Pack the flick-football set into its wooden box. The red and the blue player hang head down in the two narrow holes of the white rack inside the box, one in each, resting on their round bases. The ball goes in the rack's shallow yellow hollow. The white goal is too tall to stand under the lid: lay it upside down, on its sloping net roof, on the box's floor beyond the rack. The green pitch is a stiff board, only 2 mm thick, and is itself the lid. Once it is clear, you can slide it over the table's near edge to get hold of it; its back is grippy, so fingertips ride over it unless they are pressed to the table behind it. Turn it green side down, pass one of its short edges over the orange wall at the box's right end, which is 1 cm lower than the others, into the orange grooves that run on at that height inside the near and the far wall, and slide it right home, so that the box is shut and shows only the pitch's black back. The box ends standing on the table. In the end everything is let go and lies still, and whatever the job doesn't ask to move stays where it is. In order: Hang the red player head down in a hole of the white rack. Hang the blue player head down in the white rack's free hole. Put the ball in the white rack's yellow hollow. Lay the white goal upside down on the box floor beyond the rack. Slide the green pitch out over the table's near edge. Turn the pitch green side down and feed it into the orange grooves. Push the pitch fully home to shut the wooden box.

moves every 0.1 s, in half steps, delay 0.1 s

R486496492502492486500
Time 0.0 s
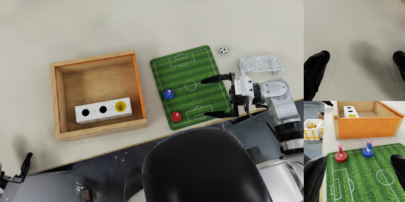C576 R533656287402520495494498600082e584640244 L406667253505550586596522482081e446632201

R470494481506482473500
R461496475506476462486
R461498475507474460486e520456539
R467504478507476460480e516454546
R471508479507476460487
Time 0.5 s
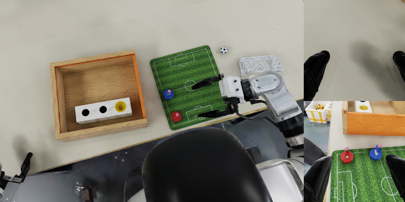C576 R526655283412545482477495597064e586635249 L406667253505550586596522482081e446632201

R480506484500484477492
R487514488501486473487
R490516491503486474488
R492514492505486474493
R496516493504490480500
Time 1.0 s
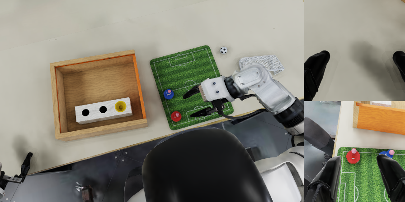C576 R522656280425560473464498593046e586629257 L406667253505550586596522482081e446632201

R497518495503490482500e495484524
R496518499503490482500e493484525
R496518499503492482500
R498516499501496488500
R500510500502498492500
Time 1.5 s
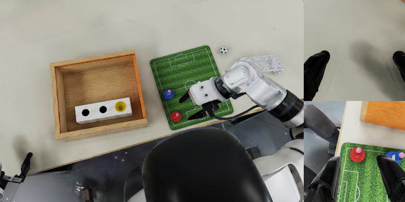C576 R521659279434568468458501591046e584627262 L406667253505550586596522482081e446632201

hold
R498498506
R498498506
R498498506
R501498504
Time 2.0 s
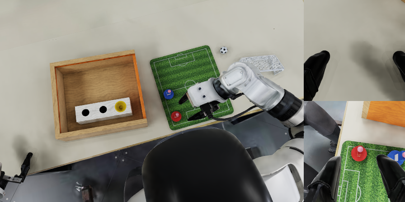C576 R521660279436570468457502590046e584627262 L406667253505550586596522482081e446632201

R499498504
R499498504
hold
hold
hold
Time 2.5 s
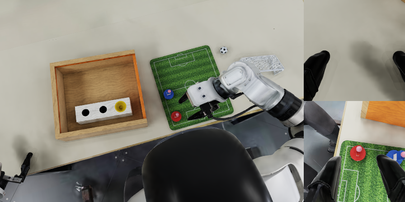C576 R521660279436570469457501590046e583628263 L406667253505550586596522482081e446632201

R494512498
R487526496
R481538493
R480542490
R480538488
R480532488
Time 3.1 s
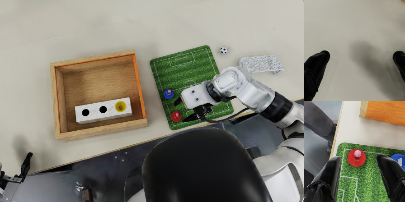C576 R517666278435570469458501591046e581631263 L406667253505550586596522482081e446632201

R488520490501498498460
R495510495501498498460
R499504496499500498466
R499502496498500499486
R499502496498500499492
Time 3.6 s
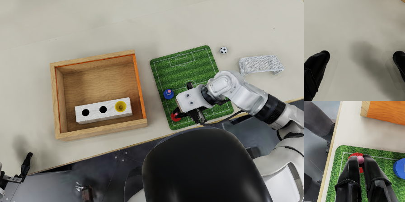C576 R516669278436570469458501591008e580632263 L406667253505550586596522482081e446632200

R499502496500498500492
R499502496500498500492
R498476499495502503493 L513468504
R499448502492504506493 L528436510
R499438504484510514492 L543414523504502493500
R498446508480514519493 L548410534508506486500
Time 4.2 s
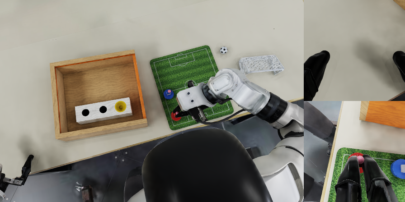C576 R516663278433568468460503592008e581632263 L410661253506553585596520481081e447630194

R496462505480514519493 L541424530509506484500
R497462510478516519493 L545434525508506477500
R497458510475516522493 L553438525508506471500
R497464510480514519493 L548446522505506474500
R497464510479516521492 L552450521506506473500
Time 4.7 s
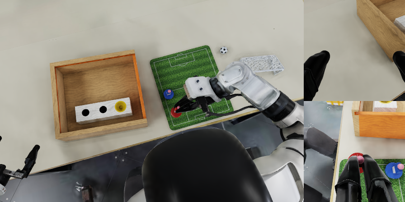C576 R515657279423554467468512594008e582632262 L420649258518547586597506477081e448625190

R497462510478516521493 L556452522506506471500
R499464512478516519492 L554456522506506473500
R499462512480514519493 L558458523504508472495
R499462512478516521493 L564460524504508472500
R497464512479516521493 L562464524504508472500
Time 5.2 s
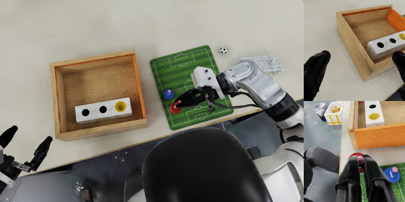C576 R514650281412537470477524594008e582633260 L434640263533538586594483471077e448623189

R498464514478516521493 L566466525504508472500
R498462514478516521493 L568468525504506470500
R498464514478514521492 L566468525506508473500
R499464512478514521493 L568472523504508470492
R498464514478516521493 L572478525503508468492
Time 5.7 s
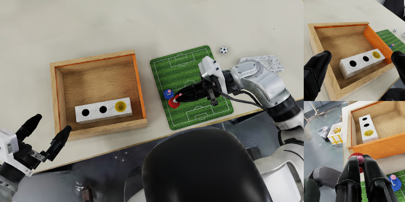C576 R514643284405521475484536592008e581635258 L448634269545528585587466465074e447624191

R499466512480516519493 L571480522502508469495
R499466512479516521493 L573482523502508469495
R499464512477516523493 L574482525503508468495
R497466512479514521493 L568484523502508469500
R497466512478514521493 L571488522503508468495
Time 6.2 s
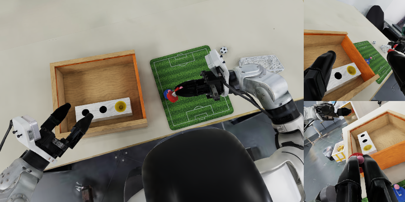C576 R513638287401505485489548587008e580638256 L463629275555514583575448459065e447629194

R497466512477516523493 L575488523502510465500
R499470510479514521493 L567488521502508469500
R497470510479514523493 L569490521503510468495
R495466509476514525493 L573492523504510464500
R496472505480512519493 L559492519504508470500
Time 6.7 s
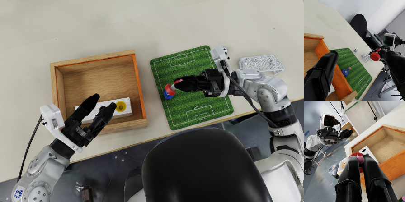C576 R512633290401489498492561579007e578642253 L478627280561498579558433453057e449636200

R496470505479512521493 L560496517502510469500
R495470505477514523493 L561494519503510468500
R495474503482512520493 L552494515504508472500e533542530
R496476501482512520493 L544500513501508475493e537538525
R496478501482512518493 L540502511501508475493
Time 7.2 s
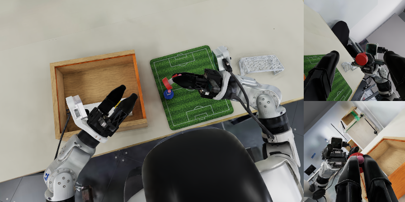C576 R510629291403478512492571570007e575646250 L488625284563482576540424449054e455644206

R496476501481510522493e491512479 L542502512503510476500
R498480499490506514493 L531502507502508484500
R494484498487506515493 L526498505502506484500
R493486496487506515493 L524498503503506482500
R493486496485506517493 L524496503504508480500
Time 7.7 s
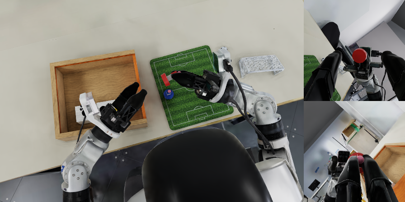C576 R509626293407470523490577563007e573648246 L494626286562473573526419448050e460649209

R495486496487506515493 L524496503505508481500
R495488495490504512493 L522496502504506485500
R491486493484510518493 L516496500505504491500
R487484494477514523493e456524458 L511494499
R490484493481510522493 L509492498
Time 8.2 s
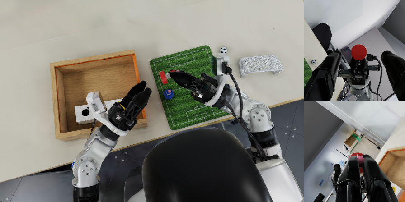C576 R508625293412465532488582556007e570651242 L497627286561466571517417446050e464651210

R494488492493502510493 L507492498
R498494491 L507492498
R498494491 L507494498
R498494491 L504496499
R498494491 L502496499
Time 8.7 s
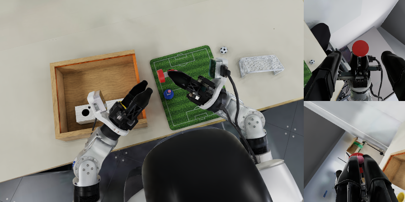C576 R508624293415462538486584552007e565653238 L497626286562465570516418445050e464651210

R498496493
R497498495
hold
hold
hold
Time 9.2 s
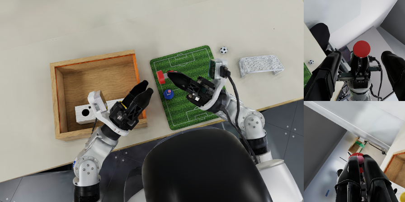C576 R507623292415461537484584552007e565653238 L498626286562465570516418445050e464651211

hold
L515492513
L528482525
L542482528
L544490527
L531500517498500501460
L514504508498500501460
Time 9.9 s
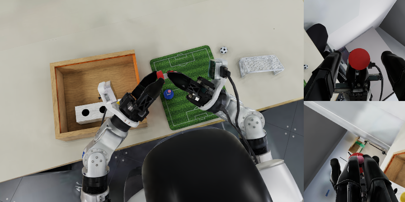C576 R507623292415461537484584552007e565653238 L505622291562463569515419444037e467653216

L503508503498500501463
L504504499498500501473
L504504499498500501473
L504504499498500501473
R499502502498502499519 L504502499
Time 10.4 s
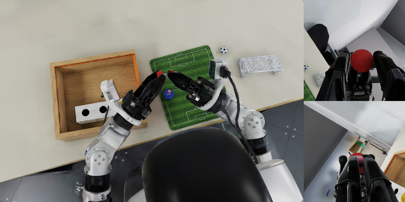C576 R507623292416461536484584552007e565653238 L505622292561465571516418445028e468653217

R500500500500502500519 L502502499
R500498500499500502515
R499496498
hold
hold
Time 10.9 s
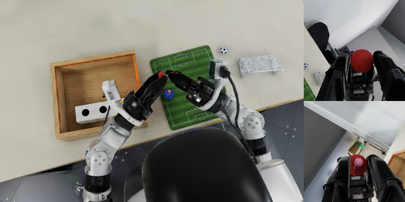C576 R507624292416462537484584551025e567652238 L505623291562466570516418445028e466652217

hold
R516502500502502484500 L476498495500500506490
R534506503503506468500 L453496489498500514490
R545512504504510457500 L446496485494502529490
R542512506504510457500e543476502 L450496486492504537490
R536516504504510457500e539476503 L455496489490504543490
R532518503504510455500 L457498490490502543490
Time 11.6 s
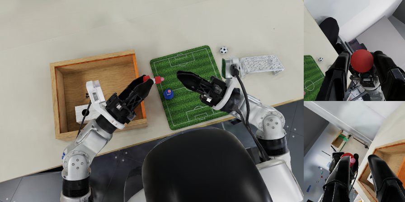C576 R514626293410486541511584554025e575648239 L496623289569484570534421449028e455646216

R527522501504512455506 L457500490490502543490
R523524500504512455506 L457502492492502543490
R516528500504512455506 L454504493492502543490e460450508
R515530500502512455500 L451506497490500543490
R510530501504512457505e554436507 L451510497489498545490
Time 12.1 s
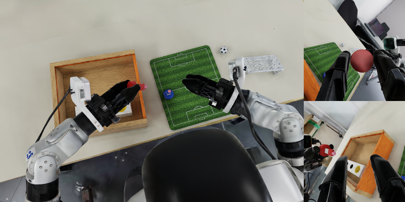C576 R518632292412513546539574555031e582642240 L489625286572510568555431452028e445636217

R506532500502512457500 L451512497489498547490
R501530502503514459505 L455514496489498547490
R501534502504514457500 L457512496489498545490
R499536502504514457505 L459518497487498544490
R499540502504514455500 L459520499487498544490
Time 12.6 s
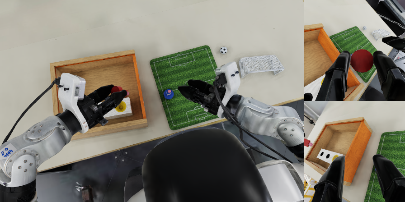C576 R517640290426541553567553553039e589632246 L480630284564543564576453455028e438622218

R499544502503514453505 L459526499489498545490
R499548502503514451500 L457530498489498547490
R501550502501514451500 L456534500490496549490
R502552501501514451500e457510563 L458536501490498549490
R503552503501514451500e450512561 L461542499491498547490
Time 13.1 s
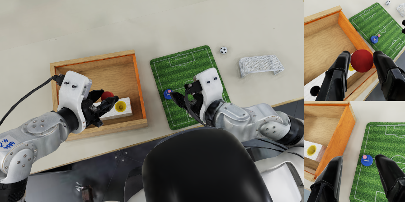C576 R514648289446560559583526550043e583633258 L474637283547567558587478456028e436614220

R505552505503514453500 L461542499491496545490e498472514
R507538506502512465500 L466528501493496533490e500474506
R509530511502510478500 L472522504496494520490
R510524515504508487500e495494511 L477520506501494511490
R506520516505508491500e497492510 L477516508504494509490
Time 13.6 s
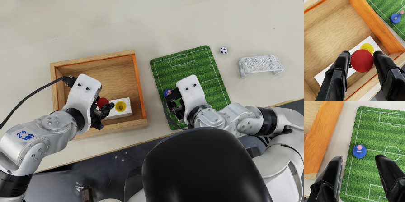C576 R514656288463571560588507547043e575635266 L471645281532579553589493456028e436611222

R503514518506508493500 L480508511504496507490
R502512515505506495500 L482504512505496505490
R501510517505506495500 L483508510503496505490
R503508518508506494500 L481508509505494505490
R501508517507506496500 L482504512505496505490
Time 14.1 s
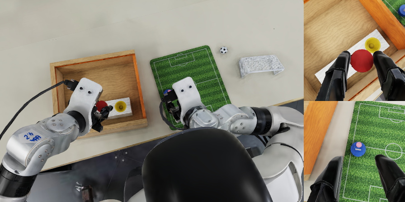C576 R513660289466572560589503546043e574635267 L469649281529580552589496455028e436612222

R503502518507506496500 L485498510505496504490
R504498516507504498500e502490507 L486492513505496504490
R506496514504504499500e504488507 L487490511506494502490
R506494514504504499500 L487490511506494502490
R503492513506504502500 L487488511506494502490
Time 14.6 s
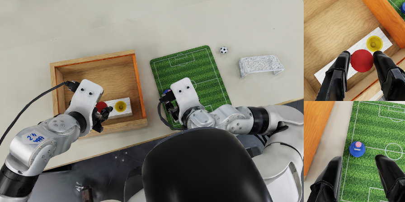C576 R513661289468573561589501545043e573635267 L469651280529581552589497455028e436613221

R503494511506504502500 L485486515505494504490
R503494511504504501500 L487490511503496503490
R504494509 L490496506
R502496507 L496500499
hold
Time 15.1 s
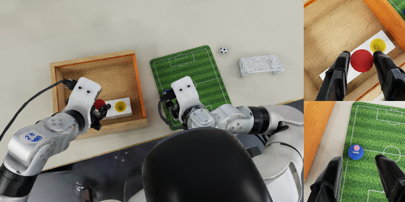C576 R514660291469571563590501544043e573635267 L468649282527580554590499457028e436613222

hold
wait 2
R495514505 L500510500
R491526510 L500520500
R492524508 L502518501
R493524509 L504514501
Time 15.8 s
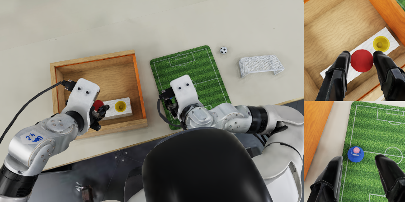C576 R513663292469571563590501543043e573636267 L467651282526580554591499458028e436613221

R492522508 L506512500
R491522510 L506514500
R493518509 L506510500
R494516507 L504510499
R494516507 L506506500
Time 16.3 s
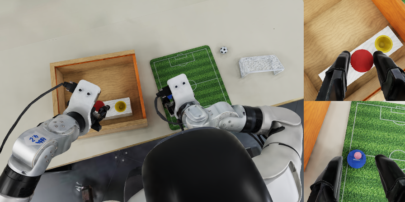C576 R512667294469571563590501543043e572637267 L466653282525580555591500458028e437615221

R494516507 L506504500
R494516507 L507504498
R495510505 L504502499
R496504501 L504502499
L502502499
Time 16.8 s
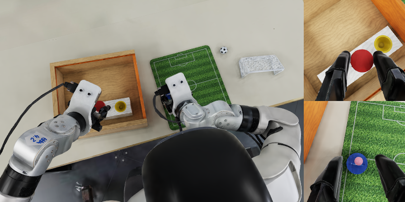C576 R511669296470572563590501543043e571638267 L467654282526580554590499457028e437615221

R497500497
R497500497
R497500497
hold
hold
hold
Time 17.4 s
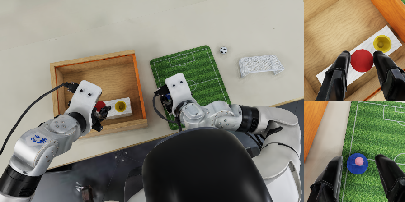C576 R511669296469571563590500543043e571638267 L467654282526580554590499457028e437615221

hold
hold
R498500499500500500460 L500504500
R500500500500500500460 L502508501
R500500500500500500470 L500510500
R501500502501500498485 L500508500
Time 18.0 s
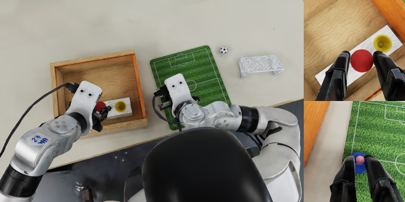C576 R510669295469571563590501544015e571638266 L467655282527580554590499457028e437616220

R501500502501500498486 L499510502
R501500502500500500486 L499510502
L500508500
L498504499
hold
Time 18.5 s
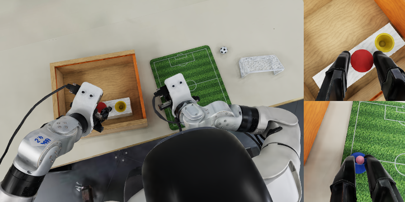C576 R511669296469571563590500544014e571638267 L467656282527580554590499457028e437617220

hold
L502506501
L500514500
L500518500
L500518500
L499512502500500500514
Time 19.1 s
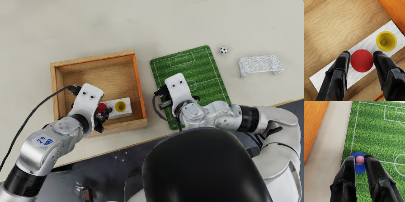C576 R511669296469571563590501544014e571638267 L467659282527580554590499457028e437618220

L499506502500500500513
L499502502500500500511
hold
hold
hold
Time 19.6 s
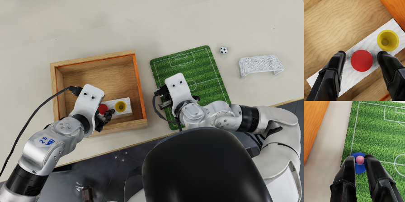C576 R511669296469571563590501544014e572637266 L467660282527580554590499457039e437617219

hold
R501472498501500504490 L501466496501500498500
R501446498499498510490 L502434492501500496500
R499432496499494525490 L508424492505498481500
R497438495498492537490 L515434492508498465500
R495442495495490546490 L519442497511498455500
R490438497497490549490 L521436506517498455500
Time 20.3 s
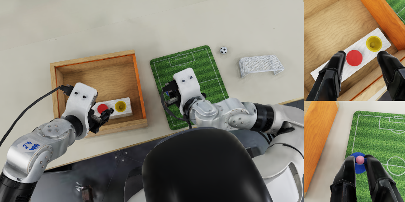C576 R512659295455566561587517546014e578632265 L469649280538574556590485458039e437614216

R492436500499490549490 L523438508517498455500
R492436498499490549490 L524442509517496455500
R494436498500490550490 L527444508515496454500
R494436500500490552490e528488458 L529450506513496454500
R496436501500490550490 L530454504513498454500
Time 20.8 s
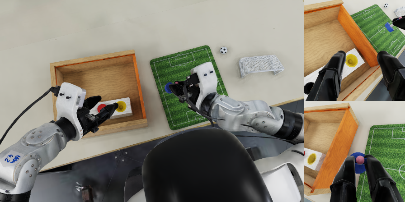C576 R512648294431548555573547550015e587627257 L475638281558551563582460458039e438618211

R497436503500490550490 L532458505513498454500e512548495
R498440501501490548490 L534462505511498453505e516552496
R499444502499492548490 L534466503511498453505
R500448500499492548490 L536472504511498455500
R498452499497492547490e494530476 L539476503511498455500
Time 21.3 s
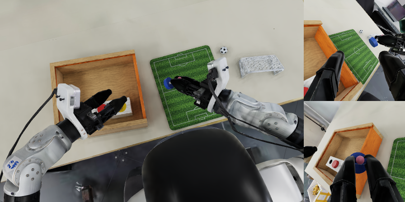C576 R511636294415521549548570554015e590627249 L482631283569522569565439455044e441629210

R498456499497492547490e488538476 L541480503509500455500
R497462497495490546490 L541484503509500455500
R495468495496490545490 L543486504509500455505
R493472494496490545490 L543490502508500457505
R495484495496492530490 L532496499506502473500
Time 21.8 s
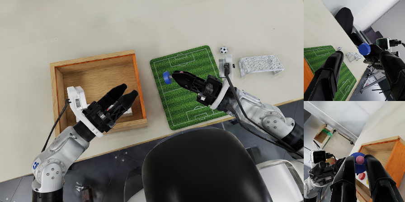C576 R510628293410490543517582554015e588634245 L489626285569492572542424451048e449640210

R495488495497494526490 L528498497505502476500
R493490494497492526490e474536489 L528498497505502476500e541534501
R491488493496494528490e468542487 L530498498506502473500e549538501
R493496494498494516490 L522502496503504482500
R493498494499494512490 L522506496502504486500
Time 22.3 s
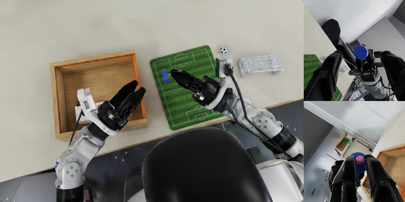C576 R509625293413473540498585552015e583641244 L493625286566476572529420447048e458648211

R491496493500494516490 L521504498503504482500
R490496493498494520490 L525502499505502476500
R488496492498494522490e468530489 L525502499505502476500
R491498493498494516490e472526490 L522500496502504484500
R494500492498496506490 L516500494500504492500
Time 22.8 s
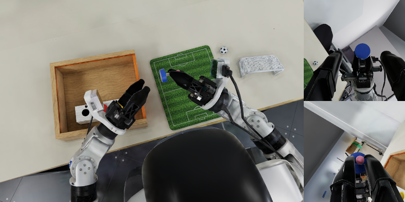C576 R508623293416461539484584551014e579644243 L496626287561465571518419445048e463651211

R497502495 L513500491
R495500495 L510498493
R496500493 L510498493
R496500493 L510496493
R497500495 L510496493
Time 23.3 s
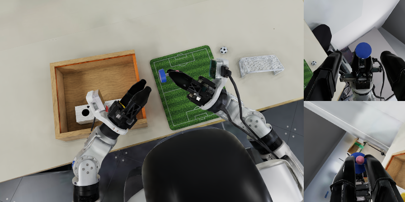C576 R508623293416462538485584552015e577646242 L497626287561466571518418445048e464651210

R497500497 L506496493
L503498497
hold
hold
hold
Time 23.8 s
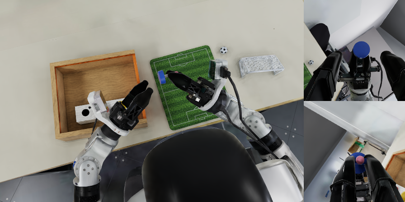C576 R507623292416462538485584551015e577646242 L498626286562465570516418445048e465651211

hold
L515492513
L528484525
L539484530
L540490526
Re489508495 L526500518499498502460
Re489508495 L512502510499498504460
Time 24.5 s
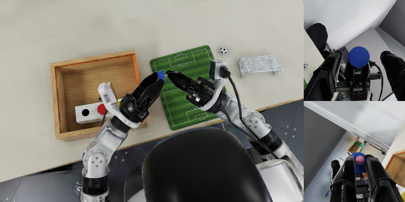C576 R507623292416461538484585551015e577646242 L505622290562464570515418444035e467653216

L503504505499498504464
R502504501 L503504503499500502473
R502504501 L503504503499500502473
L501504502499500502473
R500502500500500500514
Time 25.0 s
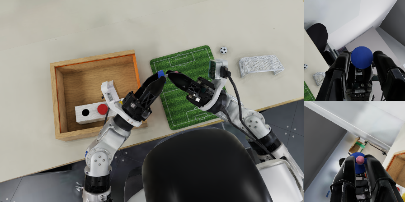C576 R507623292416461537484584552014e576647241 L505623291562464570515418444028e468653217

R500502500500500500512
R500502500499500502509
hold
hold
hold
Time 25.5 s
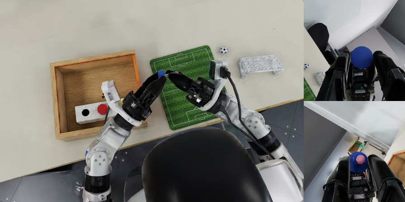C576 R507624292416461537484584552025e577646241 L505623291562465570516418445028e466653217

R517502505500500485500 L477496493498500506490
R537506508500502469500 L452494486496500513490
R550508514501504459500 L440492485494502527490
R553504517501504461500 L442492486492502535490
R556508524501504461500 L446494487491502541490
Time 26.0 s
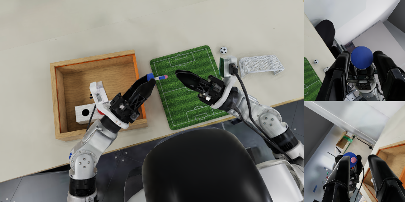C576 R514627294410481539505585552025e582642242 L497624289568478570528420448028e458648215

R559512527501506461500 L444494486491502541490
R562520530500506456505 L444496486492502543490
R562524530498506454505 L441498489492500543490
R561526534498504456506 L438502491492498543490e459444497
R561526536498506456500 L438502491492498542490e465444498
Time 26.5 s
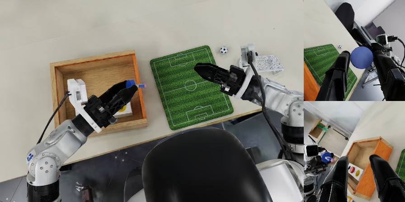C576 R526632300410510542533578553030e583640246 L486625286572509568553430452028e444635215

R559528540497506458505 L438506491492498543490
R558530544499506458500 L438506491492500543490
R558532545502506457505 L438510493491500545490
R556536545500508456500 L437512495491498545490
R554540544500508456500 L439516495491498545490
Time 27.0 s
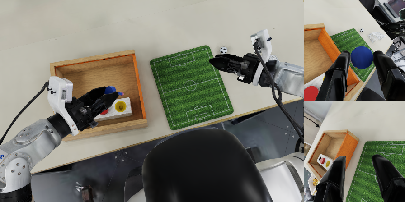C576 R537638308418536544556565552036e588631252 L476629283567535565571446455028e439624214

R554540544500508456500 L441516494493498546490
R552540544500508456505 L441522494493498546490
R552540544502508455505 L443524494493498548490
R548540543502506455506 L447528497493498548490
R546540542502508455500 L451530497492500550490
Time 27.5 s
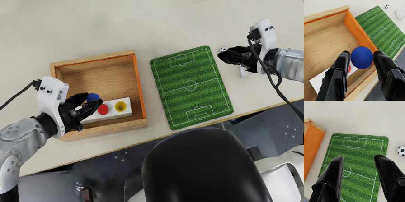C576 R547648317437563546577540550042e588623258 L465636281550563559586472457028e437615215

R542540541500508454500 L453536497493500548490
R543540539500508454500 L457538498493500548490
R538538534502508457500 L461544499496498536490
R535532524501508461500 L466542503499496525490
R528524520502508469500 L470536504501496517490
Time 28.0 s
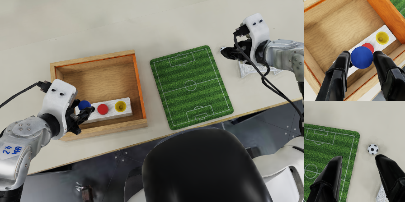C576 R553657323461578548587514548043e585621264 L458646278532579553590493456028e436611215

R520512516502506480500 L477518508503496511490
R517512515502506486500 L481504507504496507490
R514510516503504490500 L486496506505496504490
R512512516504504493500 L487492509505496504490
R511506520505504495500 L488488511508498502490
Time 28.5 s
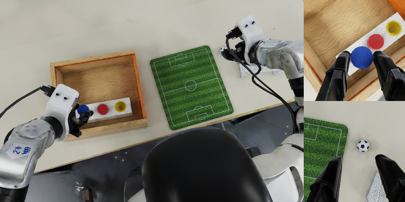C576 R555662325470583548588505547043e583622266 L457651278529581552590496456028e436612214

R507504519505502497500 L488488511506498502490
R510504517504504495500 L488490507506496502490
R510504517505504495500 L490490507
R508500517505504497500 L492492506
R508494515505502497500 L497496503
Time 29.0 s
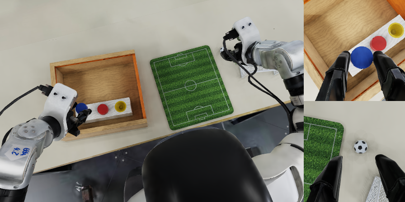C576 R555665326473583548589502546043e582622267 L456649279528579554590498457028e436612214

R507492510
R505488512
R505486512506504502500
R505486512506504502500
R506488510
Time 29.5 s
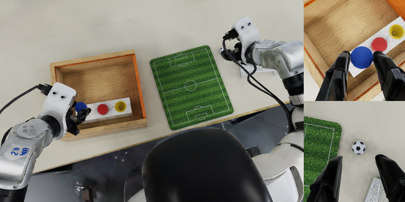C576 R556665327473583549589501546043e582623267 L456649279527579555590499457028e436612214

R503494505
R501496502
R502496501
hold
hold
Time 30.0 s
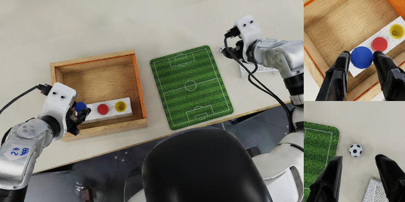C576 R556664328473582550589501545043e582623267 L456649279527579555590499457028e436613214

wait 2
R495516503 L499508498
R492528508 L499514498
R492534512 L498516499
R497526510 L502510501
R497520510 L502510499
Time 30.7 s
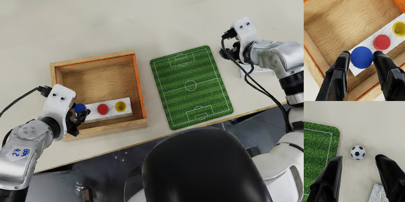C576 R555668329473582550589502545044e581624268 L455651279526579555591499458028e437613213

R495518509 L502508499
R493518509 L504506501
R495518509 L504508501
R495518509 L504510501
R495516509 L504510499
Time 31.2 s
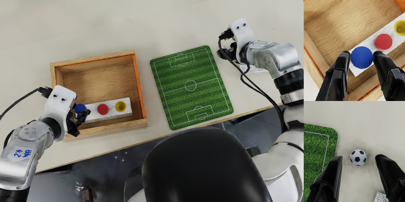C576 R554672330473582550589502545044e579626269 L455652279526579555591500458028e437614213

R496512507 L504508499
R497506503 L502504499
R498502501 L502504499
L502504499
R498502501
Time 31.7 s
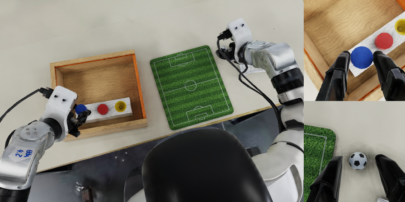C576 R554673331473582550589502545044e578626269 L455653279526579555591499458028e437614213

R498502501
hold
hold
hold
hold
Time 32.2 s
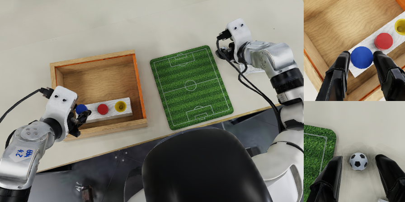C576 R554673331473582550589501545044e578626269 L455653279527579555591499458028e437615213

R498500501500500500460 L502504501
R500500500500500500460 L502508501
R500500500500500500469 L502510501
R502500501500500500480 L500508500
R502500501500500500480 L500510500
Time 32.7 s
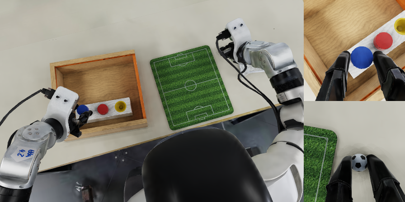C576 R554673331473582550589501545020e578626270 L455655279527579555590498457028e437615213

R502500501501500498480 L499512502
L499508502
hold
hold
hold
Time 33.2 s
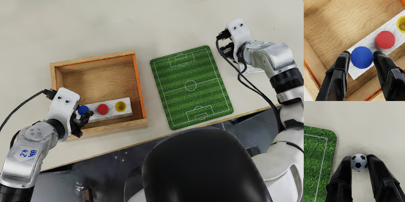C576 R554673331473582550589501545020e578626270 L455656279527579555590499457028e437616212

L498506499
L498514499
L500518500
L500518500
L500512500500500500514
L500506500500500500513
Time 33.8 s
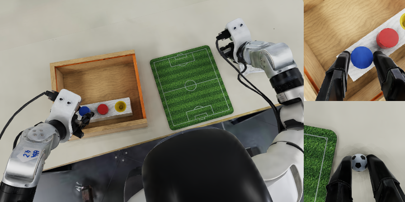C576 R554673331474582550589501546020e578626270 L455659279527579555590499457028e437617212

L500502500500500500511
hold
hold
hold
R491470493505492505490 L499470498502500499500
R482438489510482509490 L495440495504502495500
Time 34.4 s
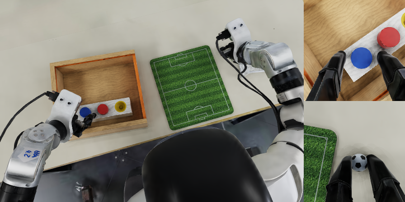C576 R554672331474582551589500546020e579625269 L455659279527579555591499458039e437617211

R454416472515474515490 L496414493515504483500
R425412458515470519490 L497408495526504474500
R414428451514472518490 L496410501534504474500
R420442452512478516490 L493412509535504479500
R426456454509482513490 L493424504530504482500
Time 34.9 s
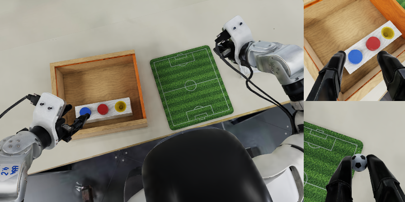C576 R544658325459574553579501561020e583623266 L455645276539568562589490455039e438615205

R426464454507484512490 L492434500526504482500
R426470452507484510490 L492440498524502482500
R427474450507484510490 L492442498524502482500
R425478450507484510490 L494462498516502488500
R425482448506484510490 L496480499507502496500
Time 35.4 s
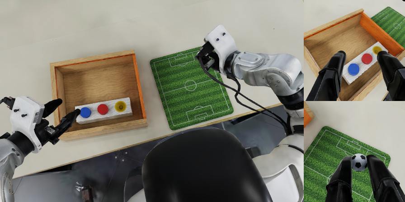C576 R528650315448567553571500571020e581627266 L453632276549548573586486452039e440618202

R425484448506484510490 L500492500
R426490446500484506490 L500496500
R424496445499482504490
R424498445496482501490
R425504443494482498490
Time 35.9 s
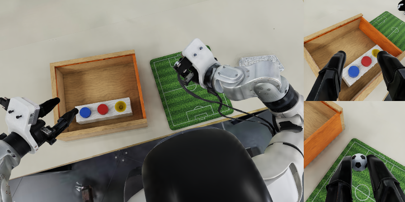C576 R512646305440562550562498578020e575630270 L453631276549548573586486451039e440618202

R423506441492480498490
R425510441490480497490
R427512442489480495490
R426516444489480495490
R426518444489480495490
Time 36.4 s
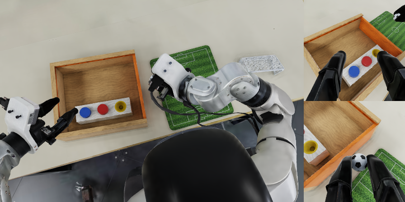C576 R496646295435564540551497586020e564630276 L453631276549548573586487451039e440618202

R431520449489480495490e445494520
R440520456491482493490e450492515
R450520465491484493490
R457518469493486496490
R472512482495492496490
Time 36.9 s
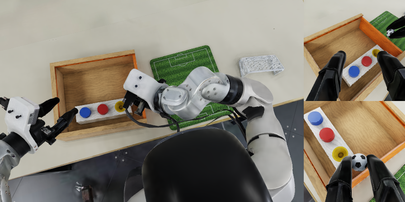C576 R484648287433568529539499592020e553629280 L453631276549548573586487451039e440618202

R475512485496492499490
R477512485496490499490
R477510487496490499490
R480508488497490497490
R480508488497492497490
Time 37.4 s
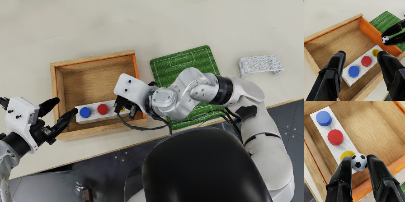C576 R480651285433570525534499594020e549629280 L453631276549548573586487451039e440618202

R481510486496492499490
R481508486496492499490
R484506489498492499490
R488504490e485510494
R493502494e490512493
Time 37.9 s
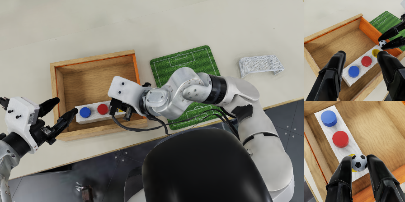C576 R477652284433571521529499596020e547629280 L453631276549548573586487451039e440618202

R493498494
R497498497
R495498495
R495498495
R497498495
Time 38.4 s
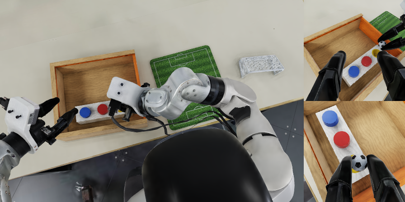C576 R477652283433571521529499596020e546630279 L453631276549548573586487451039e440618202

hold
hold
hold
R497518495
R496534493
R497542497
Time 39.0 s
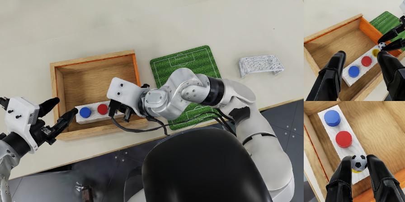C576 R477655282433572519529502596020e546631279 L453631276549548573586487451039e440618202

R496540499
R498524501504500501514
R497510503504500501512
R498500501502500501510
hold
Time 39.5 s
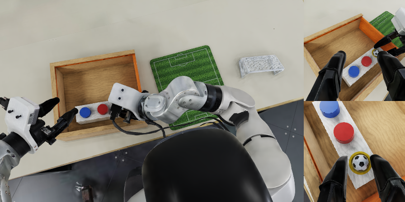C576 R476660282433571520529501596031e547634277 L453631276549548573586487451039e440618202

hold
hold
R515476504505514504500
R529452508507528506500
R551446504506532508500
R569454507504532507500
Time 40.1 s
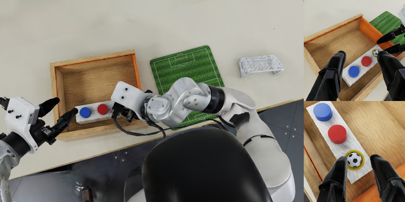C576 R480654284434569532541498591031e550634276 L453631276549548573586487451039e440618202

R571466507505528505500
R571472506504524507500
R573482506503522505500
R576488503501520504500e606418501
R545492494496512505500e564434501
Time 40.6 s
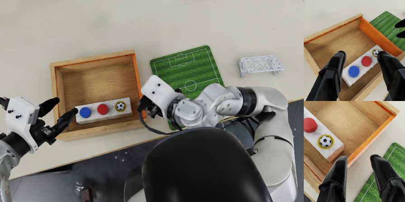C576 R498649288441564549560493580031e566629275 L453631276549548573586487451039e440618202

R545496494496512505500
R557502497496514505500
R582500511501520502500
R549490512505512505500
R546488513509510507500
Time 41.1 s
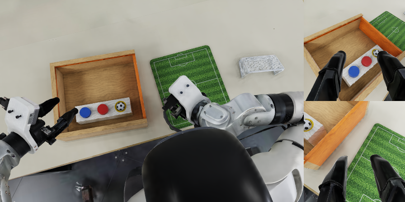C576 R512649288446565554568496573031e582617269 L453631276549548573586487451039e440618202

R556492514507512506500
R582496519507520504500
R544486514509510507500
R541484518512510508500
R551486519512510508500
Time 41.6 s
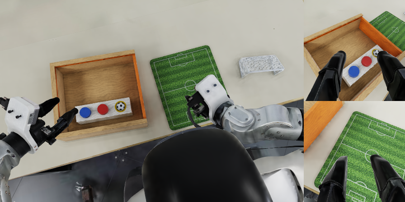C576 R524650290450563559576499565031e589604258 L453631276549548573586487451039e440618202

R577492522513516504500
R526468526519504514500
R530474525514510518500
R565506512502514507500
R590514513502518501500
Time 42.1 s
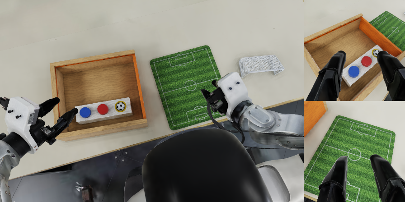C576 R537649294455557568582497557031e585586256 L453631276549548573586487451039e440618202

R567514506500514500500e503496488
R567516506501514498500e508502488
R577520505501516498500
R598528507499520498500
R570518503499514498500
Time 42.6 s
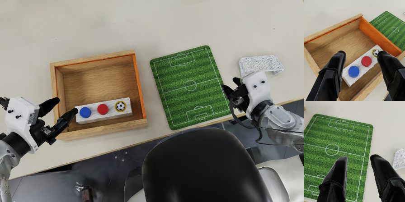C576 R552651297461554575588498547031e585585254 L453631276549548573586487451039e440618202

R569518505501514498500
R579520506501518498500
R599522511501522498500
R573516506499516496500
R575518507499518496500
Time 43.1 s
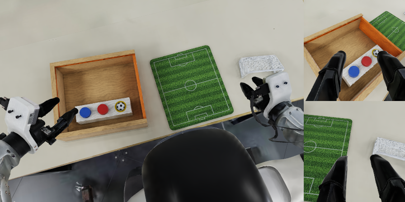C576 R565653299467551579592499538031e587589253 L453631276549548573586487451039e440618202

R581522506499520498500
R602528508501526498500
R578520503499518496500
R576522503500520494500
R577522505499522496500
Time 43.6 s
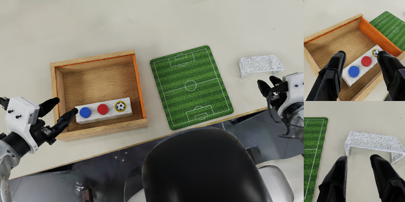C576 R577657301475549584596502527031e590593253 L453631276549548573586487451039e440618202

R581524506501526496500
R575518507501522496500
R562518503500516494500
R551520502498512493500
R544520500496508493500
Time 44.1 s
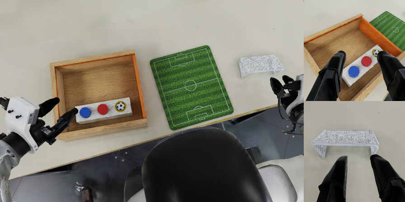C576 R587661304485547587599504515031e592598252 L453631276549548573586487451039e440618202

R538518498498506493500
R535514500498506493500
R534512499498506493500
R534510499498506493500
R532512499497506495500
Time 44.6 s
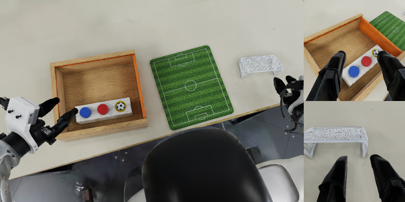C576 R591664305488546588599504512031e593601251 L453631276549548573586487451039e440618202

R525506501497504495500
R517498505
R513494506
R517500499500500494500
R516502494498502493500
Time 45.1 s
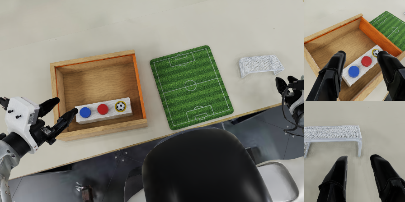C576 R592664305489546588599504510031e593603250 L453631276549548573586487451039e440618202

R516502494498502493500
R512502493497502495500
R507502496
R505500497
hold
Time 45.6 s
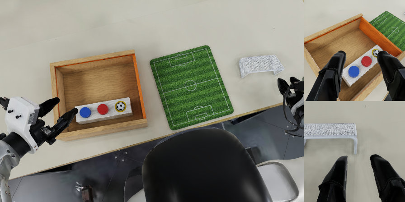C576 R594665305491547588600502510031e593602250 L453631276549548573586487451039e440618202

hold
hold
hold
R496508515
R491514533500498500500
R486522548
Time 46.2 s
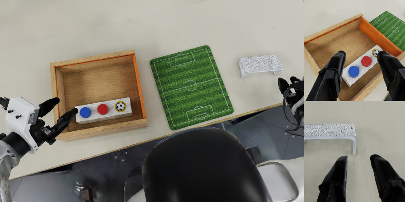C576 R594665307492547588600502508031e593604250 L453631276549548573586487451039e440618202

R485528552
R489526547
R493524540
R495512524499496498468
R497504512499496498468
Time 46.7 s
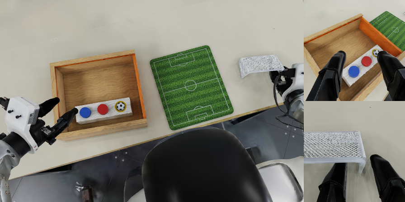C576 R592671316490548587599502510019e594610251 L453631276549548573586487451039e440618202

R498498506501498498481
R496494507e502504492
R496494507
R493494509
R480468511 L525492515504500485500
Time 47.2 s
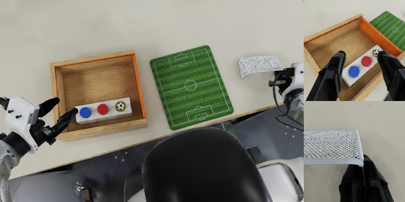C576 R592671316490548587599501511002e594610250 L453631276549548573586487451039e440619202

R473442507501498502498 L549484533506500471500
R474446505 L548490528504500472500
R464454509507500521498 L553496527501502467500
R452460507509498534498 L559492533505500462500
R465466507509498527498 L549490526505502468500
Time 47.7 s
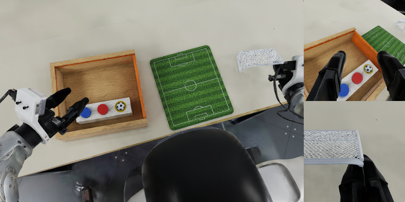C576 R586662316486547587599508512002e593604251 L462627284556532576583473451039e439622207

R450456517512496530498 L549494524500504469500
R432446527517494536498 L554490530500504465500
R443458517512496530498 L546490528500502469500
R436452521515494529498 L543494523497504468500
R431458516512494530498 L545492525497504468500
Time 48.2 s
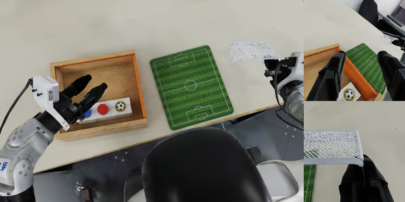C576 R577656319476537590596525515002e594604248 L471625289562519576575457449039e441628213

R437466511510496530498e508534477 L543490523499504468500
R435468509508496529498e508546477 L543492523497504468500
R429466509511494528498 L543490523497504468500
R426462510511492526498 L542488522499506468500
R427468508511492526498 L541490518499506468500
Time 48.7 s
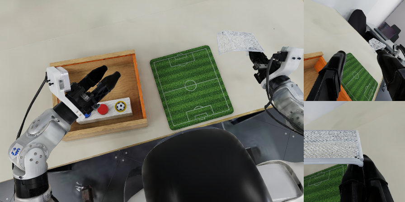C576 R562648322466522591586547521002e595613246 L479623295567504575561439449039e444635220

R424474505507492527498e491564495 L542490520499506466500
R426476504507494525498e487568496 L541488518499506468500e537540531
R426474504509494526498 L539488517499506468500e541540532
R425464508514494525498 L539490515499506468500
R429474503509494526498 L535488514499504473500
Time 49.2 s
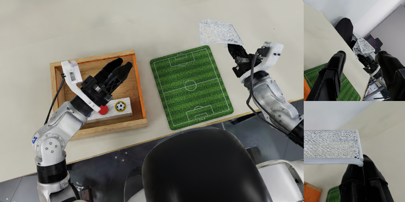C576 R545643325459509591573563527002e591626247 L486622299567489574543425450039e451642225

R429476503509494526498 L538488513500506469500
R426472504511494528498 L540486513500508465500
R436474505511496526498e456560510 L538486511500508469500
R439478503511496526498e448560508 L539486509501508467500e550526520
R432476504512496530498 L541484509502508463500e559526519
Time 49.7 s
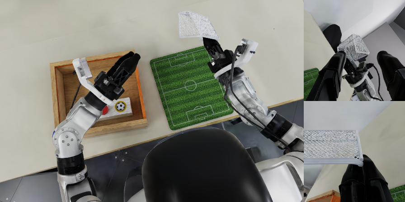C576 R529640326455495589557576533002e582638252 L491620303563475573524416451039e459648228

R447472504514496525498 L533488507502508471500
R452478501514496525498 L529490506501506473500
R456480502513498527498 L531488502502508471500
R454478502511498528498 L535486502502508469500
R465482498512498524498 L533490501501508473500e548512507
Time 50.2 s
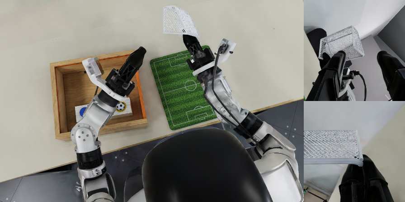C576 R517636327455479587539583540002e570646254 L495619305556461573503413452039e468652230

R471482498511498522498 L532488499503508474500e550510508
R476484497511498522498 L530490496502508478500
R480482496509498519498 L524490496503508482500
R487486496506498514498 L524488494504508487500
R487486496507498519498 L523486494504508493500
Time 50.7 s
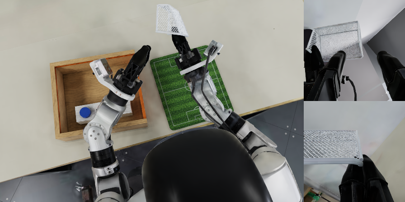C576 R511635328457470585529585544002e563649255 L497620306550454573490413453039e475653230

R487486496508498523498 L523486492505508497500
R485486496507496525498 L523486492505508497500e521500508
R488488497507496525498 L523486492505508497500e523500508
R493488496505498518498 L523486494504506499500
R499488498503500511498 L516490494503504503500
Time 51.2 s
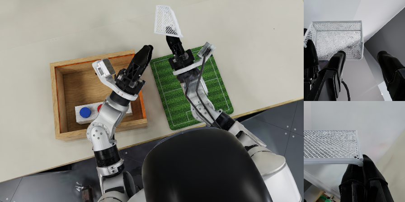C576 R508635327459461582515586548002e558651256 L498619306550452572486413452039e478653231

R503486497502502507498 L512490495
R501486496502500507498 L509494496
R501486496503500505498 L506496500
R501488496
R501490496
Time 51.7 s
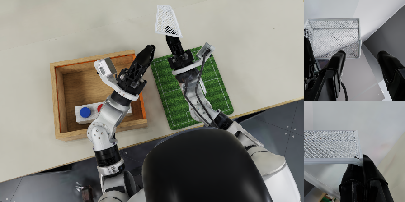C576 R508634327460460582514586549002e557651255 L499618306551452571486414451039e478653231

R501494496
hold
hold
hold
hold
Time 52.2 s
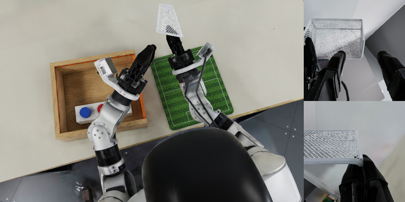C576 R508633327461459582513586550002e557651255 L500618306551452571486414452039e479653232

L507488512
L514476525
L521468537
Re496502499 L515484527e505490526
L518486530
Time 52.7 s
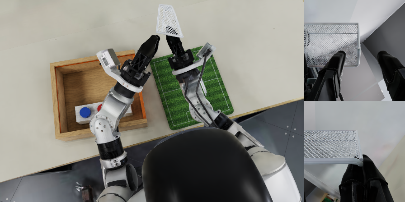C576 R508633327461459582513586550002e557651255 L502613309551451571486414450039e480652236

L518484530
L521480535
L514492523498500499460
L507500512498500499460
L501504502500500500474
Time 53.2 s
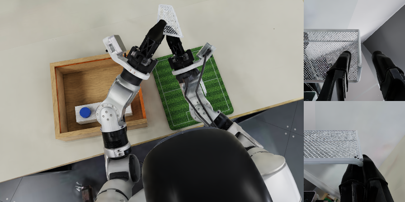C576 R508633327461459582513586550002e556651255 L505610315551452571486414451006e481649241

L502500501500500500494
hold
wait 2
R499500502500500500526
R500500500500500500526
R500500500500500500519
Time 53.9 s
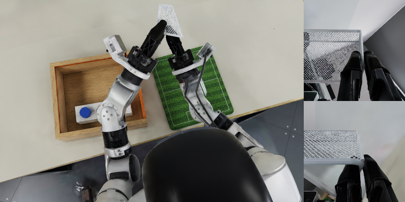C576 R508633327461459582513586550015e556651255 L505610315551452572486414451002e481649241

hold
hold
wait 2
R515512477
R528526454
R528522452
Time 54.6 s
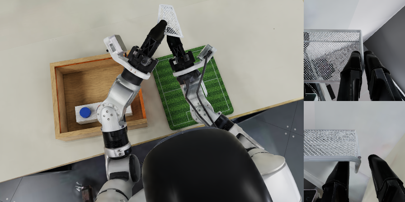C576 R511636324461460583514586548026e559651253 L505610315551452572486414452002e480649241

R518510466505490489500 L483500495497498510498
R512506479508482477500 L467500491495498519498
R509510482509474467500 L458502486493496531498
R508512486507474467500 L458504486490494537498e468494503
R513512491505474466507 L462510487489494540498e472492504
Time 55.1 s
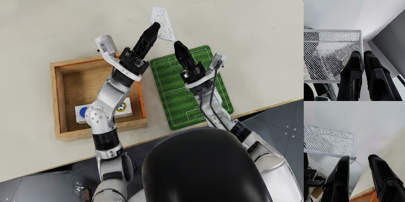C576 R514638318444463574522579557026e569649250 L501611314557465575502410456002e475648241

R513514491503476466507 L460512487489492540498
R514512496503476466509 L458520488488492542498
R515512498505476466506 L458520488489492540498
R516510502505476466509 L460524489489494540498
R517512505505478466506 L462526487489494540498e468484503
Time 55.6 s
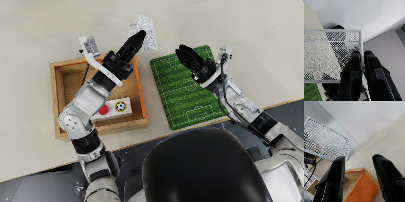C576 R516641316421479558531568567039e579640254 L493616311560491579533412465002e467646242

R517512507505478466508e519464522 L460528487486492542498e472484503
R516512509505478466506 L458528486488492542498
R518512509508478465508 L458532488488492542498
R520512512508478463506 L458534488489492540498
R518516511506478462508 L462536489489492540498
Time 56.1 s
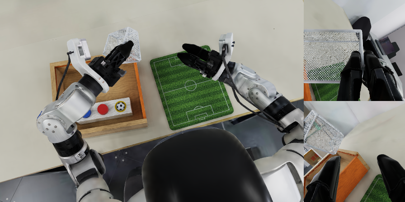C576 R517643316408498540533555577051e583632260 L486623309555517582561425475002e460642242

R516518511506478462506 L463536490488492542498
R517520513506480462508 L463538490488492542498
R517520513506480462506 L463538490486492542498
R518520516506480462508 L463538490486492542498
R518520516506480462506 L465538492487490544498
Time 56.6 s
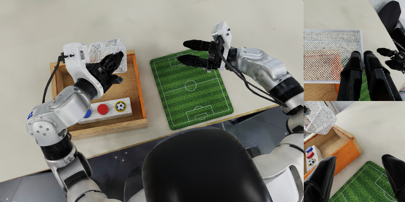C576 R518647317405522521529540587062e581624267 L479632306542541581583446484002e454638240

R518522516507480460508 L467538491488490542498e469476485
R518522516507480460506 L465538492487490544498e469476485
R518522516506480462508 L462538494488488542498
R515524515506480462505 L470538496488490542498
R515524515506480462508 L468534497490488543498
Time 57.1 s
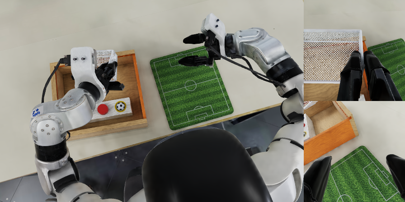C576 R519651318411546507521527594072e576620274 L475640304525558578595472491002e449635239

R515524515508482463506 L466534497489488545498
R513522514508482463506 L466536497489488538498e492488500
R511522513508480463500 L468538497490488535498e492492498
R509512513505488476500 L473524501496490520498
R511514513505490476500 L481508503500492508498
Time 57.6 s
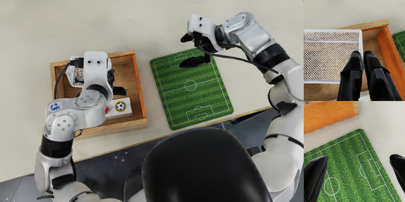C576 R519657319429570494508516598080e567616280 L472649303503569573600500495002e449633239

R509512513507486475500 L481496503501494502498
R504516514509480467500 L483496501502494501498
R509518513510480465500 L482496503502494501498
R509512511507488477500 L482494503502494501498
R507508510506494487500 L485494502502494501498
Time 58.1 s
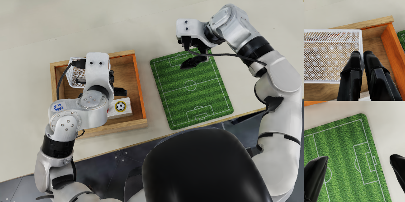C576 R519661320446583489496511599080e561614283 L471649303502568573600502496002e449633239

R506506510504498493500 L489496501
R499506510504498493500 L494498500
R499506510505496491500
R499506512505496491500
R501500511
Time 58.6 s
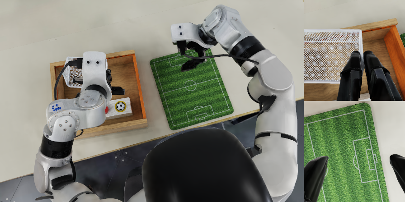C576 R520665320455589487490509599080e557615284 L469648303500568574600502498002e448633239

R503494511
R501490511503504503500
R501490511503506503500
R501488511503506505500
R502490509501506504500
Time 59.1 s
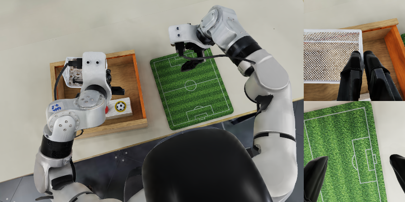C576 R520666320457590488490508599080e556615284 L469649303500568574600502498002e448633239

R500490508
R496492505
R496496501
R496498499
hold
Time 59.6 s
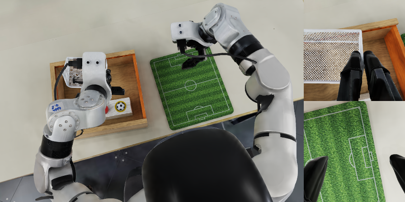C576 R520664322455589489492508599080e556615284 L469649303500568574600502498002e449633239

hold
hold
R496516499 L501522502488490497498
R494530500 L501542502476478495498
R496540501 L504566501470472496498
R503540503 L504576499470474496498
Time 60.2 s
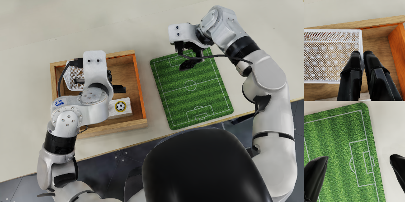C576 R518668321454588489491508599080e554616284 L469654304494575566600500508002e450634241

R508534502 L502568499482484497498
R508528502 L498558499491492502498
R508524500 L499532502
R508524500 L503512503
R508518500 L504502501500502500520
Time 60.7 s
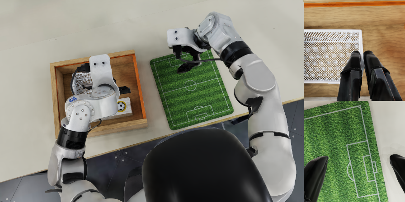C576 R518673321453588489492508599080e551619284 L469664303490580559599501516002e453637241

R510512501 L506502502500502500520
R509510498 L506502502500502500515
R509510498 L504502501
R509510498
R509510498
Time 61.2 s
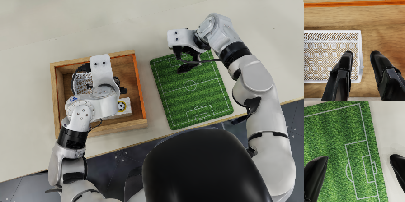C576 R518673322453588489492507599080e551619284 L469664303490580559599501516021e453637241

R507508498
R510508486 L504472487510504501500
R513508475 L506446473520506502500
R510506472 L507444475521506500500e489508474
R505506466 L499436475525506499500
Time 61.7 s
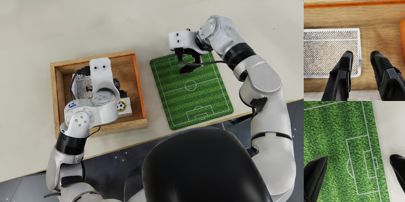C576 R520674321455589492492504600080e556619283 L470659300491575565599501513021e451638237

R502506463494500500500 L490432468527506499500
R502504463493500502500 L487432465529508502500
R503504459491500502500 L474434468531510502500e461478439
R504504457491498502500 L460440466532510503500e460476422
R503504461491498502500 L456446471531506502500
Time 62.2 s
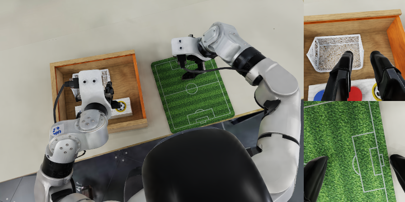C576 R522674316456589493492504600081e563618281 L465647293495562578600500507021e447636228

R501504461493500502500 L452450478523512500500
R503504461493500502500 L436456478514518502500
R503504459491500502500 L424466474507518504500
R503504461491500502500 L418478475501520502500
R503504459491500504500 L411488477496522505500e482452445
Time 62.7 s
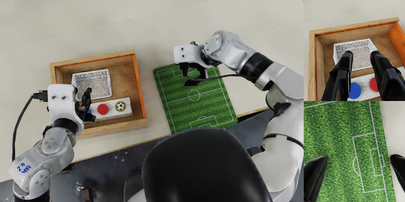C576 R523674311456590493492504600081e568618279 L455640288509553584600497491021e442631214

R503504459491500504500 L405496477494522507500e480438445
R501498467491500502500 L406502486496524505491
R500494477491500502500 L410508493499528504491
R499490483491498502500 L419516494496526505495
R497480487493500502500 L427536494492528506495
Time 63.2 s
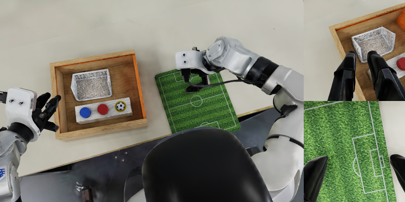C576 R524673307456589491492506600081e571617278 L437642284524557578596498472013e439622208

R498468491 L432550497492530506495
R495466496 L445548497492526506500
R497460495497504510500 L459566497490518506500
R501454490496510515500 L473580501491514504500
R501456490495510517500 L481572503493510502500
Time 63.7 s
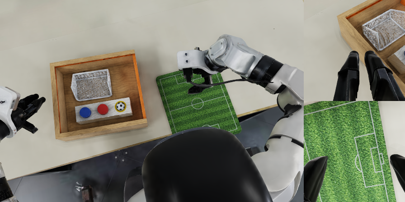C576 R526670305457589489494509599081e573615277 L429650286537559572589499455006e438621215

R497462489490516522500 L491568504493504504493
R496466491486524529500 L501566504495500503493
R501464490484530533500 L503544505
R497462489486532535500 L496518501
R495458488485530537500 L490500499
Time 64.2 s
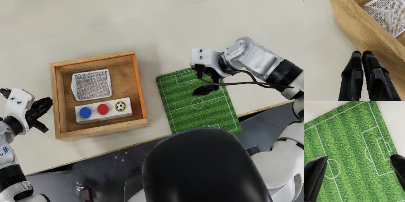C576 R529665301441580489512522597081e580613272 L429664287539562568588497452000e440627221

R496458486485530537500 L492498500
R497460487487530538494 L492498500
R500460485487532538494 L494498498
R500460485487532538491 L494496498
R500460485487532538494 L496498499
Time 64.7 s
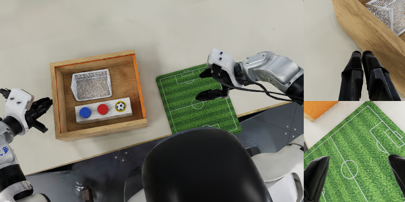C576 R532662295424565495528540587074e587611264 L429664287539562568588498452000e440627221

R500460485490532537492 L496498499
R502462484490532537495
R502464484490532537492
R505466483490534537494
R507468481488534536491
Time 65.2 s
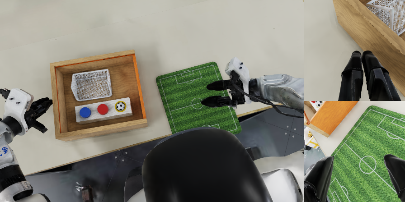C576 R535659290413549507537556574064e591606257 L428664287538562568588498452000e440627221

R510472478486534535494
R510476478486534534492
R515482475487534532494
R518486474487534532492
R520490472485534531494
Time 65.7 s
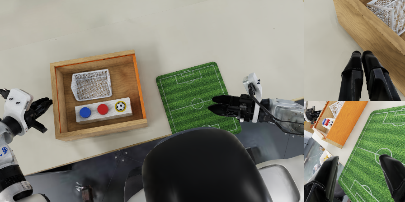C576 R539656282408529526538575554051e593603251 L428664287538562569588498453000e440627221

R521492471486536529494
R514482479491534531500
R507472490500530531500
R513486477491530531500
R516498467486532529500
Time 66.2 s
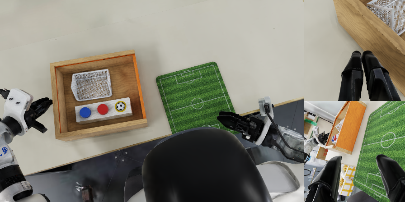C576 R543656274412514546532588535046e596608240 L428664287538562569588498453000e440627221

R517504463484532529500
R517510461482532528500
R520514460480532528500e493526423
R518516459477532529500e487526421
R518516459478530527500
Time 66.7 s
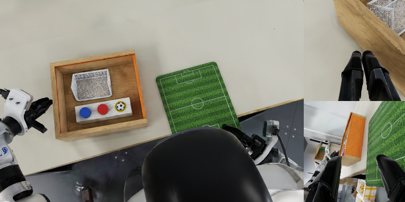C576 R547658267426502567517597516046e595615226 L428664287538562569588498453000e440627221

R511518460480526528500
R513522460478528527500
R511534460479526521500e469526439
R511540460484518514500
R508540463489510509500
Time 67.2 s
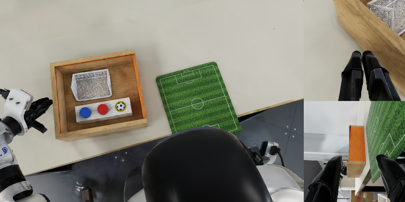C576 R548663262439498579502600504046e591620215 L428664287538562569588498453000e440627221

R504526470493504504500
R500524477493502502500e479512471
R499522483e477512471
R498524485
R500522484
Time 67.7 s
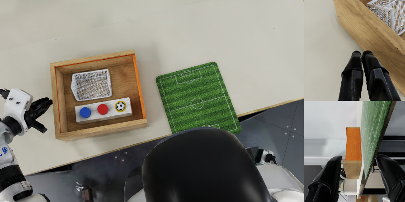C576 R548669259441497581498600502046e585627210 L428664287538562569588498453000e440627221

R500518485
R500516485e481508480
R498516485e477510477
R500514485
R504510487
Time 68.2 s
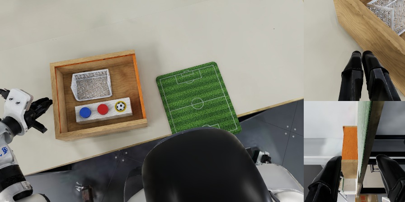C576 R547673258441497581498600502046e582630208 L428664287538562569588498453000e440627221

R503504488
R503500488
R503500490
R503498490
R503498490
R502498492
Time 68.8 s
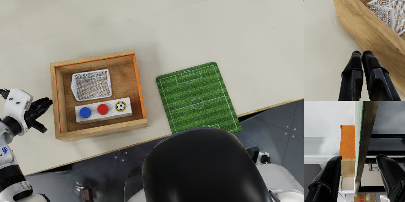C576 R547673257441499580499600501046e582630208 L428664287538562569588498453000e440627221

R501498496
hold
hold
hold
hold
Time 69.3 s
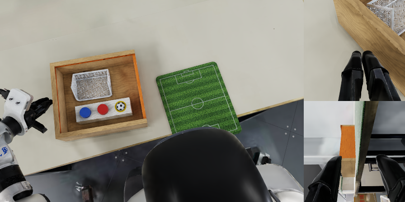C576 R548673257441499581499600500046e582630208 L428664287538562569588498453000e440627221

R489500516
R479500531
R469500545
R466500553
R470500548e478526498
R472500542e474524495
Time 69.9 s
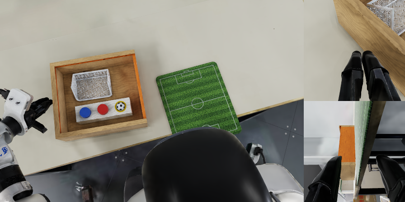C576 R542673265441499581499600500046e580633209 L428664287538562569588498453000e440627221

R482498526500500500460
R492498514502498499460
R496498505502500499467
R497498503502500499486
R499498504
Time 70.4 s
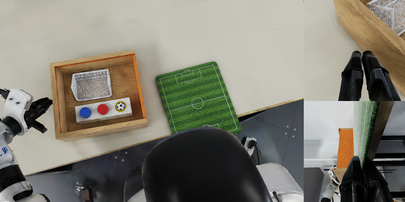C576 R540674268441500581499600500002e578635208 L428664287538562569588498453000e440627221

R499496504
R499496504
R498468514
R498442522
R498440522504500501498
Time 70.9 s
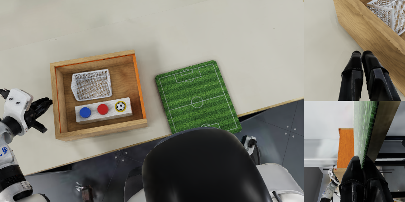C576 R539670269440500580500600500002e578634207 L428664287538562569588498453000e440627221

R498442529517502492498
R500444531530502483498
R502440536539502474498e490502491
R502440536541502472498e491506495
R504440538542502470498
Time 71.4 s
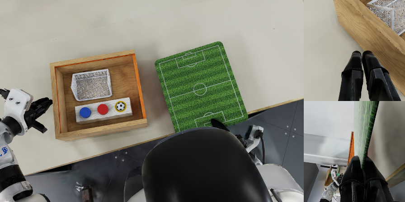C576 R539658275441491580511598519002e579632206 L428664287538562569588498453000e440627221

R503442540542500470498
R503442542542502470498
R505444543540502468498
R505444543537504465498
R505444543535506464498
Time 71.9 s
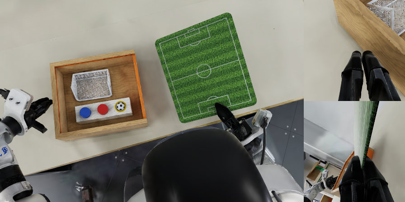C576 R539647284439483577532584544002e580634209 L428664287538562569588498453000e440627221

R505446541533508464498
R505448541534508462498
R505450541536508462498
R505452541536508462498
R508456538536508462498
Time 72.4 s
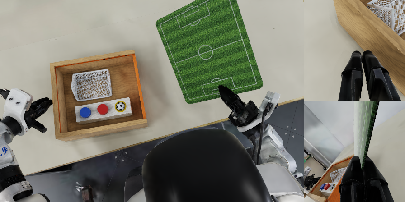C576 R540637292437482576554560559002e583635214 L428664287538562569588498453000e440627221

R507458535534508462498
R507460533536510462498
R505462533536510462498
R506464531536510462498
R506468529536508462498
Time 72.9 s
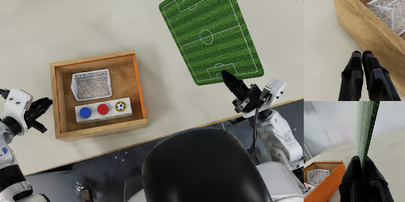C576 R540631299436483575570528566002e585636221 L428664287538562569588498453000e440627221

R509472526536508462498
R509476526536510462498
R508478523536510462498
R507480521536508462498
R508484517536508462498
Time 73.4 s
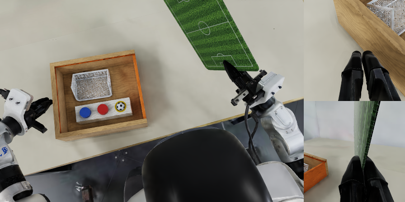C576 R540628303435484574576493565002e586636225 L428664287538562569588498453000e440627221

R508486515538508463498
R507488512539504465498
R507490512540498468498
R506496508540492468498
R505500505540490470498
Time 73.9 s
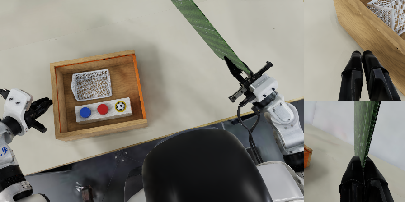C576 R541628305430483570569458559002e586638229 L428664287538562569588498453000e440627220

R503504503540488470498 L506500502
R504506501539486472498 L512500503
R504510499539486472498 L517498505
R505514497539488472498 L517496507
R505516497541488472498 L517496507
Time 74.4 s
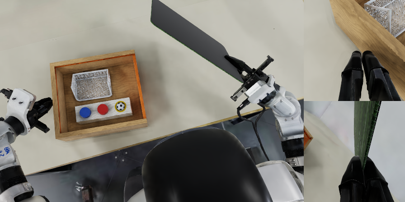C576 R541632305419483557550430550002e584641236 L430664287538562568588498452000e440627220

R505518497541488472498 L514498508
R507518496541488472498 L511498505
R508520494539488472498 L505498504
R508522494539488472498
R505522495539488472498
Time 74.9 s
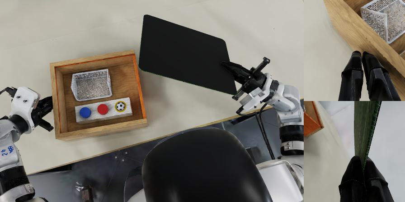C576 R540639304410489543527409532002e581642244 L432664288538562568588498453000e440628219

R505524495539488472498
R505526495539486474498
R508526494539486474498
R508530494539486472498
R507536496525490478498
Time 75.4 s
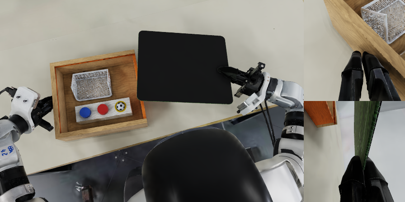C576 R541645302405498532505400508002e581641251 L432664288538562569588498453000e440628219

R504528499515494490498
R505510504508500500498
R503504505508500502498e513484499
R500502506505500504498e515482500
R498502506
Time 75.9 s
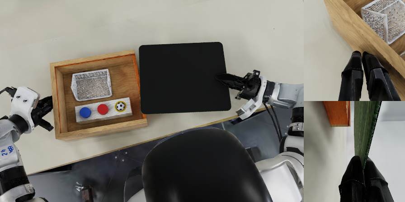C576 R542653301404505529496400503002e583638252 L432664288538562569588498453000e440628219

R496496507506502508498
R502496509507502504498
R502492509505502504498e507488504
R502488509505502504498e507488504
R501482511505502505498
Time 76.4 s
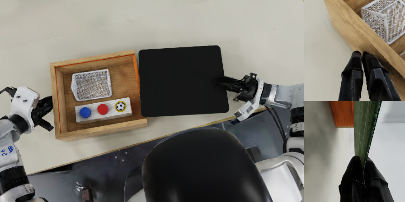C576 R541656300404505528496400503002e584637252 L432664288538562569588498453000e440628219

R501478511506502508498
R501478511504502507498
R503478511507502506498
R502482509505502505498
R502488507
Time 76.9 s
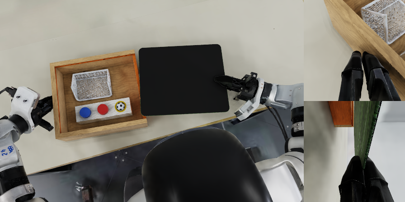C576 R541654301404502529499400502002e584636252 L432664288538562569588498453000e440628219

R501492504
R501496502
hold
hold
hold
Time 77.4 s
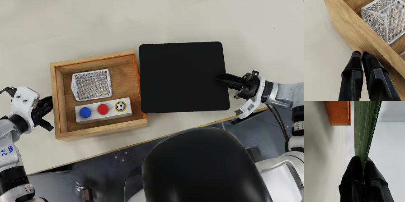C576 R541653302404500529500400501002e584635253 L432664288538562569588498453000e440628219

R498510499
R496520499501496498498
R494532500499494496498
R494536498497494495498
R499530498497496495498
R499520496e503492505
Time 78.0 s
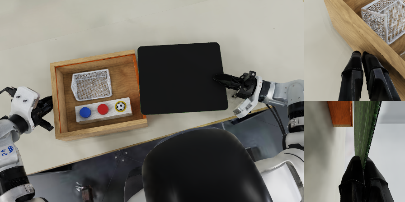C576 R541656302404500527500400500002e584635255 L432664288538562569588498453000e440628219

R499512496e506492502
R500504492
R499504487
R499502487
R499502487
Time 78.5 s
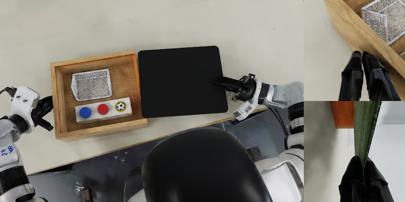C576 R541657300403501526499400501002e584634254 L432664288538562569588498453000e440628219

R502502484
R502502486
R500502492
R497502495
R497504495
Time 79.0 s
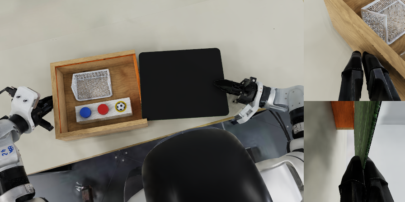C576 R541657299404501527499400500002e585635252 L432664289538562569588498453000e440628219

R499504496
R499504496
R499504496
R499504496
R499504496
R499504496
R499504498
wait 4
R499502498
R500504494498502501498
R493502494
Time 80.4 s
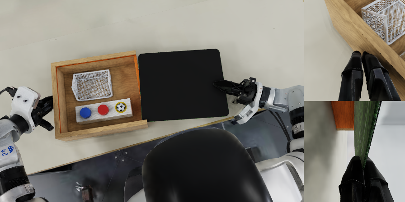C576 R541657298403501526499400501002e585635252 L432664288538562569588498453000e440628219

R488502497498498501498
R484502500
R481502501500496500498
R482502505500494500498
R483502510500492500498
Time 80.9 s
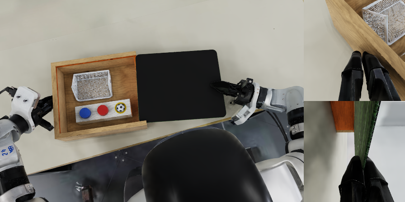C576 R538657298403501524499400501002e584635253 L432664289538562569588498453000e440628219

R487504511498490499498
R490504512498492501498
R495504509498494499498
R495504509500494500498e495484526
R495502511500494500498e494482527
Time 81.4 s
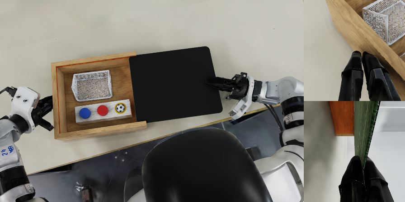C576 R536657300401500517500400501002e582634258 L432664289538562569588498453000e440628219

R495502511
R498504506
R499502504
hold
hold
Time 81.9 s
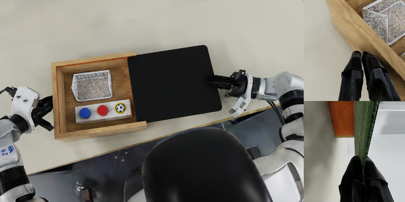C576 R535658301401500515500400501002e581633261 L432664289538562569588498453000e440628219

hold
hold
hold
R495500496
R491500489
R482500489
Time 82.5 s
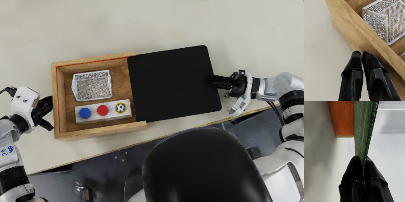C576 R535658301401500516500400502002e581633261 L432664288538562569588498453000e440628219

R476498491
R475498493
R477498493
R467500493
R457500490
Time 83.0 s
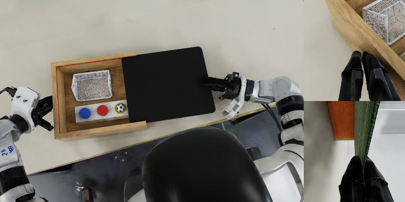C576 R529658300401500516500400501002e581636258 L432664288538562569588498453000e440628219

R451500490
R449498490
R449498488
R449498488
R453498489
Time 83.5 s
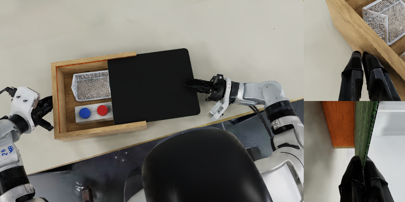C576 R519658298401500516500400501002e579640256 L432664288538562569588498453000e440628219

R458498488
R467500491
R477500492
R481500493
R479500492
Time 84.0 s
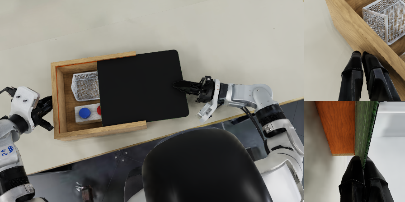C576 R513657297401500517500400501002e576643255 L432664289538562569588498453000e440628219

R479500492
R477500492
R477500492
R477500492
R486498492
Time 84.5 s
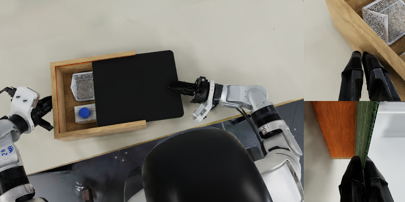C576 R510657297401500517500400501002e575644254 L432664289537562569589499453000e440628219

R488500492
R490498493
R490498493 L504500499
R490498493
R490498493
R490498493
R490498493
R490498493
R490498493
R490498493
R490498493
R490498493
R490498493499496502514
R490498493499496502514
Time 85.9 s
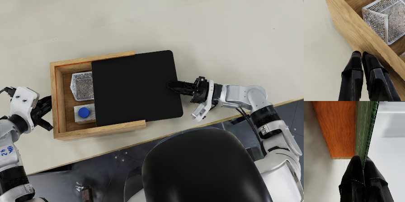C576 R509658297401501517499400501004e575644254 L431664289537562569589499454000e440628219

R490498491499496502511
R498492499 L493502502
R498492499 L491502502
R498494499 L491502502
L494502500
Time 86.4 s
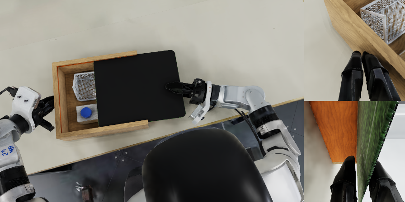C576 R508658296401501515499400502014e575644254 L433664288539562568587498452000e440628219

R524496505 L494500500
R549496510 L494500500
R568500511 L496500499
R571500512 L496500499
R548502507499502498485
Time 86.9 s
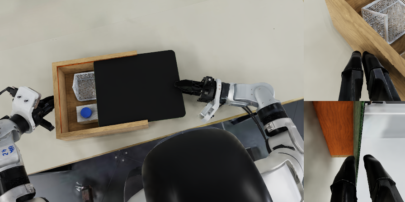C576 R517657297401500515501400501014e578641255 L433664289539562569588498452000e440628219

R524502505499502498485
R506500502500502500494
R504502501
R504502501
R504502501
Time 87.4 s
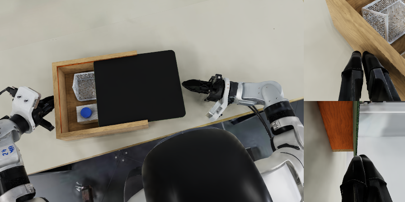C576 R520657298401500516500400501000e579640256 L433664289539562569588498452000e440628219

R494504498
R482502497
R472500496
R470494496
R466494495
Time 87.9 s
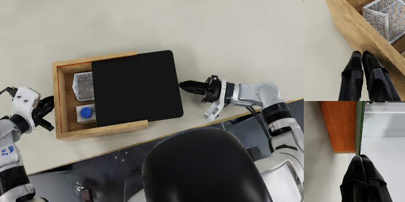C576 R517658297401502516498400501000e578641255 L432664288538562569588498453000e440628219

R462496494
R458496492
R458496492
R457494492
R457496492
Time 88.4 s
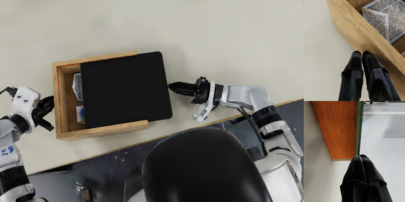C576 R509658296401502516499400501000e575644254 L432664288538562569588498453000e440628219

R457494492
R457494492
R457494490
R455494489
R459494491
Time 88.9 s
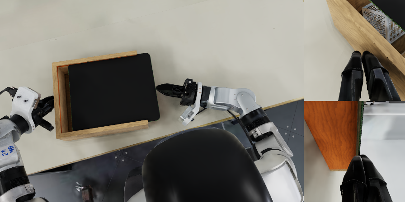C576 R500657295401501517499400502000e571647253 L432664288538562569588498453000e440628219

R463496492
R469496491
R477498492
R479500492
R478502490
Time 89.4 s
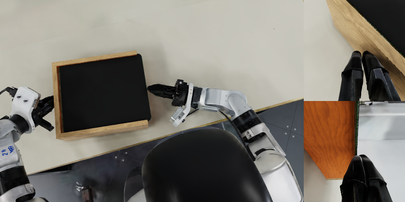C576 R496657295402500517500400502000e568649253 L432664288538562569588498453000e440628219

R476502489
R476500491
R478500490
R482500491
R486500490
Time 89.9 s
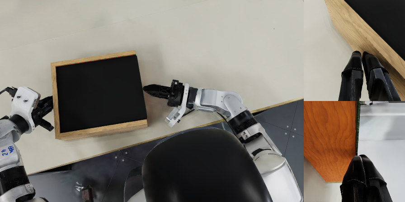C576 R493657295402500518500400502000e566649253 L432664288538562569588498453000e440628219

R487500488
R489500488
R489500488
R491500489
R492500492
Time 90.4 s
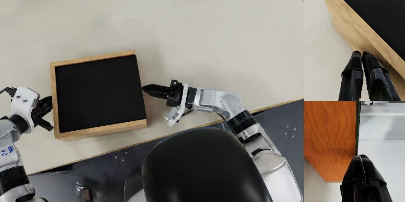C576 R492657295402501518499400501000e566649253 L432664288537562569589499453000e440627219

R494498492 L504500501
R494500492 L504500501
R495498495 L504500501
R495500495 L504500501
R495500495 L504500501
R495500495 L504500501
R495500495 L504500501
R495500495 L504500501
R495500495
R495500495
R495498495
R521488498500496500514 L484486489500502500514
R546478500500496500514 L467472476500502500514
R561450498499498504524 L457446469500500500524
R562422507498504506515 L448428471501494502515
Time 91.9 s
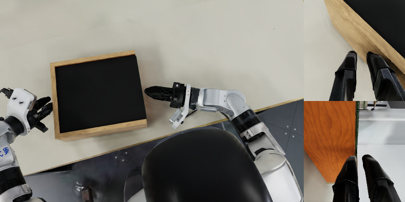C576 R497655293401504514497400501017e569648253 L430660285541562567586497449018e439625219

R546412500500502506522 L451426476501492504522
R534416499500502506516 L460436480499492502515
R520446502500504506509 L472460488499492502508
R512470508498504506500 L478478496501492502500
R508486508499504504500 L482492497501492502500
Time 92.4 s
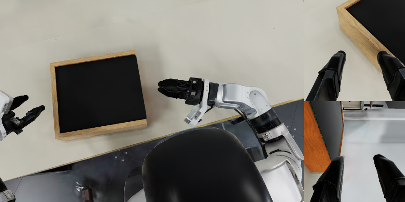C576 R503643291401502513498400501039e576644252 L425649282541562567586497449040e437619217

R508492508 L482494497499492502500
R510494509 L482494497499492502500
R510494509 L482496497499492504500
R506494508 L485496500501492504500
R505498505 L490498499
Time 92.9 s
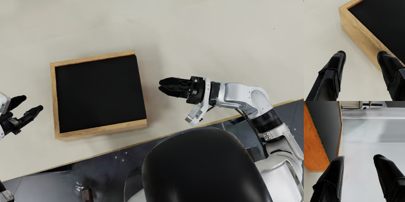C576 R504642292401501514499400501039e576644252 L424649282539562568587498452040e437619217

R503500503 L496496501
hold
hold
hold
hold
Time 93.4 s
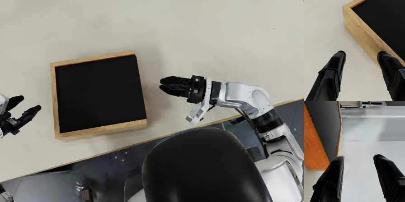C576 R504642293401501515499400501039e576644252 L423649282538562568588498453040e437619217

hold
hold
hold
hold
hold
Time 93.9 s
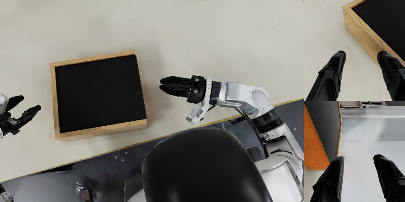C576 R504642293401501515499400501039e576644252 L423649282538562568588499453040e437619217

hold
hold
hold
hold
hold
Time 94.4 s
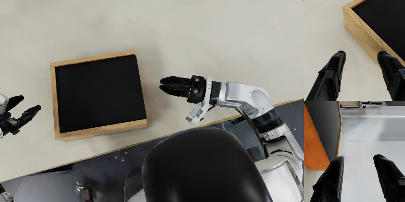C576 R504642293401501515499400501039e576644252 L423649282538562568588499453040e437619217

done
